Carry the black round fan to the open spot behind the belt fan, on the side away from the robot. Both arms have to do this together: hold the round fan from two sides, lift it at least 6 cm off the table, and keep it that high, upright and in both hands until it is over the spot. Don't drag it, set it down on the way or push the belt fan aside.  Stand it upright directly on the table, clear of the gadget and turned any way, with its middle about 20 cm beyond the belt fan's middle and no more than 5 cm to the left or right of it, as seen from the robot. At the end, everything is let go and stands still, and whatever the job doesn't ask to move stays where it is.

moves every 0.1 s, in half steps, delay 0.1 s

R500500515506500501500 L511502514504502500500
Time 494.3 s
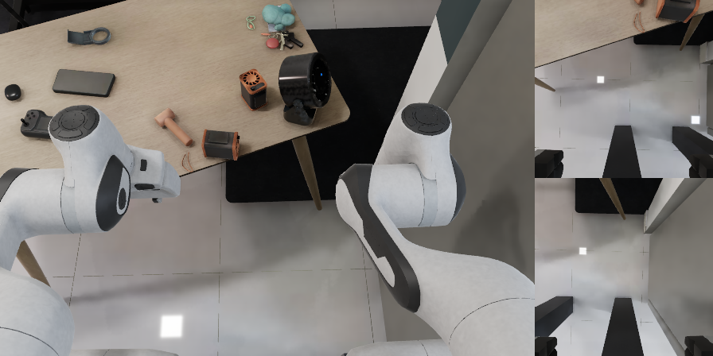C563 R555712338500600497600500505078e560623225 L432706337502600502600498503078e434624220

R497502531511500500500 L523506528511502500500
R496504559522500501500 L546510553518506499500
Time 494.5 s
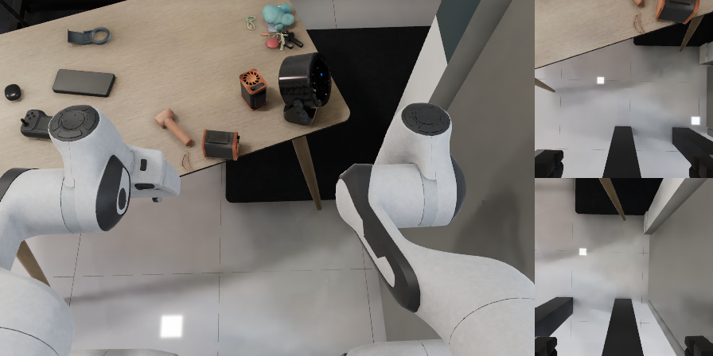C563 R555712339500600499600500505078e560623225 L432706338502600504600498502078e434624220

R495508581526500501500 L568520574524508500500
R493516600531500503500 L587530591527508499500
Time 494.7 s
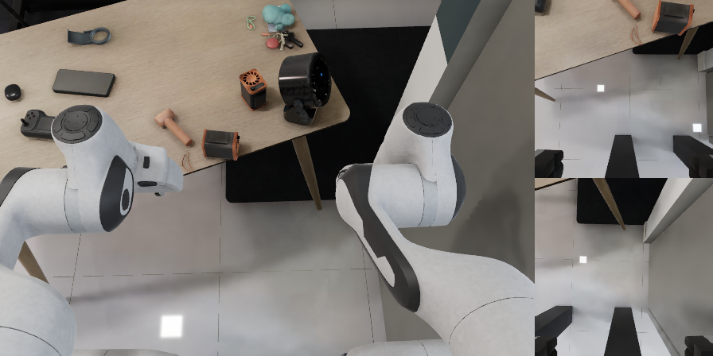C563 R555710343500600506600500505078e560623226 L435705342501599511600499500078e434624220

R491522610532500501500 L595538601529508498500
R491524619534500502500 L597542606529508498500
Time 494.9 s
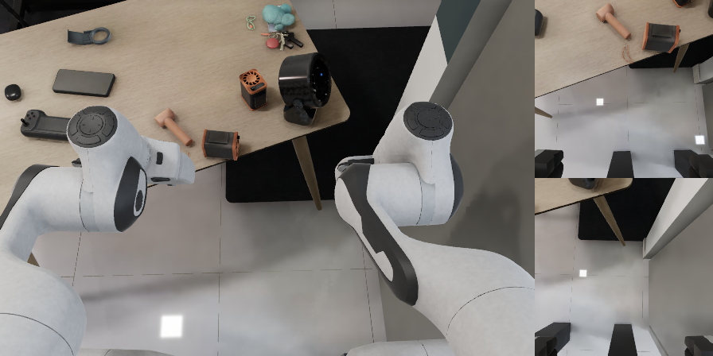C563 R555710350499599516600500505078e560622229 L440705348501598520600499497078e434622224

R490524622534500502500 L598544609528508495500
R489522624534500502500 L596540610528508495500
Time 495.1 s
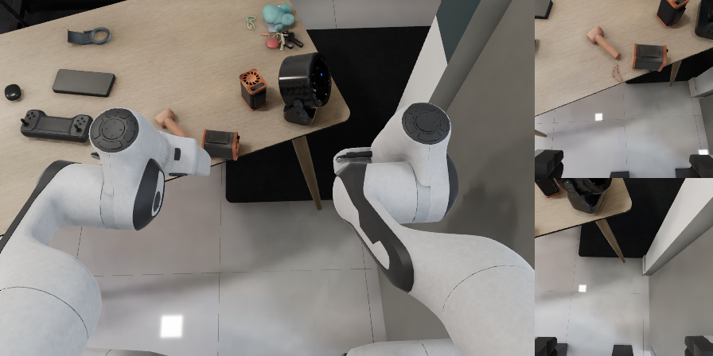C563 R555711358499596526600500505078e560620234 L447707356502596530600500494078e434620230

R487520623534500502500 L595536612528508495500
R489520615530500502500 L589534607526506496500
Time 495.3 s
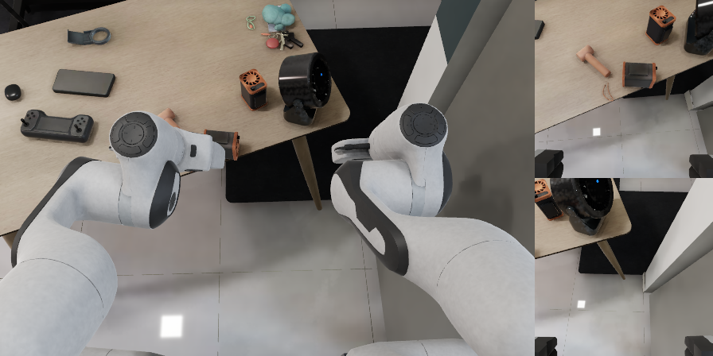C563 R554711366498593536600500505078e559618241 L454709363504592538600500492078e435618237

R487520608527500503500 L580532601523506497500
R489518595523500502500 L567530591521506498500
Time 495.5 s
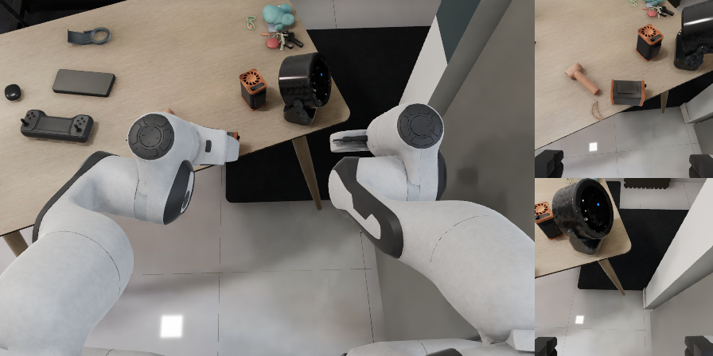C563 R554711374498589545600499505078e559617248 L461710370506589546599499489078e437617245

R488516587521500503500 L553526582518504499500
R489516561513500501500 L533522560512502499500
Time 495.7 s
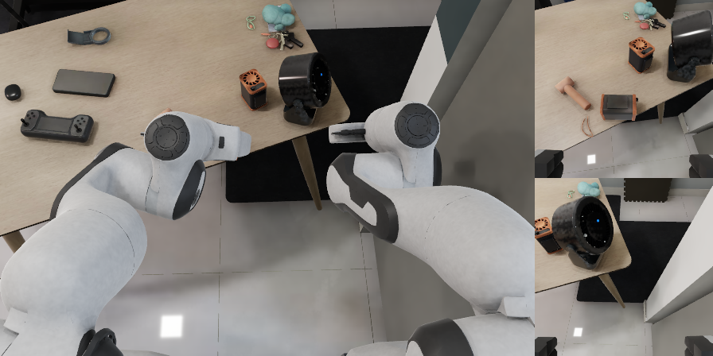C563 R554712380498586551600499505078e559617255 L466711376507586551599500487078e439617253

R490514537506500501500 L518518539
R491512520 L507514523
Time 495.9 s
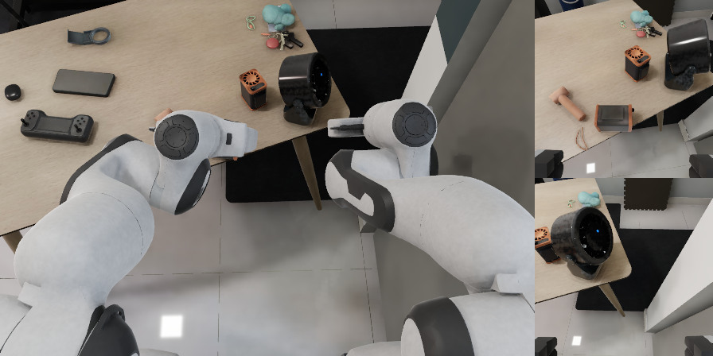C563 R553713384498584554600499505078e559617259 L468712380507584554599500486078e440617258

R493508512 L503510512
R494506508 L502508510
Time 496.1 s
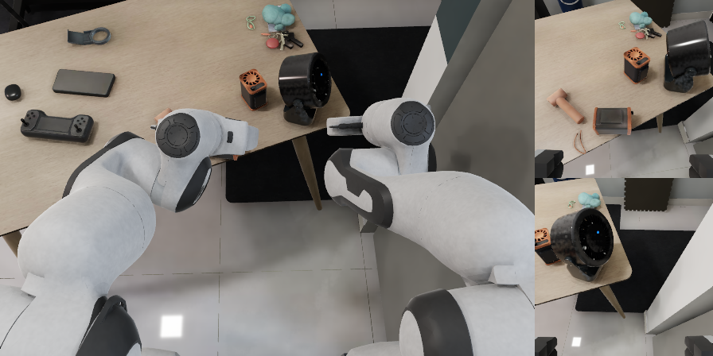C563 R553713385498584554600499506078e559617261 L469713381508584554599500486078e440617259

R494506508 L503508508
R494508508 L503508508
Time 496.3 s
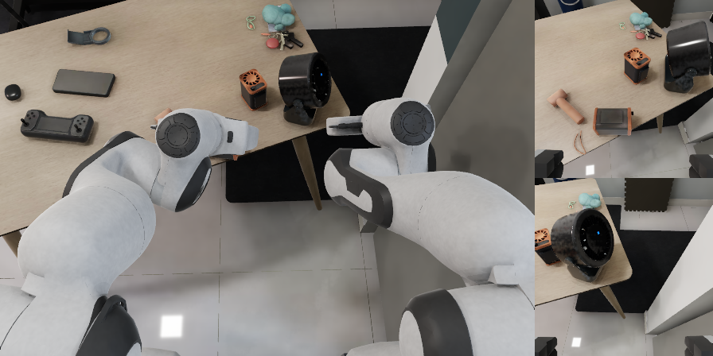C563 R553713385497584554600499506078e559617261 L469713381507584554599500486078e440617259

R497508507 L501508507
R499506506 L502506505
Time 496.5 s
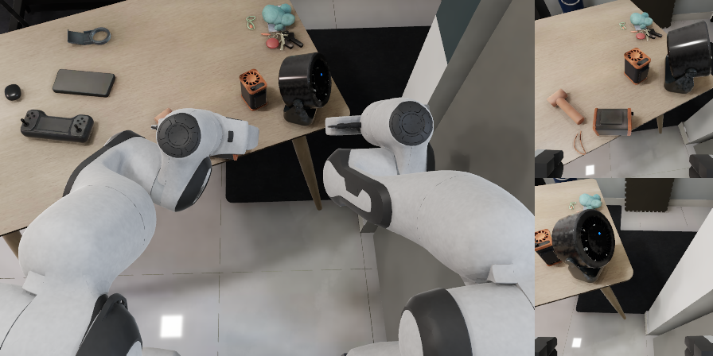C563 R552713386497584554600500506078e558617261 L469713381507584554599500487078e440617260

R503504503 L500504504
R504500502
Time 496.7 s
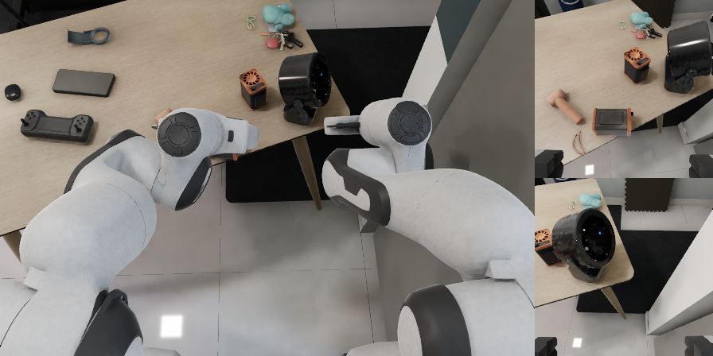C563 R552714386497584554600500505078e558617262 L469714382508584554599500487078e440617261

R504498500
R503498499
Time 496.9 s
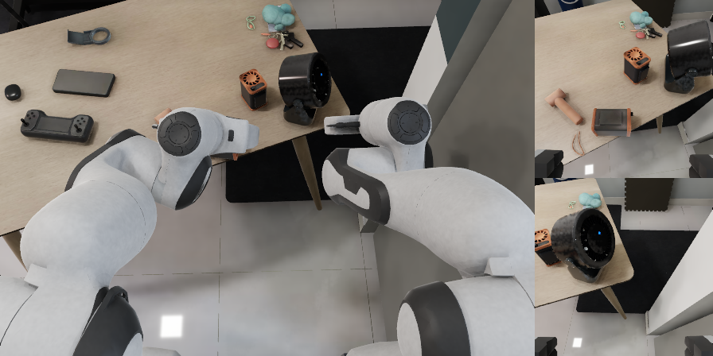C563 R552714387497584554600500505078e558617263 L469714382508584554599499487078e440617262

hold
hold
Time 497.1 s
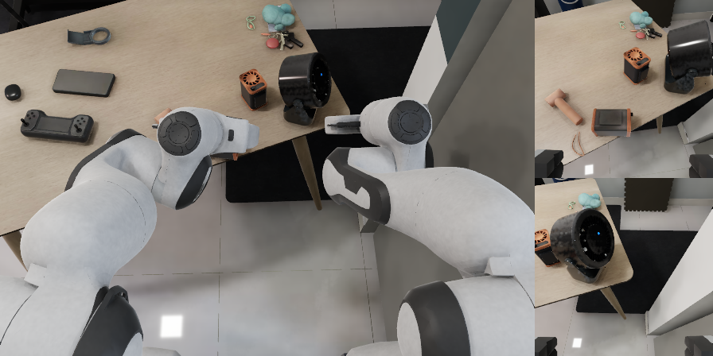C563 R552714387497584554600500505078e558617263 L469714382508584554599499487078e440617262

hold
hold
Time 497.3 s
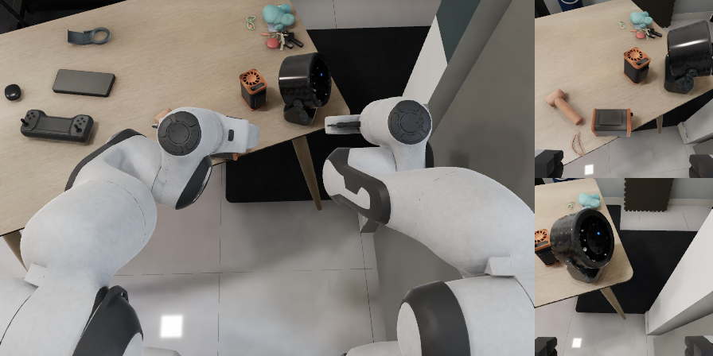C563 R552714387498584554600500505078e558617263 L469714382508584554599499487078e440617262

hold
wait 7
R494500508499506506460 L501504518503508503460
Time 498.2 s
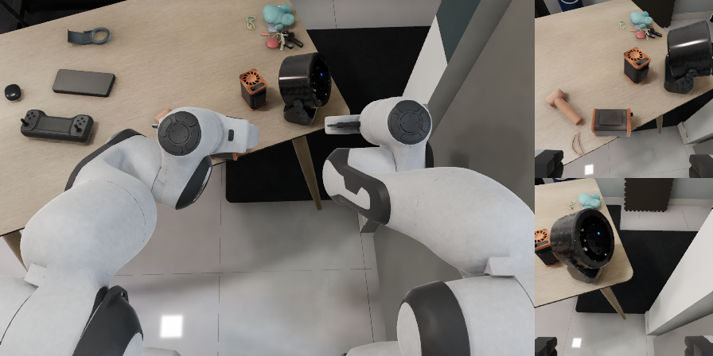C563 R552714387498584554600500505078e558617263 L469714382508584554599499487078e440617262

R487502520501514512460 L503508538505516504460
R475504542499524522460 L505518572509530508460
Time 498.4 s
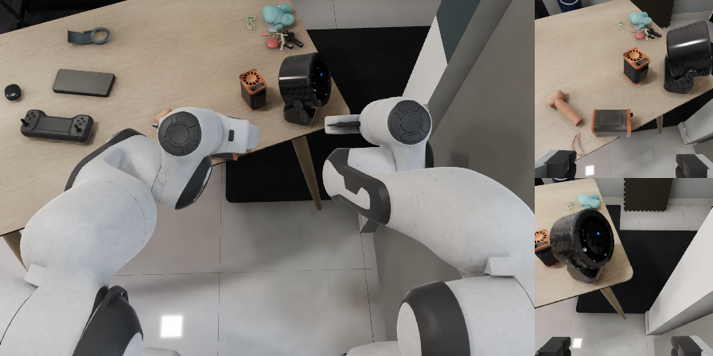C563 R552714387497584554600501504050e558617263 L469714382508583554599500485051e440617262

R464510561501532529468 L508530606511542509467
R457518577500540535489 L514546631515550511488
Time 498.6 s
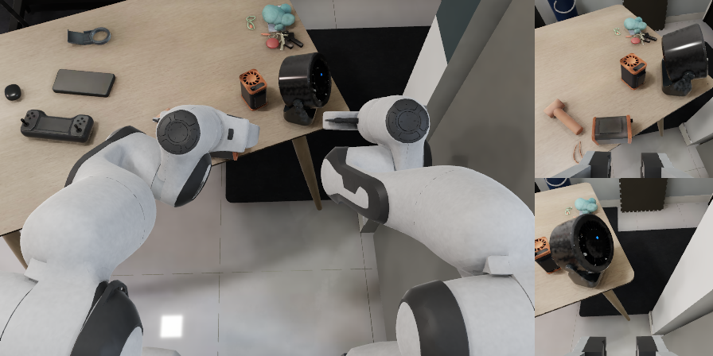C563 R551713388497583555600505498013e558617264 L469713386510582557598503478014e440618265

R454524589498544539500 L520558644516554509500
R455530592498544540507 L528564646516556507506
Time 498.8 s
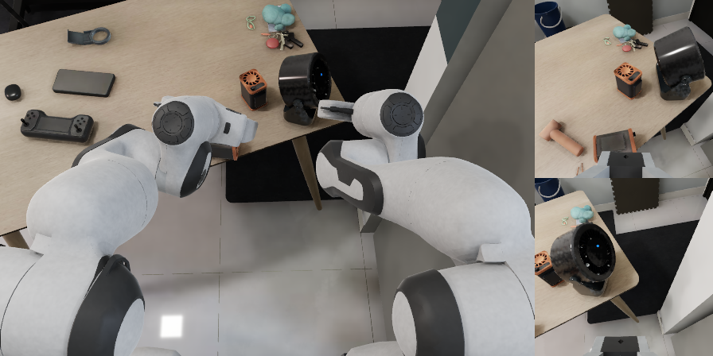C563 R547713392496583556598514488001e557617268 L470714393514580558594508466000e439619272

R460530592498544540506 L529562644517556505506
R463530589500544539505 L528554639520554500505
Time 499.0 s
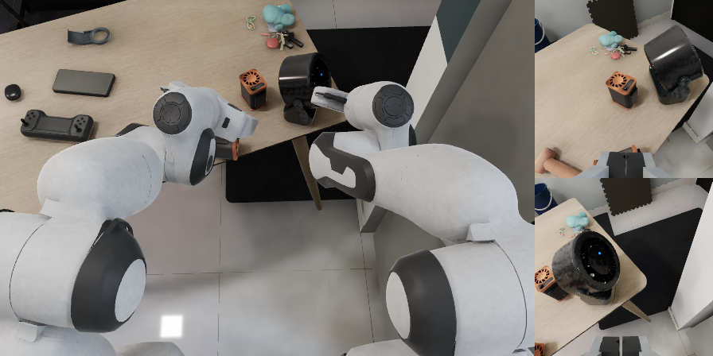C563 R544715398494583556594523477002e557619274 L471718402520578559587514453001e436622283

R462528586500544539500 L529548633521554498505
R462528582500544539500 L531548623521556496505
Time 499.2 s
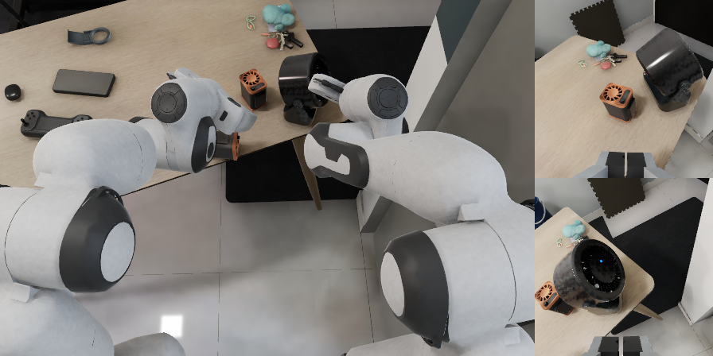C563 R542716404492582557589532466003e556620280 L473721411526576559580518442001e430627294

R459528578500542539500 L534548617519558495500
R459528574501542538500 L537548610520558494500
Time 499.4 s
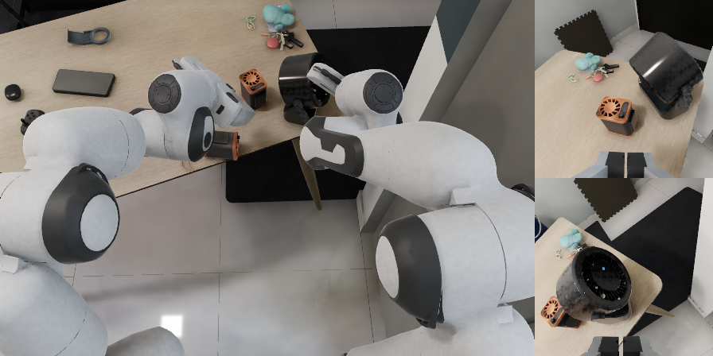C563 R540718409491581558581540457003e556622285 L475724419534573559570522432002e423633302

R461530573502540536500 L537550606517560492500
R465530570502540536500 L539550600515560491500
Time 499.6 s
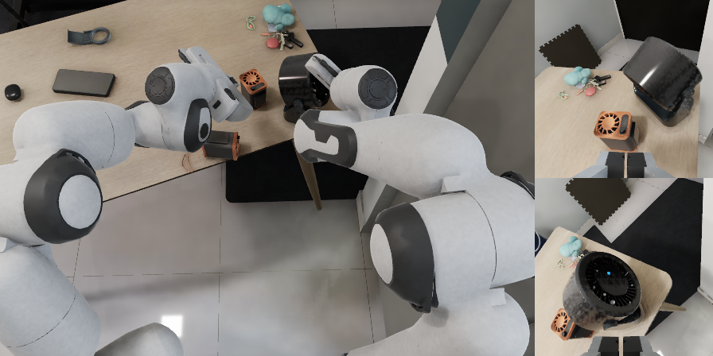C563 R537719413489580559572547449003e555624290 L477726425542571557560525424002e415641309

R469530570501540533500 L539550596516560489500
R472530569501540533500 L539548589514560489500
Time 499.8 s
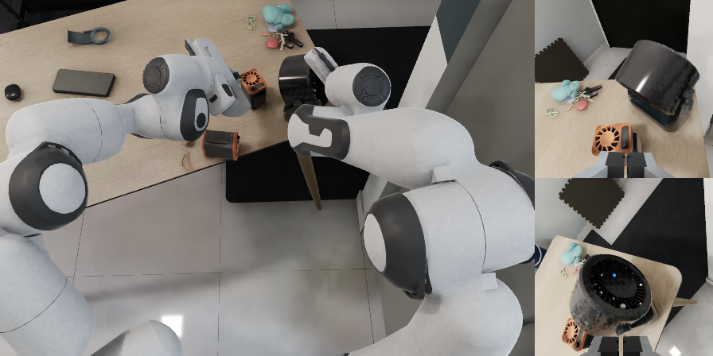C563 R535721417488579560561554442003e554626294 L479729431550569552547528416002e408651315

R473530567502540531500 L542550584514562489500
R474530565502540529500 L544552578512562488500
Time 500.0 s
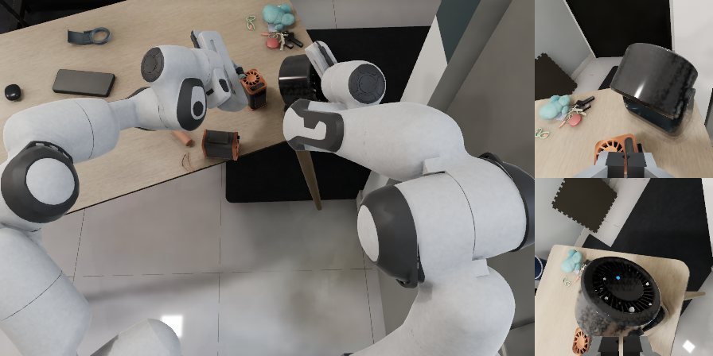C563 R533723421488578561551558436003e552628298 L481731437558567546534531411002e403661319

R475530561502538529500 L547552573512560488500
R477530558503536528500 L546552564509556489500
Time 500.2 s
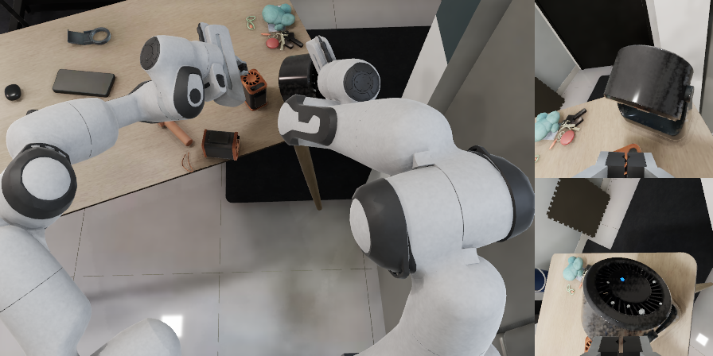C563 R531724425488577563539562432003e550630301 L483734441565566538520533408002e401672323

R479528552502532525500 L549552559508552491500
R484526547502528521500 L551548549508546492500
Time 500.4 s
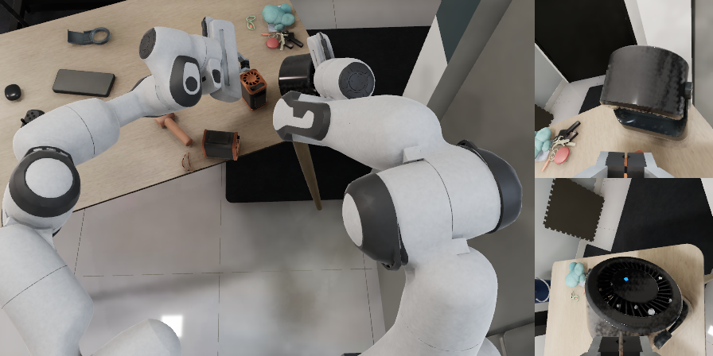C563 R530726428488576564528564429003e549633304 L485736445571564530508534406002e401680326

R486522542503526519500 L551542542507542494500
R488514532503518512500 L542532529505528493500
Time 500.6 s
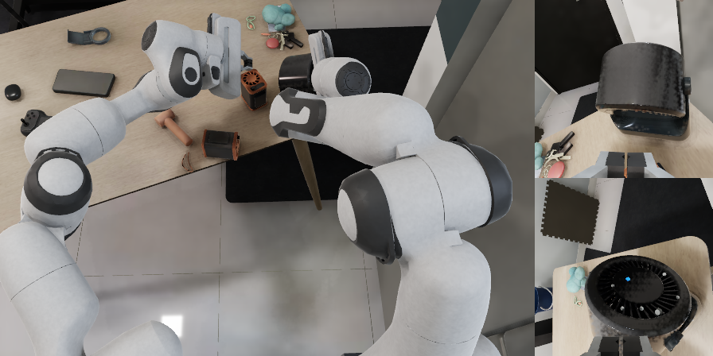C563 R529728431488575565520566427003e548635307 L487739448574563523498536407002e405687329

R490510522504512506500 L533524519502518495500
R494506515501506503500 L525518509502510495500
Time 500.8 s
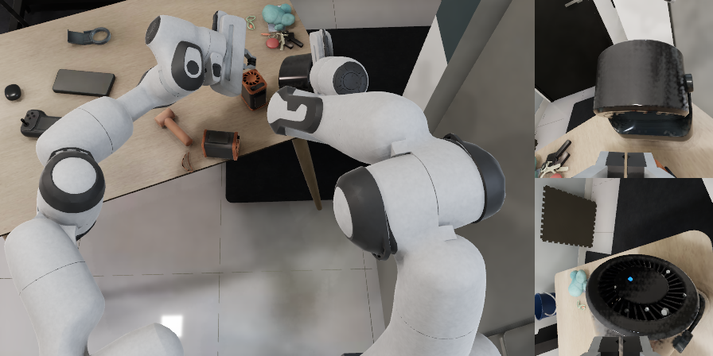C563 R528729433488574566515567427003e547636309 L489740450576563519492537407002e409690331

R496504509 L521514503500508496500
R495502507 L518510499500508496500
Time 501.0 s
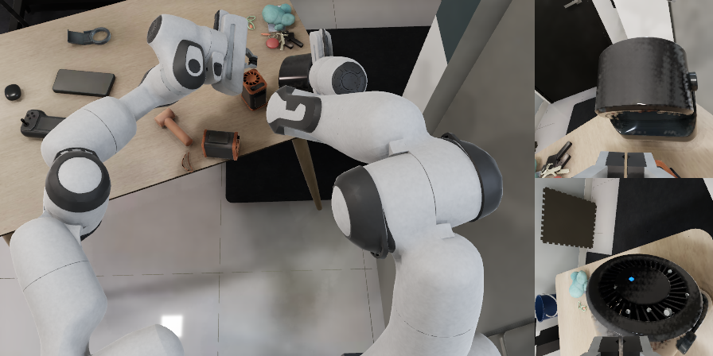C563 R528729433489574566514567427003e546637309 L489741451576562519492537408002e410692332

R495502507 L521510498500508496500
R495504507 L521510498500506496500
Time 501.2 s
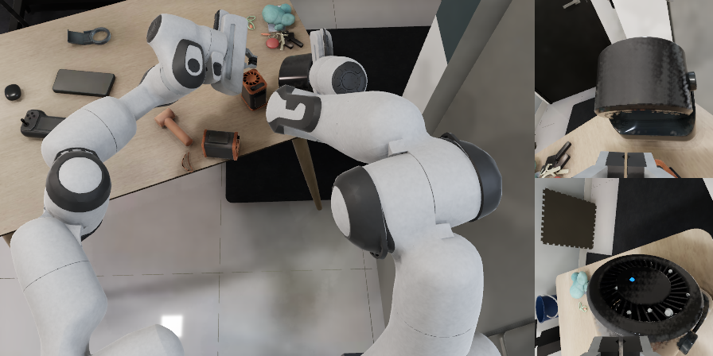C563 R528729433489574566512567427003e546637309 L489741451576562518491537408002e410692332

R496504505 L517510501500504496500
R498504504 L511506500
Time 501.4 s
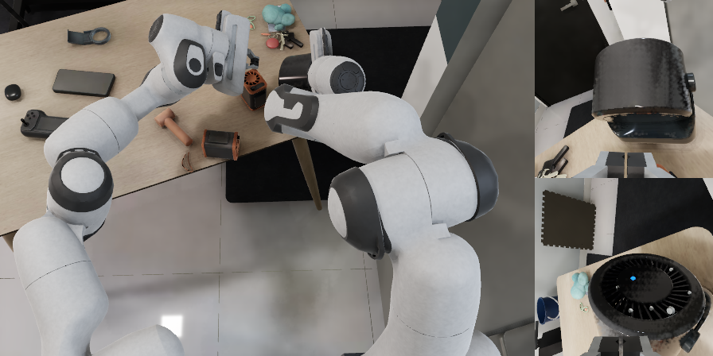C563 R528729434489574566511567427003e545637309 L491742451577562516489537408002e411693332

R503504503
R504502502 L497496501
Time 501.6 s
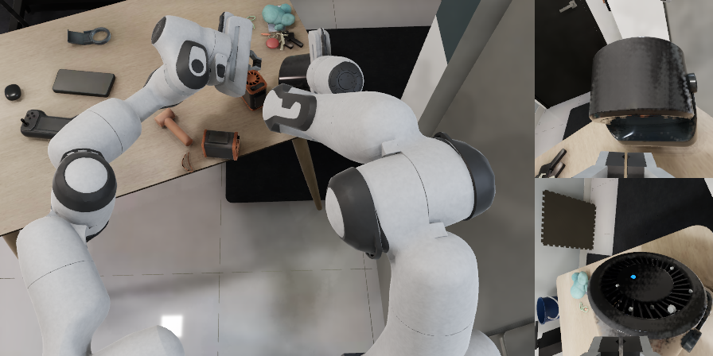C563 R527729434489574566512567427003e545638310 L492743451577561516489538408002e412694332

L496492498
L496494498
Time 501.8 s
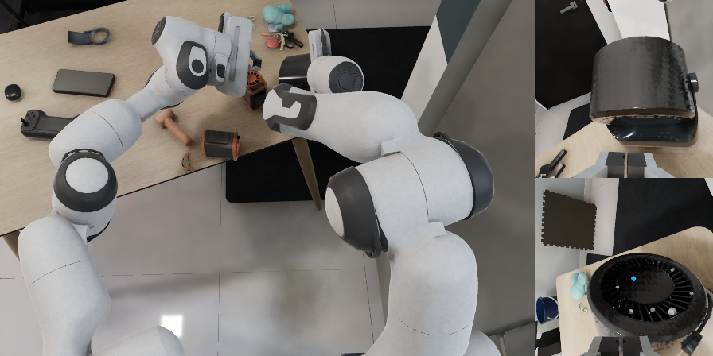C563 R528730434490574567512567427003e544638310 L492743452578561516489538408002e413694333

L499496497
L498498495
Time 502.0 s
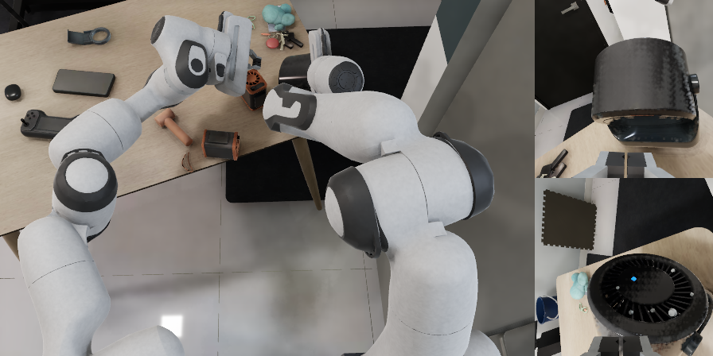C563 R528730434490574567513567427003e544638310 L492742452578560516490538408002e413694333

L497498497
L497498497
L497498497
L497498497
L497498497
L497498497
L497500497
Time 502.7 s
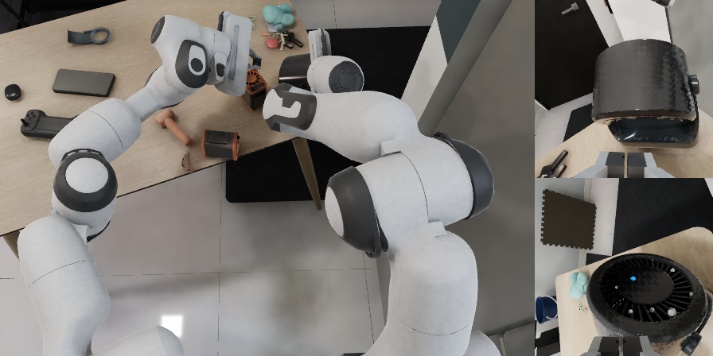C563 R528730434489574566513567427003e544638310 L492742452578560516490538408002e413694333

L497500497
L500502496
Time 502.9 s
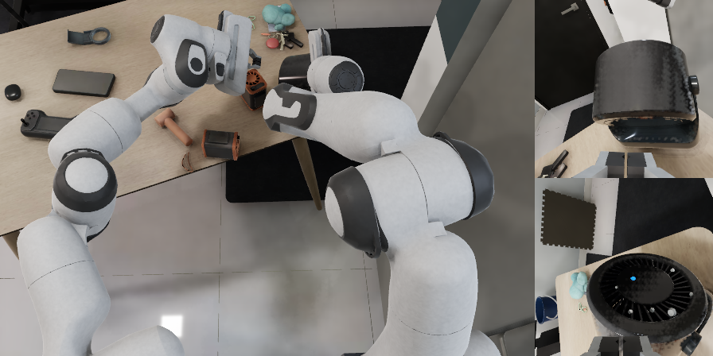C563 R528730434489574566513567427003e545638310 L491742452578560516490538408002e412694332

L500504496
L502502496
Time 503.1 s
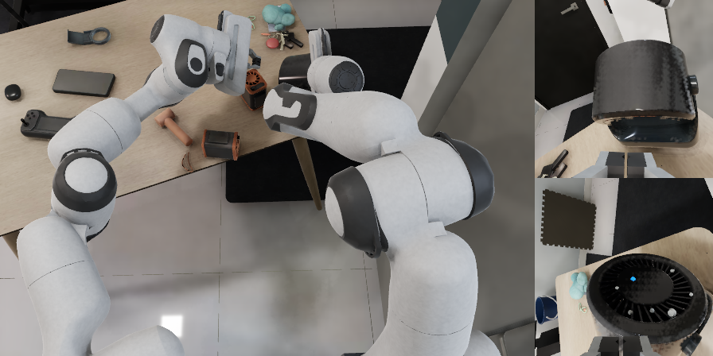C563 R528730434489574566513567427003e545638310 L491742452578561516489538408002e412694332

R499498497 L501502498
R499498497
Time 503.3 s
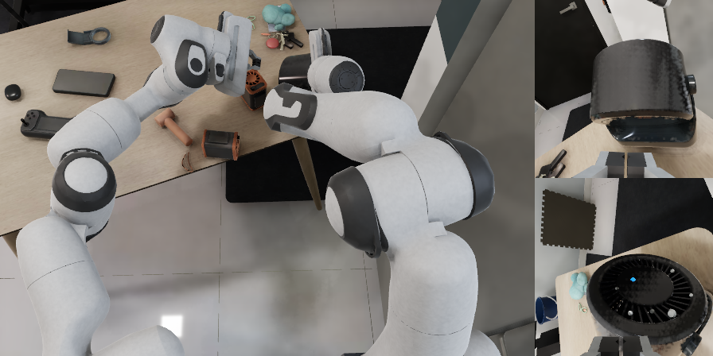C563 R528730434490574566513567427003e545638310 L491742451578561515489537408002e412694332

R499498497
R499496497
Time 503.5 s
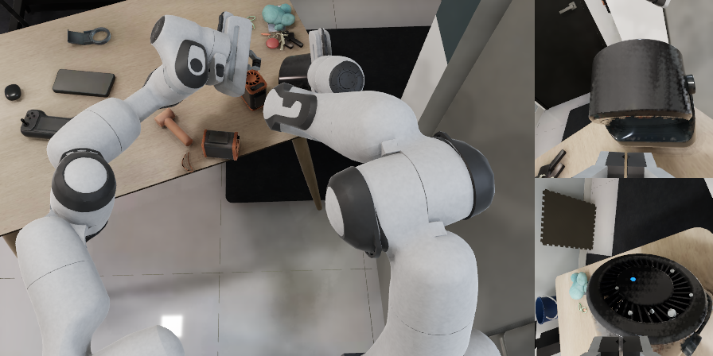C563 R528730434489574566513567427003e545638310 L491742451578561515489537408002e412694332

R508506508 L511512505
R515514520498496499500 L519526506498496499500
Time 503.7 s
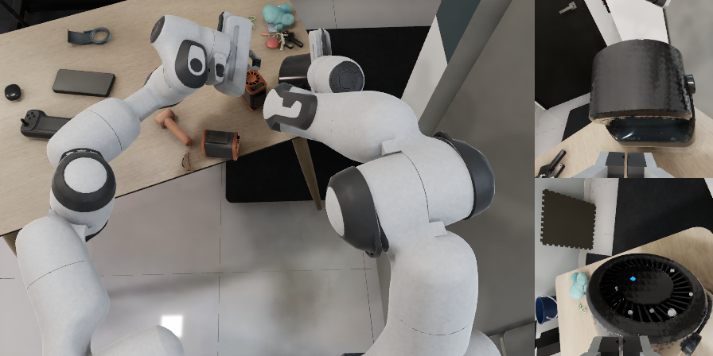C563 R528730434489574566512567427003e545638310 L491742451578561515489537408002e412694332

R526528535 L537544510498494499500
R532542551498494499500 L553556514496492498500
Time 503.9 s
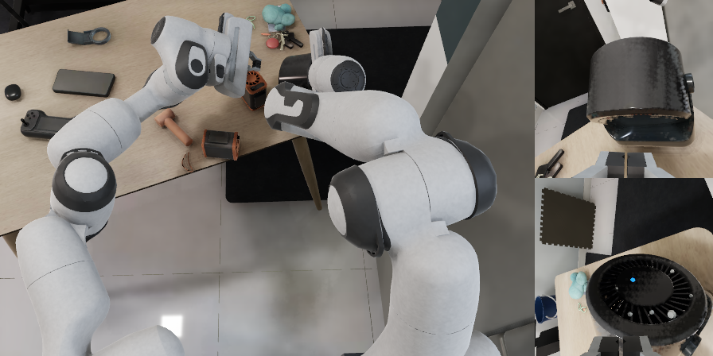C563 R529730435489575566513567427003e546638310 L492744451578561515489537408002e412694332

R525540548 L548548515499492497500
R518548549 L550546520497494497500
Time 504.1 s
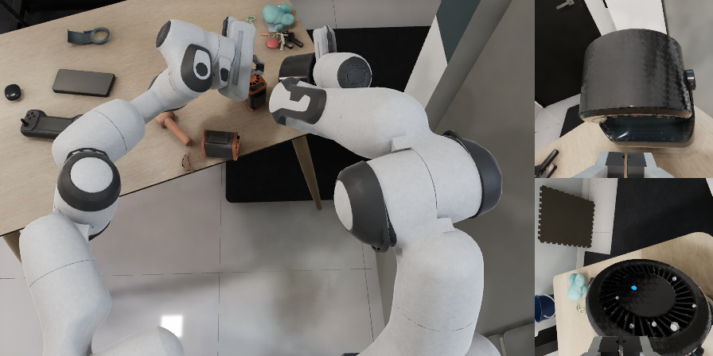C563 R531731437488575565514566426003e548639312 L495747450577562515488536408002e414694333

R510550548 L546544525497494497500
R504548545 L540542528498492495500
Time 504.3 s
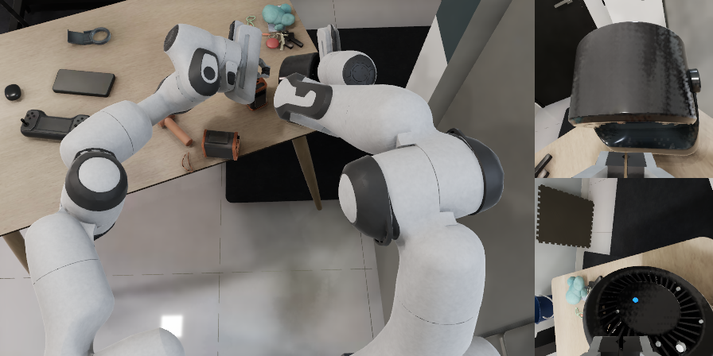C563 R533733439487575564514566426003e550641315 L498750450577562515488536407002e417696334

R499544541 L539540526500494496500
R499538537 L536536522500494496500
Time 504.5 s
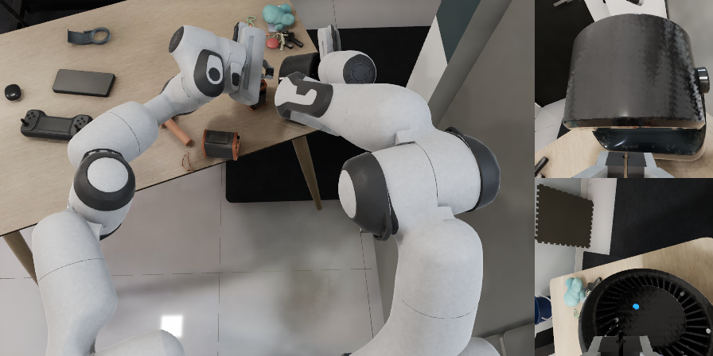C563 R534736442487575564514566426003e550644317 L501752451577562515489536407002e419697334

R497534531 L531532520500494496500
R497530527 L526528520502494496500
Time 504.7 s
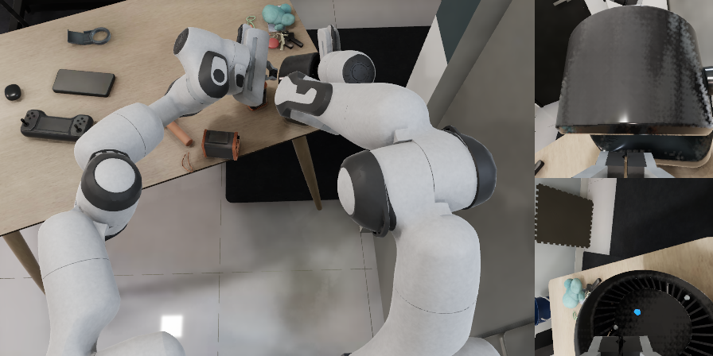C563 R534738443487575564513566426003e550645318 L503753451577562515489535407002e422699335

R497526523 L520524520501494498500e542520503
R495524522 L519522517501494498500e540518504
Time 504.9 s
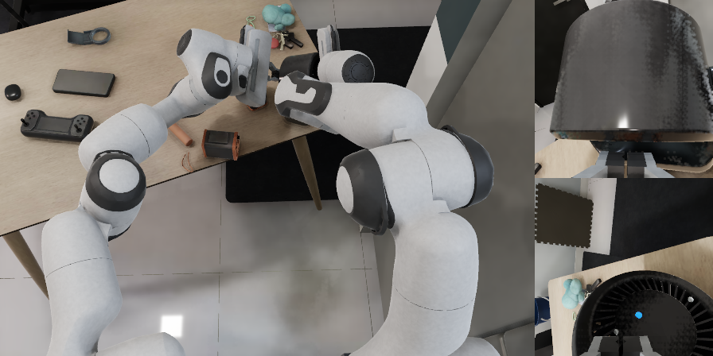C563 R534739444487575565513566426003e550647319 L504754451577562515490535407002e423700335

R491524520 L521520516
R489524519 L525514513
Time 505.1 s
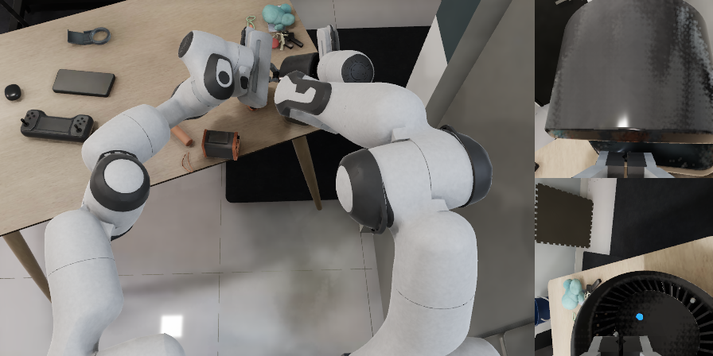C563 R534739445487575565513566426003e550647320 L505756451577562515491534407002e425700335

R490524517 L520510513
R492522514 L516508514
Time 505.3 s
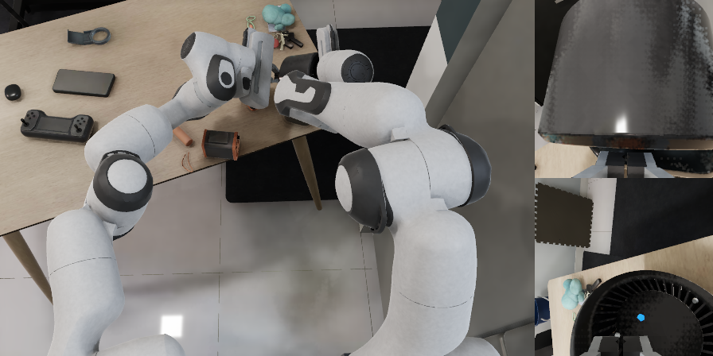C563 R533740446487575565513566426003e550648320 L506756451577562515491535407002e426700335

R493520512 L510508513
R493518512 L507508514
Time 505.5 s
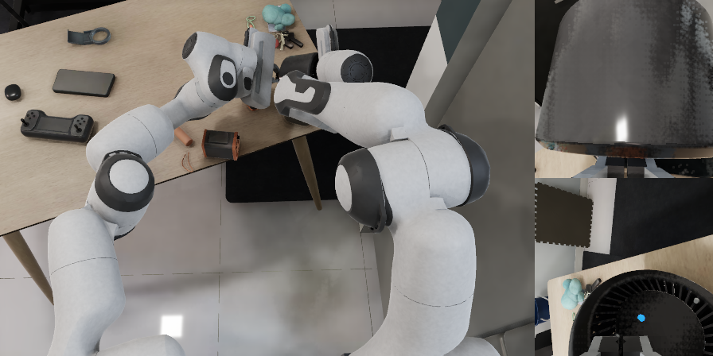C563 R533740446487575564513566426003e550648321 L507756451577562515491535407002e426700335

R493516510 L508508512
R493516510 L508508512
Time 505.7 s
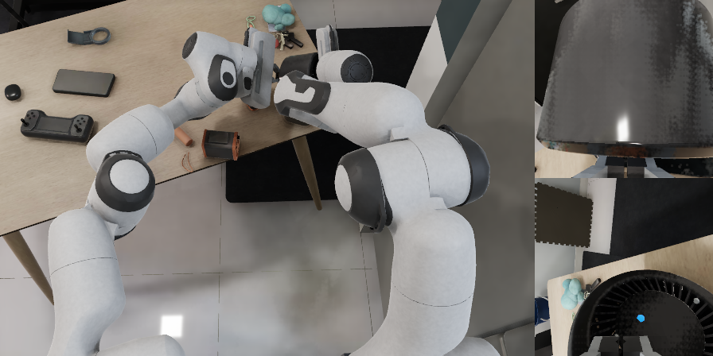C563 R533740446487575564513566426003e550648321 L507756452577562516491535407002e426700335

R495516511 L507508510
R496512509 L506508507
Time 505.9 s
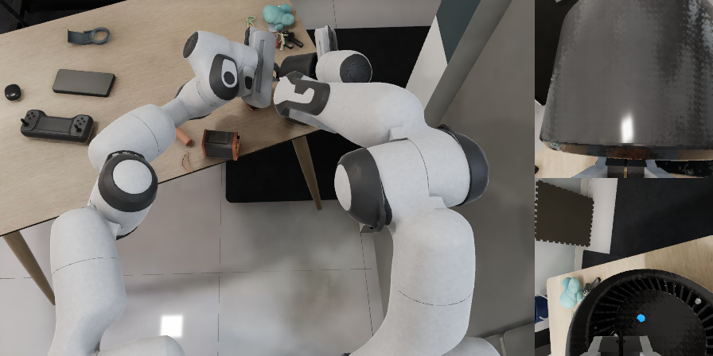C563 R533741446487575564515566426003e550649321 L507756452577562516491535407002e428701335

R499506506 L503506503
hold
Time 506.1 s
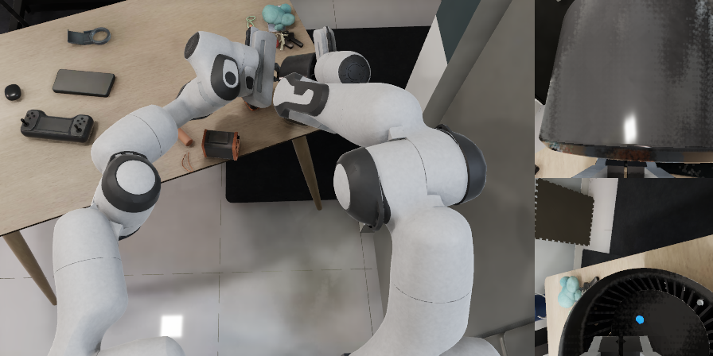C563 R532743447486576564516566426003e550650322 L508757453577562517492535407002e429702335

R502496501
R503494499 L498496499
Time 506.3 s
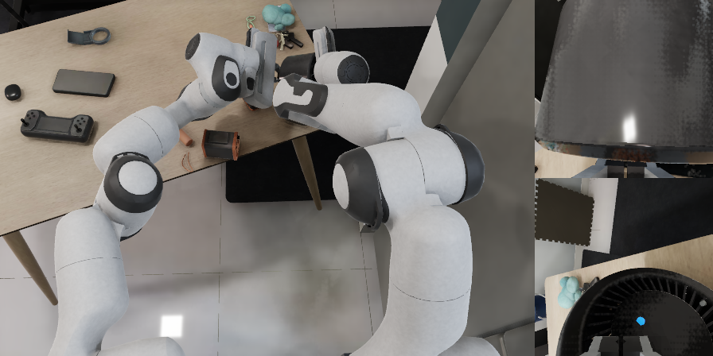C563 R532743448487575565516566426003e549651323 L508758453577562517492536407002e429702335

R502496496 L498494499
R502496496 L499494497
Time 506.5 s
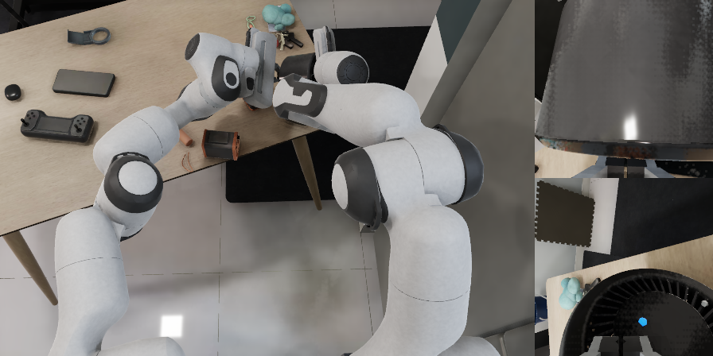C563 R532743448487575565515566427003e549651323 L508758453577562517492536407002e429702335

R502498496 L499498497
R502498496 L497500497
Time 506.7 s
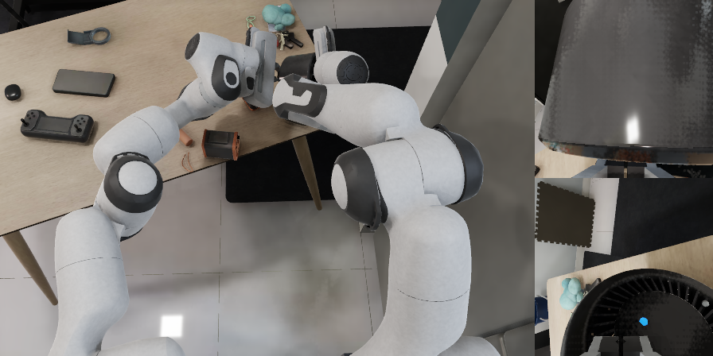C563 R532743448487575565515566427003e549651323 L508757453577562517492536407002e429702335

R502498496 L497500497
R500498496 L497500497
R500498496 L500500496
R500498496 L500500496
R500498496 L500502496
R500498496 L500502496
R500498496 L500500496
R500498496
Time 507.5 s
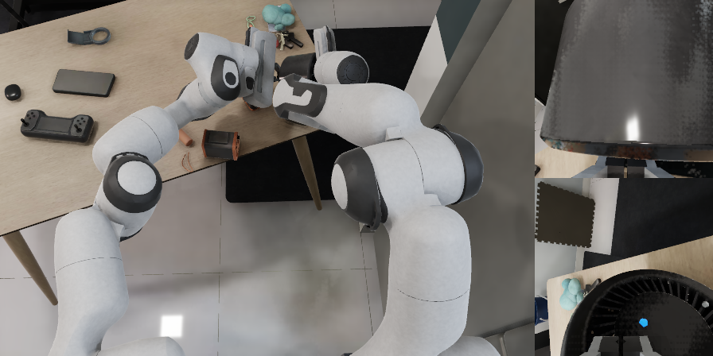C563 R532743448487575565515566427003e549651323 L508757453577561517492536407002e429702335

R500498496
R500498496
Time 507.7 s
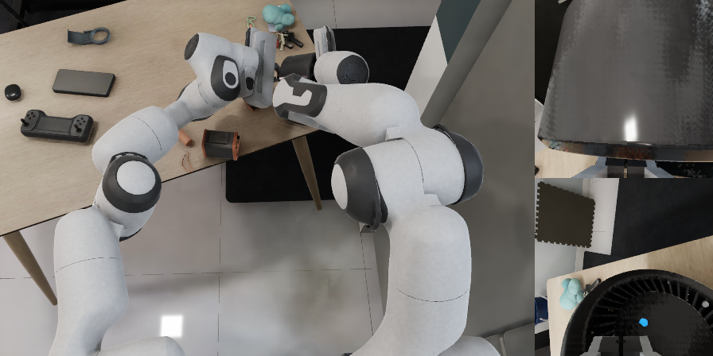C563 R532743448487575565515566427003e549651323 L508757453577561517492536407002e429702335

R495502498 L505494498
R486508498498498499500 L514486498500502500500
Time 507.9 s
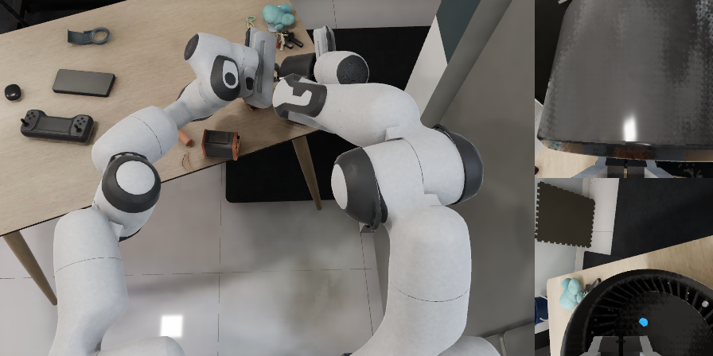C563 R532743448487575565515566427003e549651323 L508757453577561517492536407002e429702335

R475514498 L527478494499502497500
R466520498496496500500 L537472490499504497500
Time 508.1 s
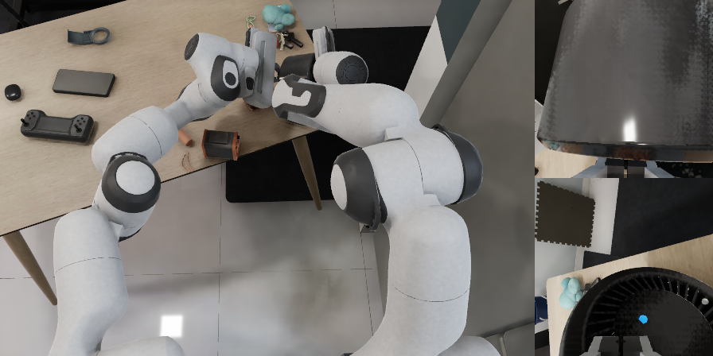C563 R532743448488575565515566427003e549651323 L508757453578561517492536407002e429702335

R450528495495494502500 L552462486498506495500
R434536495493492506500 L565452481499506493500
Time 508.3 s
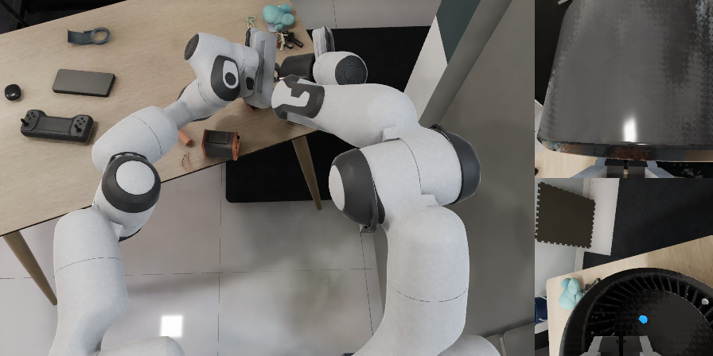C563 R532743448488575565515566427003e548651322 L508757453578561517492536407002e429702335

R431524498495492507500 L569442482499506493500
R428512501495492507500 L572434481500506491500
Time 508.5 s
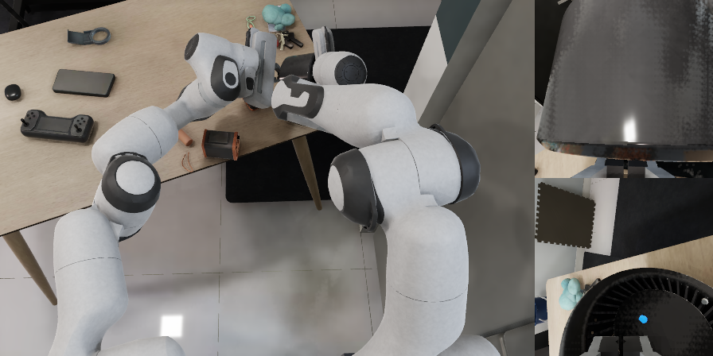C563 R532743448488575565515566427003e548651322 L508757453578561517492536407002e429702335

R428486501497492507500 L569408482500506491500
R428460501498492505500 L566384483500506491500
R428426499496492505500 L565352483499506493500
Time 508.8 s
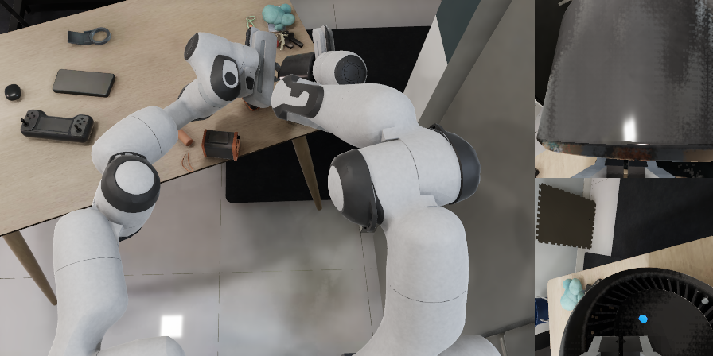C563 R532741448489574566515567427003e547650322 L508756453578560517492536407002e428702335

R429442497493490506500 L563368480496506494500e509426500
R431428494493490506500 L563356475495506496500e508418497
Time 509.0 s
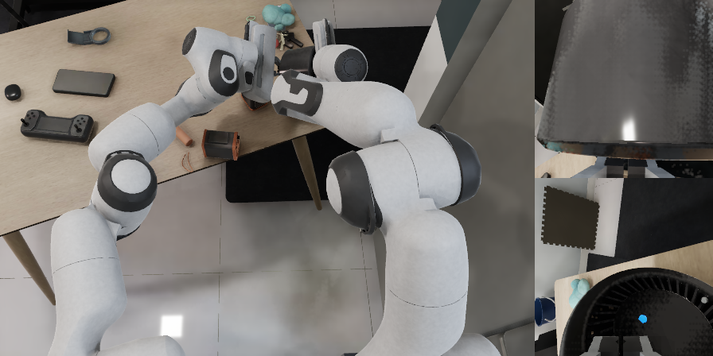C563 R532735449489574567515568428003e547648320 L508750454579559518493537408002e428700335

R432428490493490506500 L562354473495506496500
R435424489493492506500 L561350470495506498500
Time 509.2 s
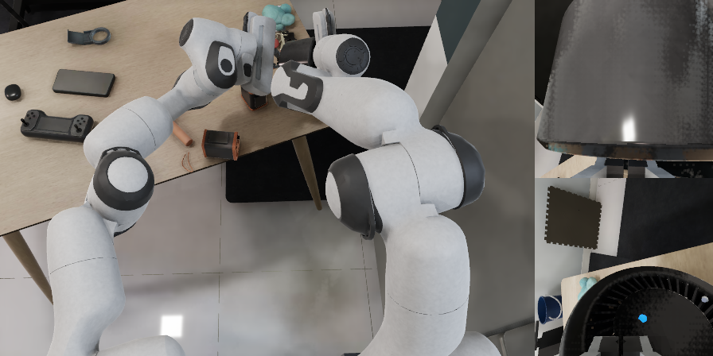C563 R531728449488574567515568428003e546645317 L508743455579559518493538408002e427696335

R435436489491492505500 L559364469493506497500
R436450487491492505500 L559380471493506497500
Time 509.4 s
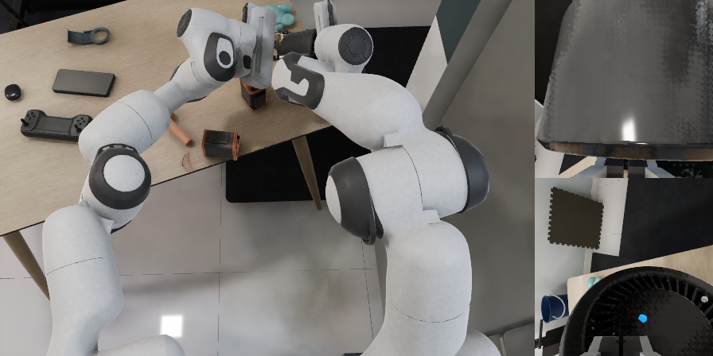C563 R531721449488574567515568428003e546642314 L508736455579559518492538408002e426692335

R435480489492492503500 L560408472493506495500
R437504490494492504500 L560432472494504493500
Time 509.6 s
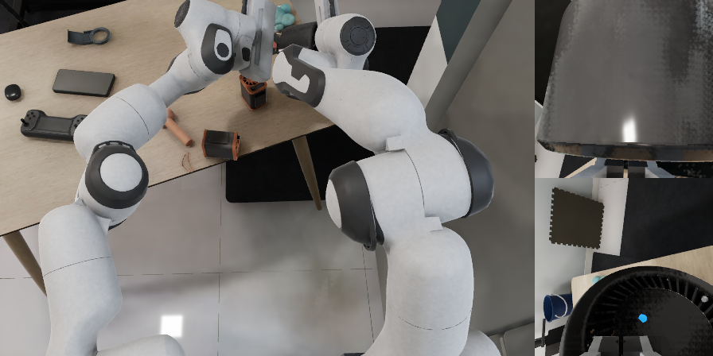C563 R531715449488574566515567428003e545640312 L507730454578560517492538408002e426689335

R438520492495492502500 L560448474494504493500
R437526494494492504500 L560454474494504493500
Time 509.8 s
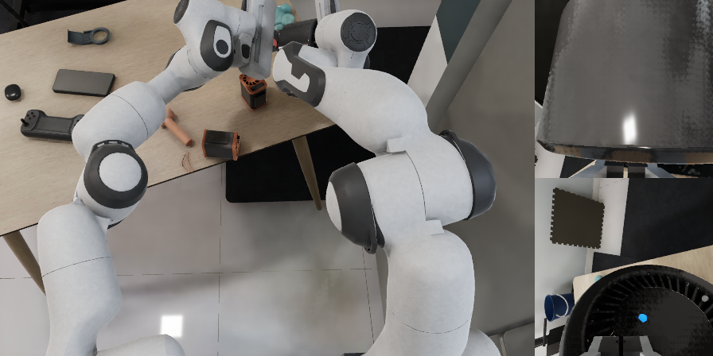C563 R531713449488574566514567427003e545639311 L507728454578560517491538408002e426688334

R439524495495492502500 L559452476494504493500
R438520497495492502500 L560450478494502493500
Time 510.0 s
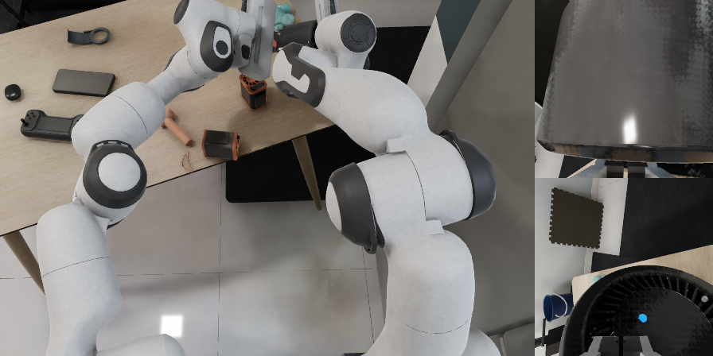C563 R531714448488574566514567427003e545639311 L507729454578560517491537408002e426688334

R438520497495492502500 L560450478494502493500
R438520497495490502500 L560450478494502493500
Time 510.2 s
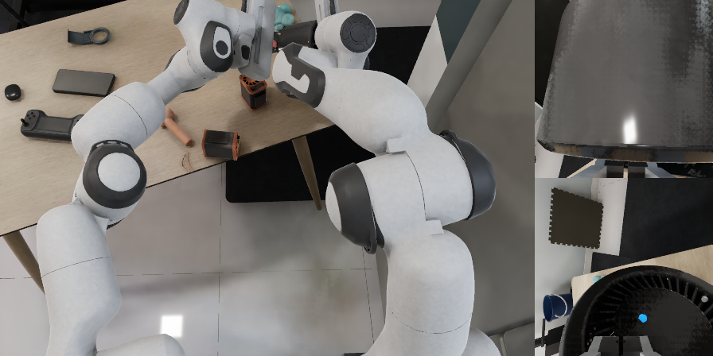C563 R531714448488574566514567427003e545639311 L507729454578560517491537408002e425688334

R438520497497490503500 L560450478494502493500
R438520497497490503500 L560450478494502493500
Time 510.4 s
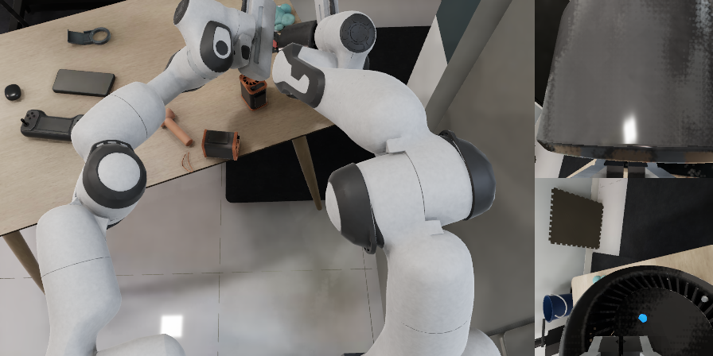C563 R531714448488574566514567427003e545639311 L507729454578560517491537408002e425688334

R438520497497490503500 L560450478494502493500
R438520497497490503500 L560448478494502493500
R421516505497490503500 L543444482494502493500
R403512512497488503500 L526442485494500493500
R376510520497486503500 L496438489495498491500
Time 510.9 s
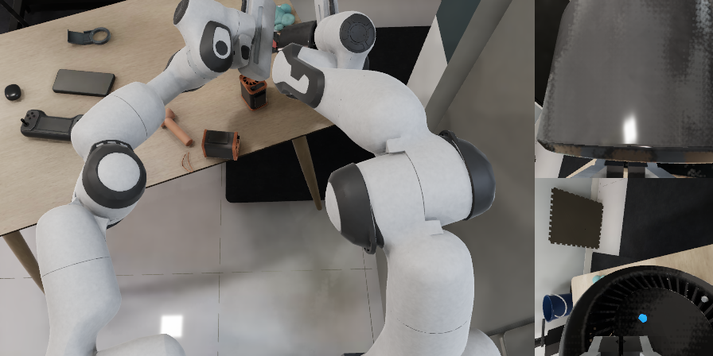C563 R530714448488574566515567427003e545639311 L507729454578560516491537408002e425688334

R354510528497484503500 L472432494495498491500
R369516530497486503500 L483432490497498492500
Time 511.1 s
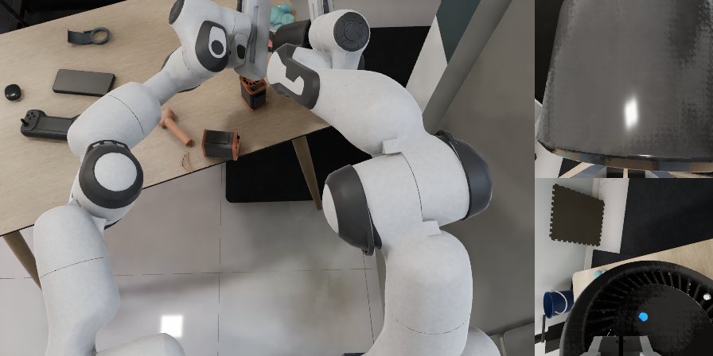C563 R525712448486574565516567427003e543639311 L503729455578560517492537407003e423687334

R367520533497488503500 L477432492499500493500
R367526535497488501500 L477432492499498493500
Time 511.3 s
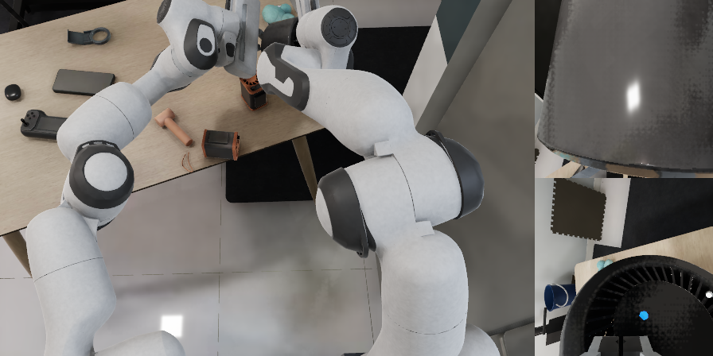C563 R518711449484574565517567428003e541639311 L497728456578560518494537407003e420687333

R375528535497488501500 L488434493499500493500
R367528535497488501500 L481436494499498493500
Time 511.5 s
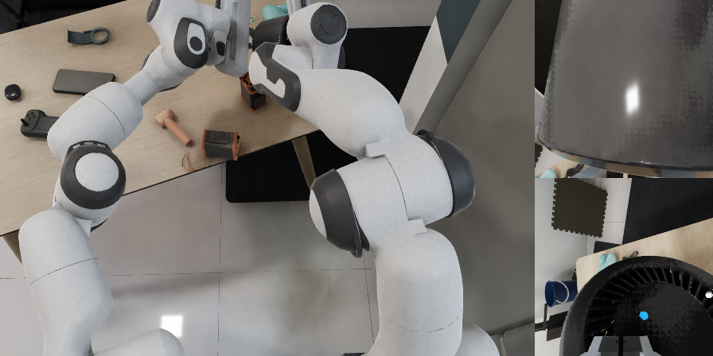C563 R512710450483574565518567428003e539641311 L491727456578560520495537407003e416686333

R360528535497486501500 L474436495497498492500
R368530532497488501500 L485436494497498492500
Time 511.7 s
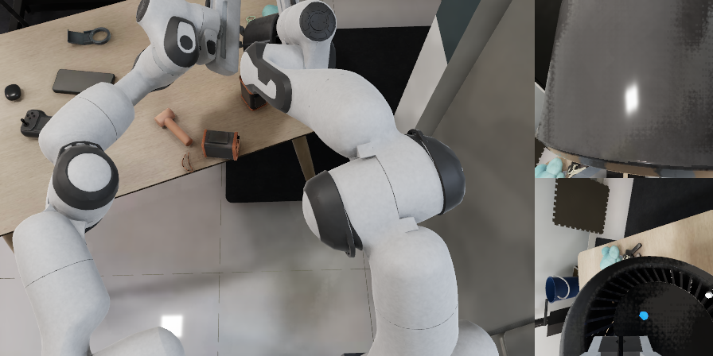C563 R507710451482574565519567428003e537643312 L485727457577560521497537407003e414686332

R364530530497488501500 L479438497497498492500
R362530531497488501500 L476438500499498493500
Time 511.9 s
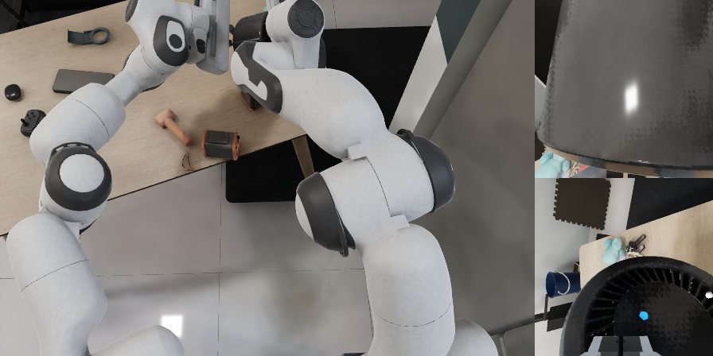C563 R500710453481574564521567429003e534645313 L478726458577560522499537407003e411685331

R372530527497488501500 L487440501500500491500
R367530529497488501500 L482440505500498491500
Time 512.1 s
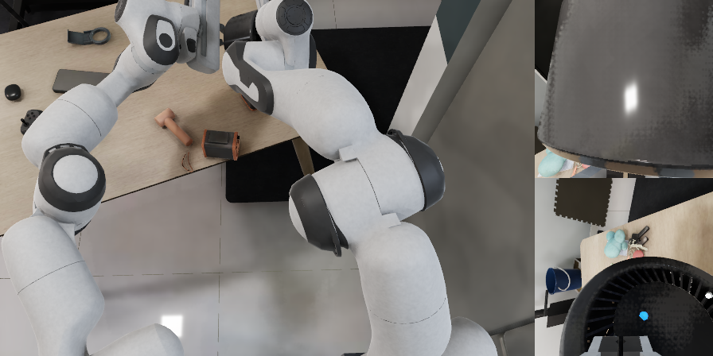C563 R495709454480574564522567429003e532647314 L472726459576560524500537407003e408685330

R363532529497486501500 L477444507500498491500
R372532527497488501500 L487444510500498491500
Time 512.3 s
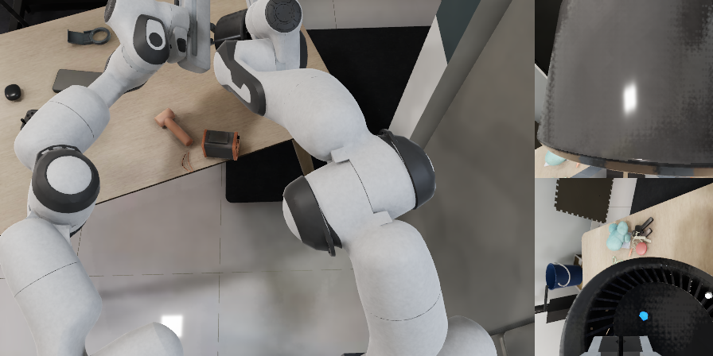C563 R489709455479575563523567429003e530650316 L467726459576560525501537407003e406685329

R365532528498488504500 L481446513498498490500
R362532526498488504500 L476450516499498488500
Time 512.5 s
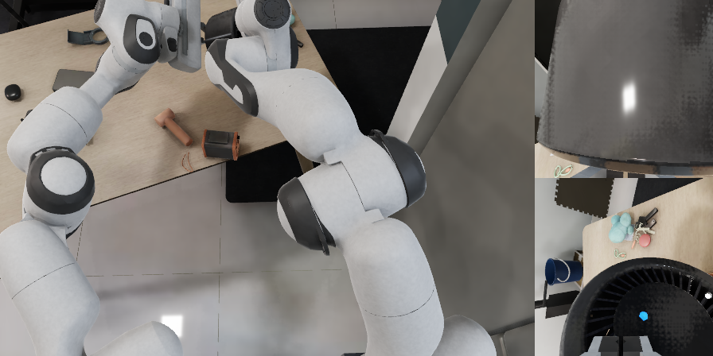C563 R483709456478575563525566429003e528653317 L461726460576560526503537407003e404685329

R374532523498488504500 L488452517499498488500
R373534521499488502500 L489456519500498489500
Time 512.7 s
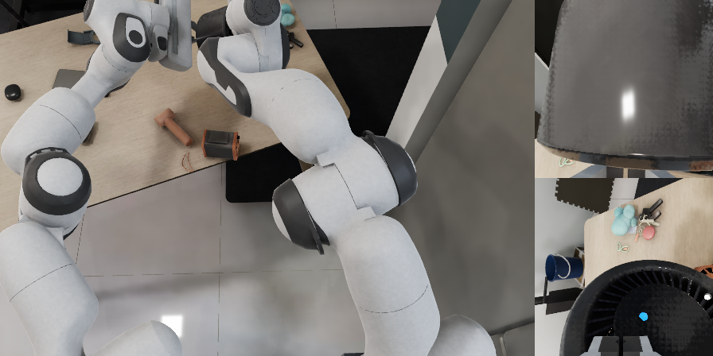C563 R478709458477575562526566430003e526656319 L455725461575560527504537407003e403685328

R378534519499488502500 L496458518500498489500
R384534515499488502500 L503458519500498489500
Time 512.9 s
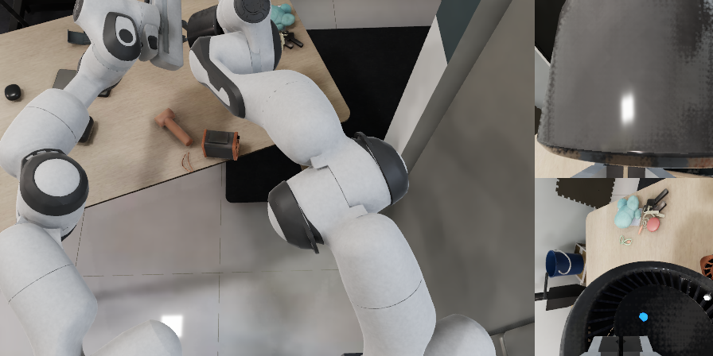C563 R472709459476575562527566430003e524660320 L449725461575560528505537407003e402686328

R392536512500490504500 L510460517500498489500
R400536508500490504500 L518460514500500489500
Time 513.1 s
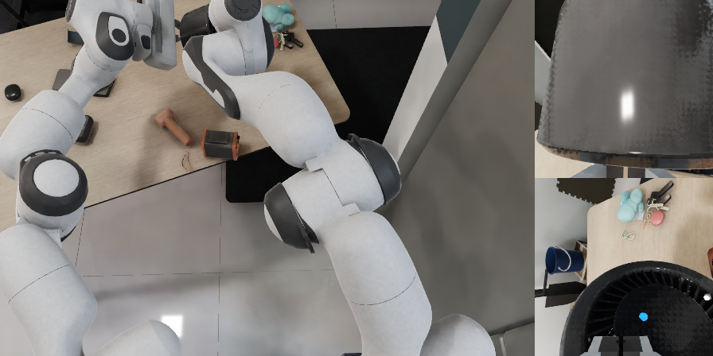C563 R468710460476575561528566430003e523664322 L445726462575560529507537407003e401686328

R408538505500492504500 L527460514500502489500
R416536502498492504500 L534460513500502489500
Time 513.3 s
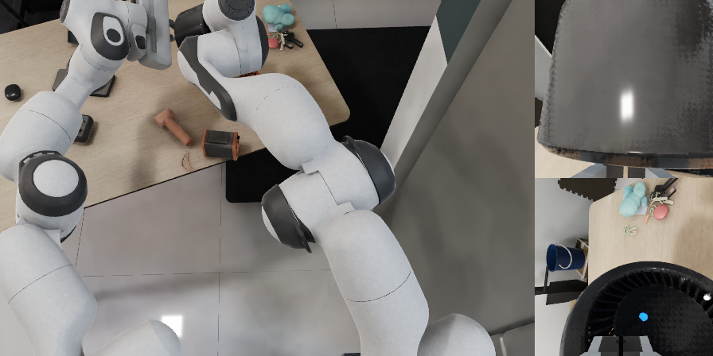C563 R465710461475575561528566431003e522668323 L441726463574560530508537407003e401687328

R423534501498492504500 L541460511500504489500
R426536498500492504500 L545464511500504489500
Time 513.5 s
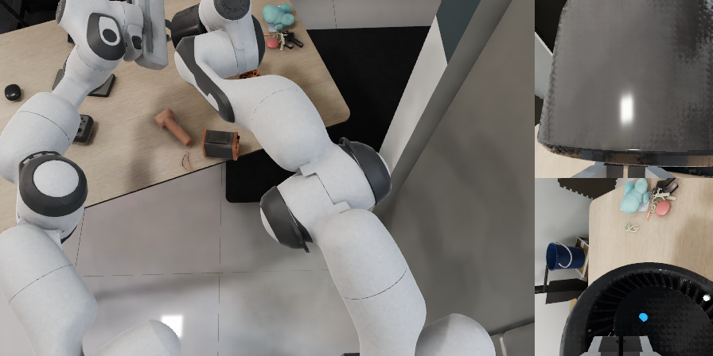C563 R463711462475575561529566431003e521671324 L439726463574560531509537407003e401688328

R430538495500492504500 L548466510500504489500
R433542494499492506500 L551470509500504489500e527514514
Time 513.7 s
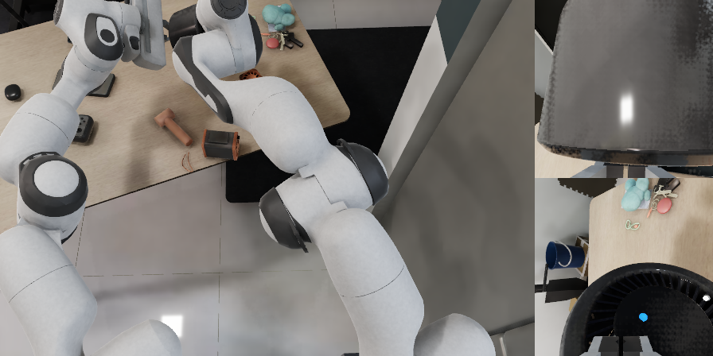C563 R461711463475575561529566431003e521673325 L438727464574560531509537407003e401688328

R435542493499492506500 L552470510500504489500e527514514
R440538493499492506500 L558466508500506489500
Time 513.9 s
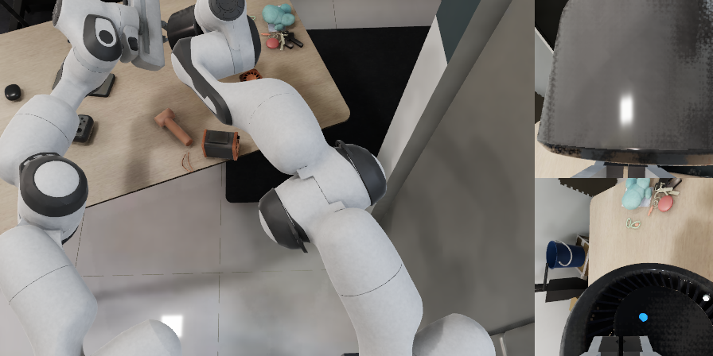C563 R460712463475575561529566431003e520675325 L437728464574559531510537407003e401689328

R442534492498494505500 L560462507500506491500
R446530489498494505500 L560458507500506491500
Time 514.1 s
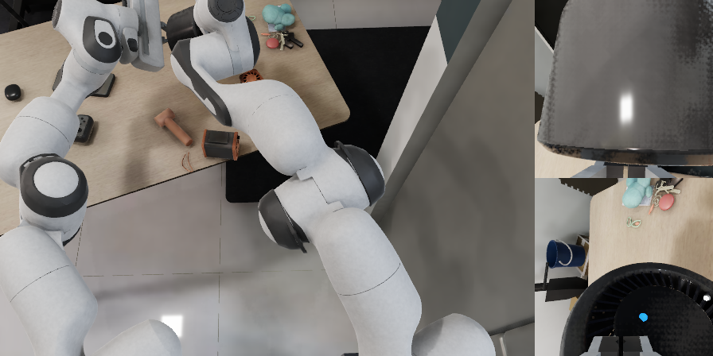C563 R459713463475575561530566431003e520677325 L436729464575559532510537408003e401691328

R446526489498494505500 L560456507501506494500
R448526488499494506500 L562454508501506494500
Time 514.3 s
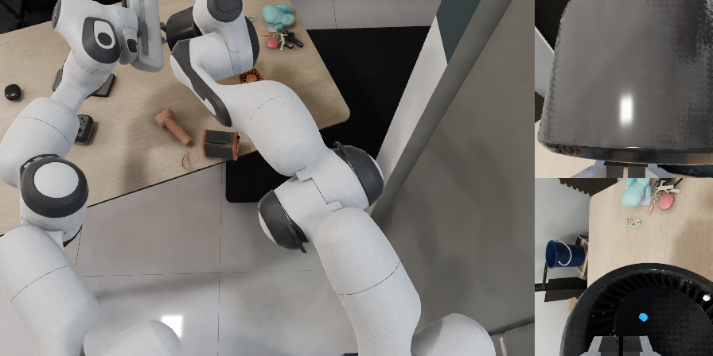C563 R459713463475575561530566431003e520677326 L436729464575558532511536407003e401691328

R448526488499494506500 L563456506501506494500
R448528488499494506500 L565458507501506494500
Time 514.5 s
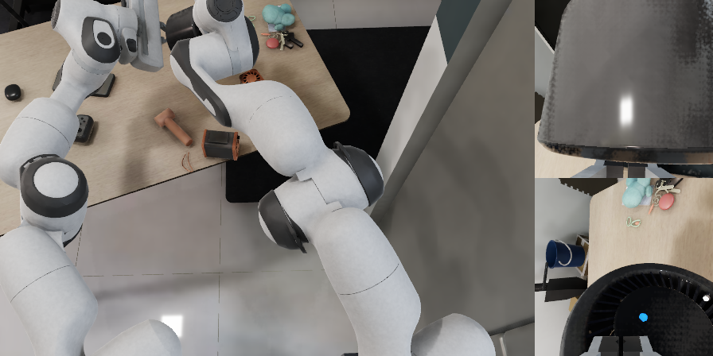C563 R459713463475575561530566431003e520678326 L436729464575558532511536407003e401691328

R448528488499494506500 L565458507501506494500
R448528488499494506500 L565458507501506494500
R448528488499494506500 L563458506501506494500
R448528488499494506500 L563458506501506494500
R448528488499494506500 L565458507501506494500
R453544488499494508500 L568472508501506494500
R455560487499494508500 L572488510501504494500
R463582486499494508500 L578506510502504495500
R465596485499492508500 L582520512502504496500
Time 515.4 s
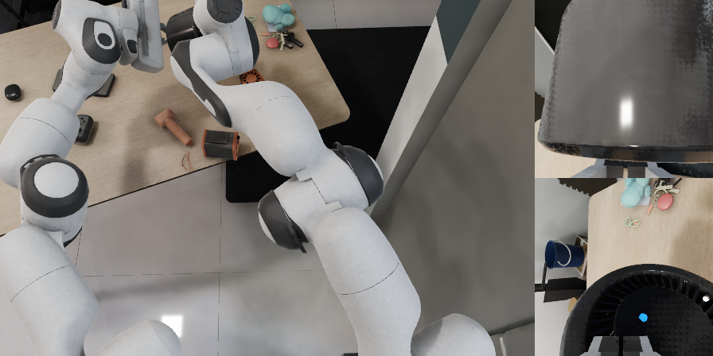C563 R460715463475575561530566431003e520678326 L436731464575558531511536407003e401692328

R464604487498492510500 L583530515
R461606485498492510500 L580534516
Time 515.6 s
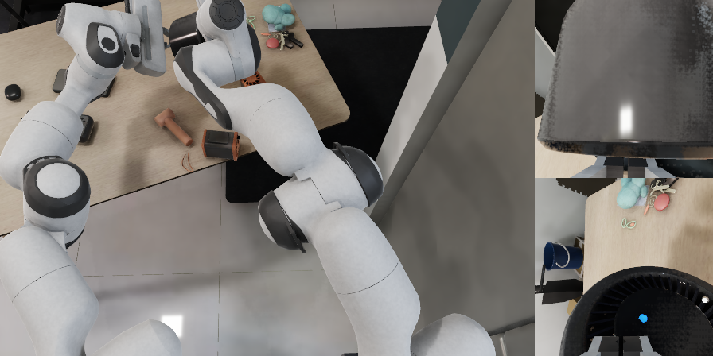C563 R461720464476575562529566431003e520679326 L437735464575558531510536407003e401694328

R454604484498490510500 L573534517
R449600486499490513500 L566534518
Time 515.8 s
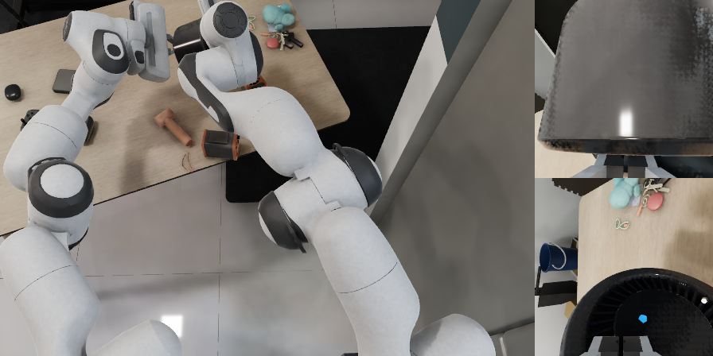C563 R462726464476575561529566431003e520680326 L438741464575558530510535407003e402697329

R445596487499490513500 L564532519
R445586487499490513500 L562524518
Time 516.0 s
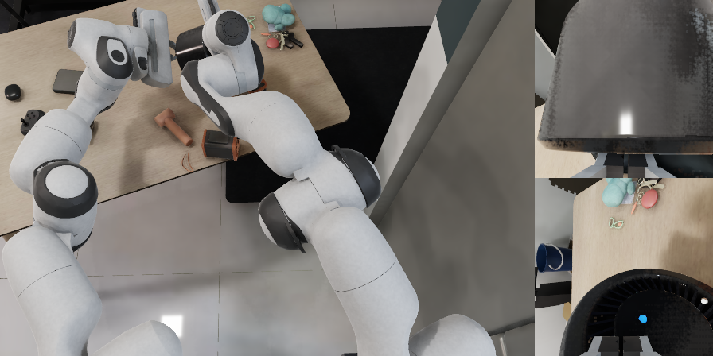C563 R463732464476575561529566430003e520683327 L438747463575558530510535407003e403699329

R444574488501490513500 L561512520
R445562491501490513500 L561502520
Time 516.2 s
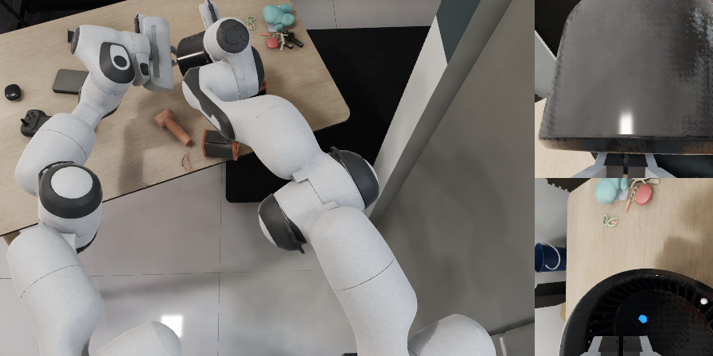C563 R463737464476576561529565430003e520685327 L438752463576558530510535407003e404702330

R445554491501490513500 L561492520
R448548490499490513500 L561486520
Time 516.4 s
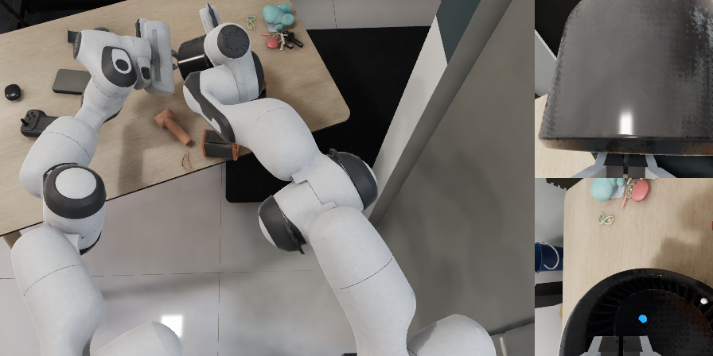C563 R462740464476575561529566430003e520687328 L438755464576558530510535407003e405704330

R448544490499490513500 L561484520
R448538488499490513500 L560478518
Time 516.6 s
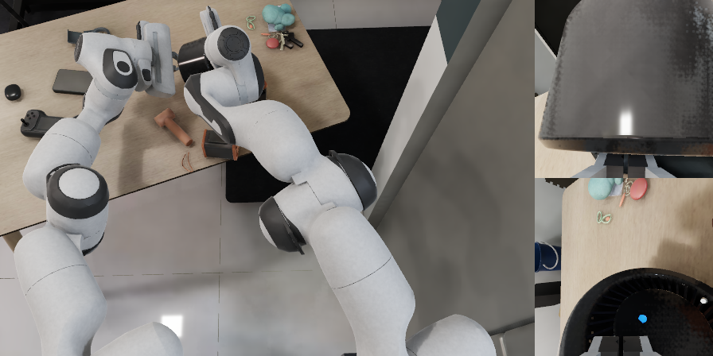C563 R462742464476575561529566430003e520689328 L438757464576558531511536407003e406705330

R449540486500490511500 L561474516
R450546485498490510500 L560476513502504501500
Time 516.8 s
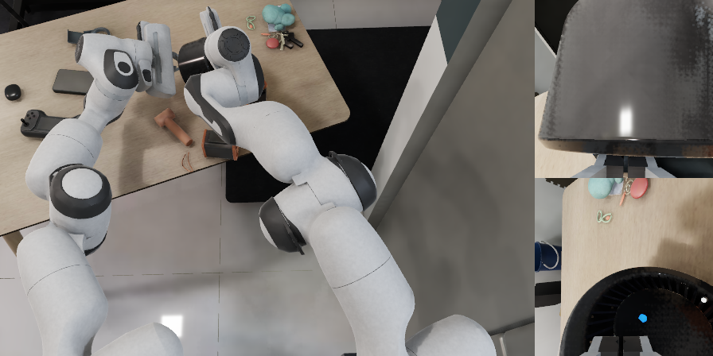C563 R462742464476575562529566431003e520690328 L438757464575558531511536407003e407706330

R452552481496490509500 L561478511
R453552482496490509500 L561478511
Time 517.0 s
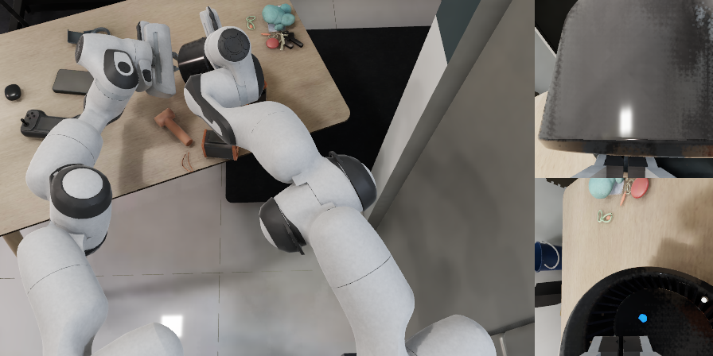C563 R462742464476575562529566431003e520691328 L438757464575558531511536407003e407706330

R453552482496490509500 L561478511
R453552482496490509500 L561478511
R454552480496490509500 L561478511
R456552481496490509500 L561478511
R456552481496490509500 L561478511
R456552481496490509500 L561478511
R454552480496490509500 L561478511
R454552480496490509500 L561478511
R454552480496490509500 L561478511
R454552480496490509500 L561478511
R454552480496490509500 L561478511
R454552480496490509500 L561478511
R475534493499492508500 L535494509500502504500
R496514505501494507500 L510512507499500508500
R499510506501496507500 L506514507499500508500
R505496498501496507500 L488502503499500508500
R510480487501494507500 L467486501499500508500
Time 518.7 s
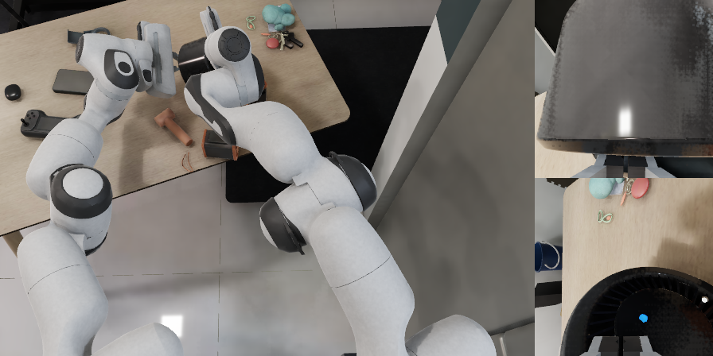C563 R462742464475574562528567431003e520691328 L438758464575558531511536407003e407706330

R506452466499494506500 L445454491499500508500
R503428443496494505500 L426424480499500508500
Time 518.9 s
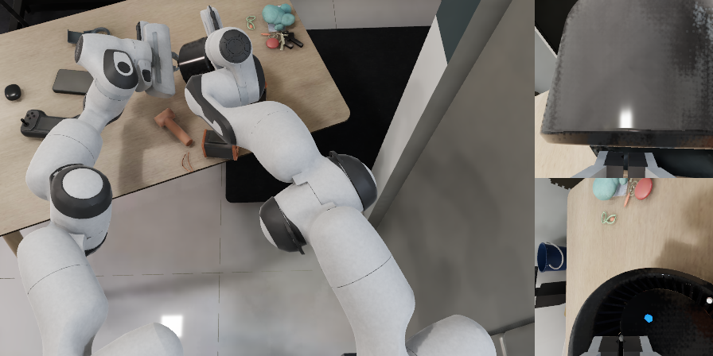C563 R463741465475573564528569433003e520689328 L437757464575558532511537408003e406706330

R493410422494494504540 L424396469499500508540
R484402408492494503540 L429382458497502507540
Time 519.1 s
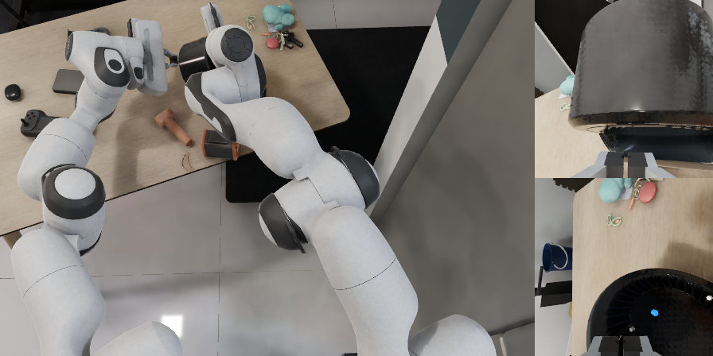C563 R463735463474572565527570434010e520682327 L431752464575557533512538408010e403703329

R480416406493494501540 L444392453492502508540
R486430413493496501539 L458408455490502507538
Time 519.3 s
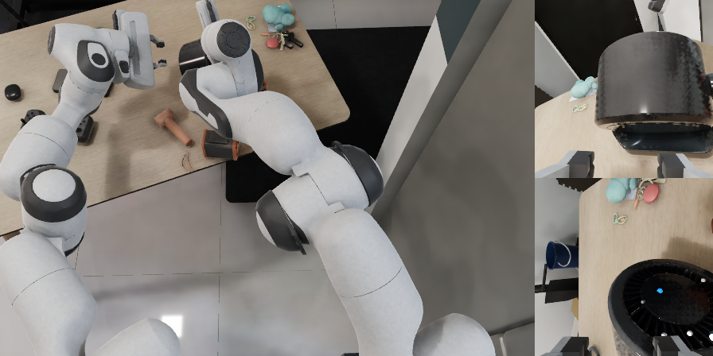C563 R461727458473572564527570433045e519672323 L425743462575557534511540409045e396698326

R499464438494498499527 L480446467490500507526
R506490461496500500509 L498476479490500507508
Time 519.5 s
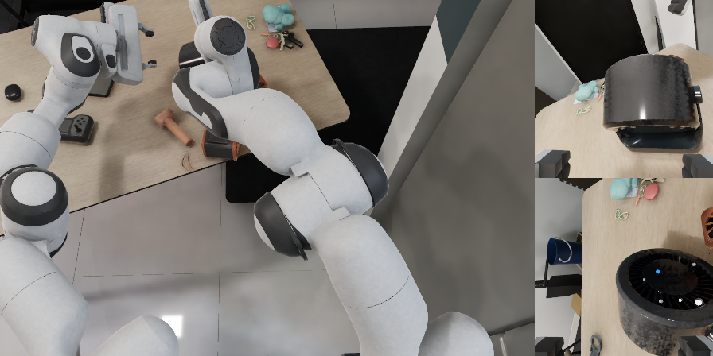C563 R458720452472573563528569433075e519664319 L421735460574558533510540409074e392693323

R511510481 L507498488491498505500
R508516491 L511508494492498503500
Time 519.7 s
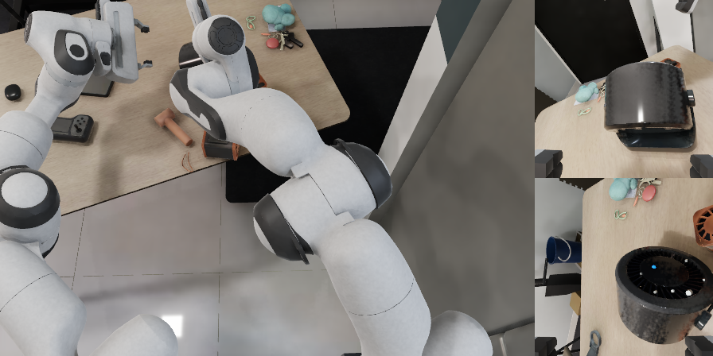C563 R459718449473573562529568433077e519660316 L420733458574558533509539409078e390691322

R504514495 L506508496492498503500
R502510496 L501506498492496503500
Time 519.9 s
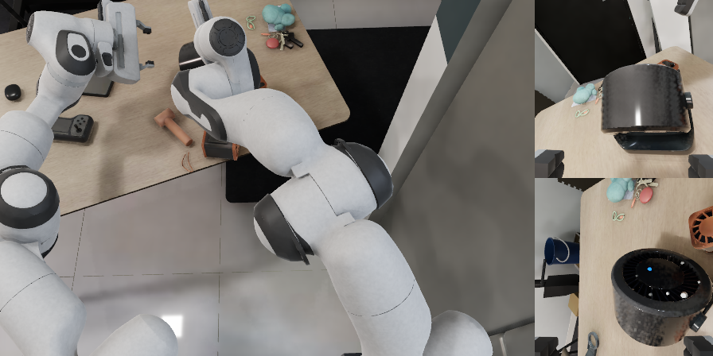C563 R460719449473574562529568432077e519659316 L421733458575559532509539408077e390691322

R497504497 L497504501494496504500
L497504501496498505500
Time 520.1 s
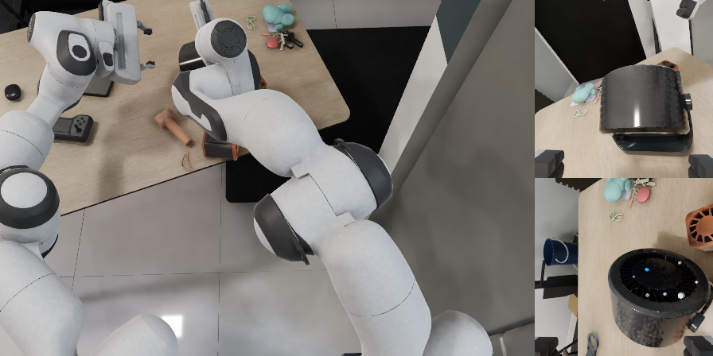C563 R460720449473574562527568432077e519659316 L421733457575559531510537408077e390691322

hold
hold
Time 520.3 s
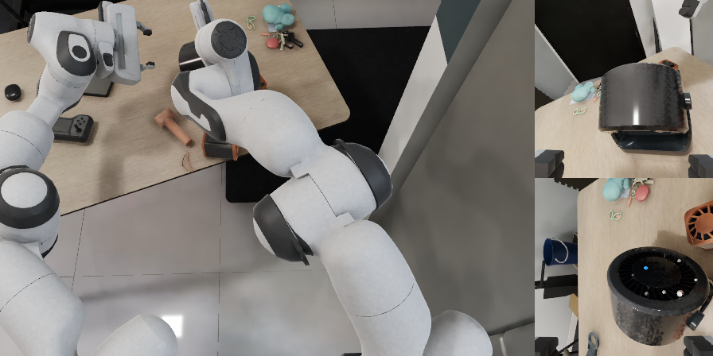C563 R459720448473574562527568431077e518659316 L421734457574559531510536407077e390691322

hold
hold
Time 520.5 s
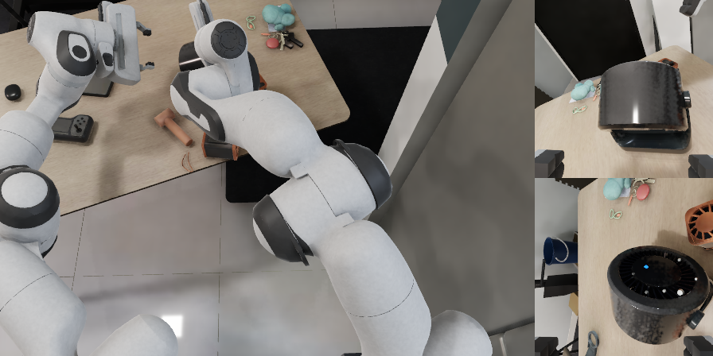C563 R459720448472574562527568432077e518659316 L421734457574560531510536407077e390690322

hold
hold
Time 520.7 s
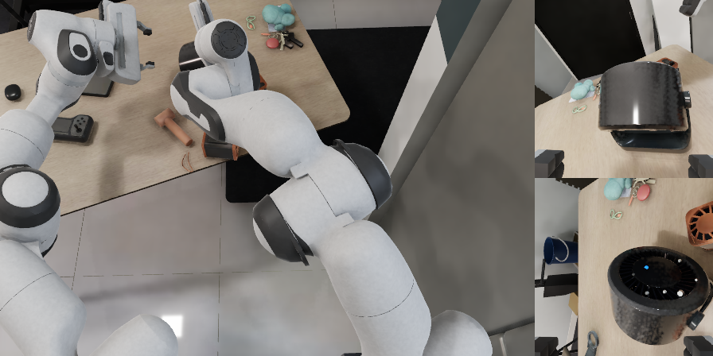C563 R459720448472574562528568432077e518659316 L421734457573561531509536407077e390690322

hold
hold
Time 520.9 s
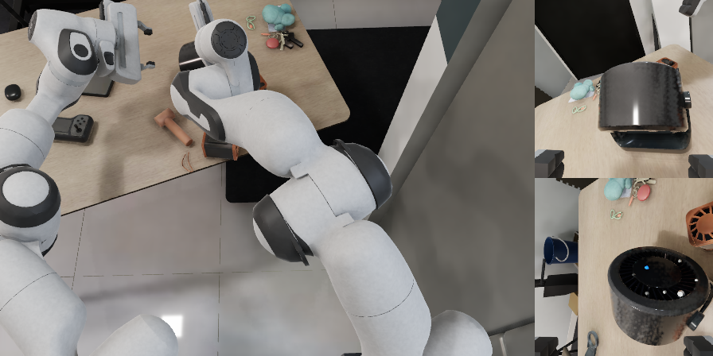C563 R459720448472574562528568432077e518659316 L421734457573561531509536407077e390690322

hold
hold
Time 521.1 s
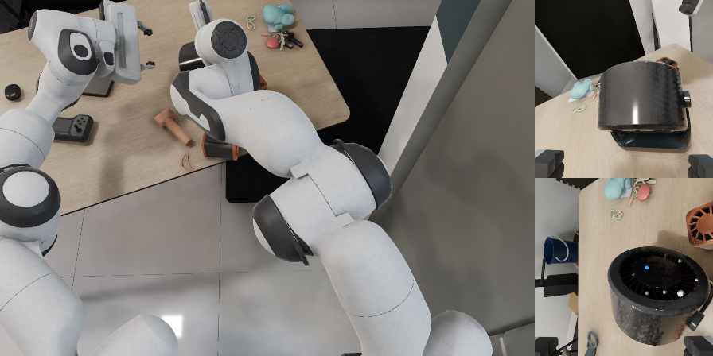C563 R459720448472574562528568432077e518659316 L421734457573561531509536407077e390690322

hold
hold
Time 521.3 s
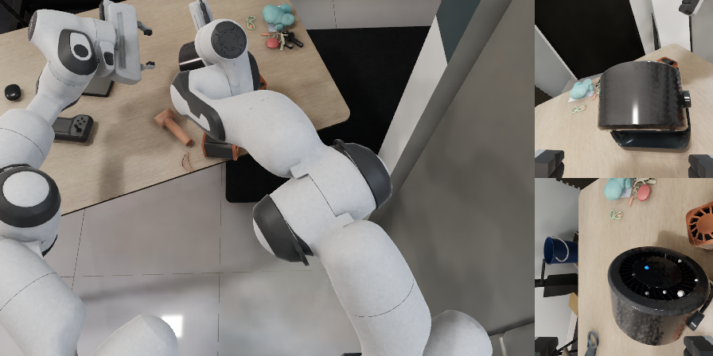C563 R459720448472574562528568432077e518659316 L421734457573561531509536407077e390690322

hold
hold
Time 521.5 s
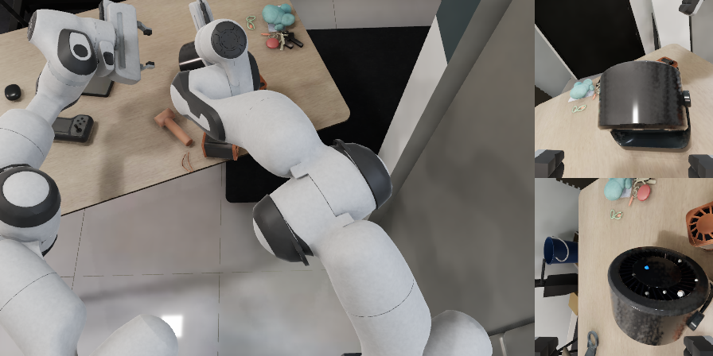C563 R459720448472574562528568432077e518659316 L421734457573561531509536407077e390690322

hold
hold
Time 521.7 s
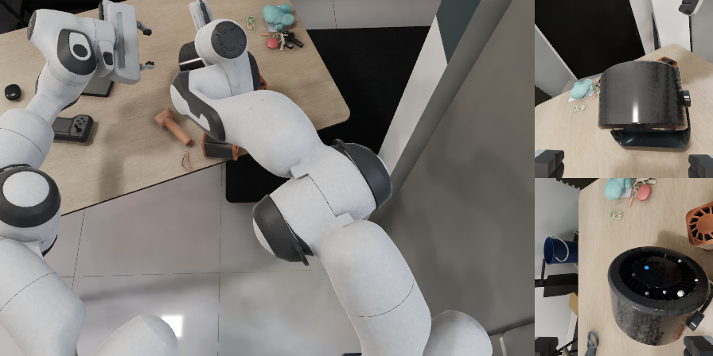C563 R459720448472574562528568432077e518659316 L421734457573561531509536407077e390690322

hold
hold
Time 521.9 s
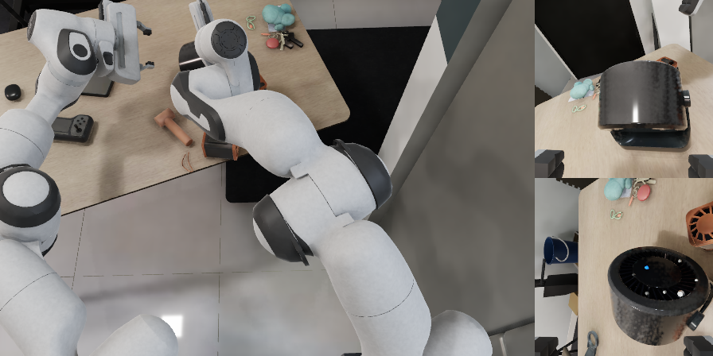C563 R459720448472574562528568432077e518659316 L421734457573561531509536407077e390690322

done
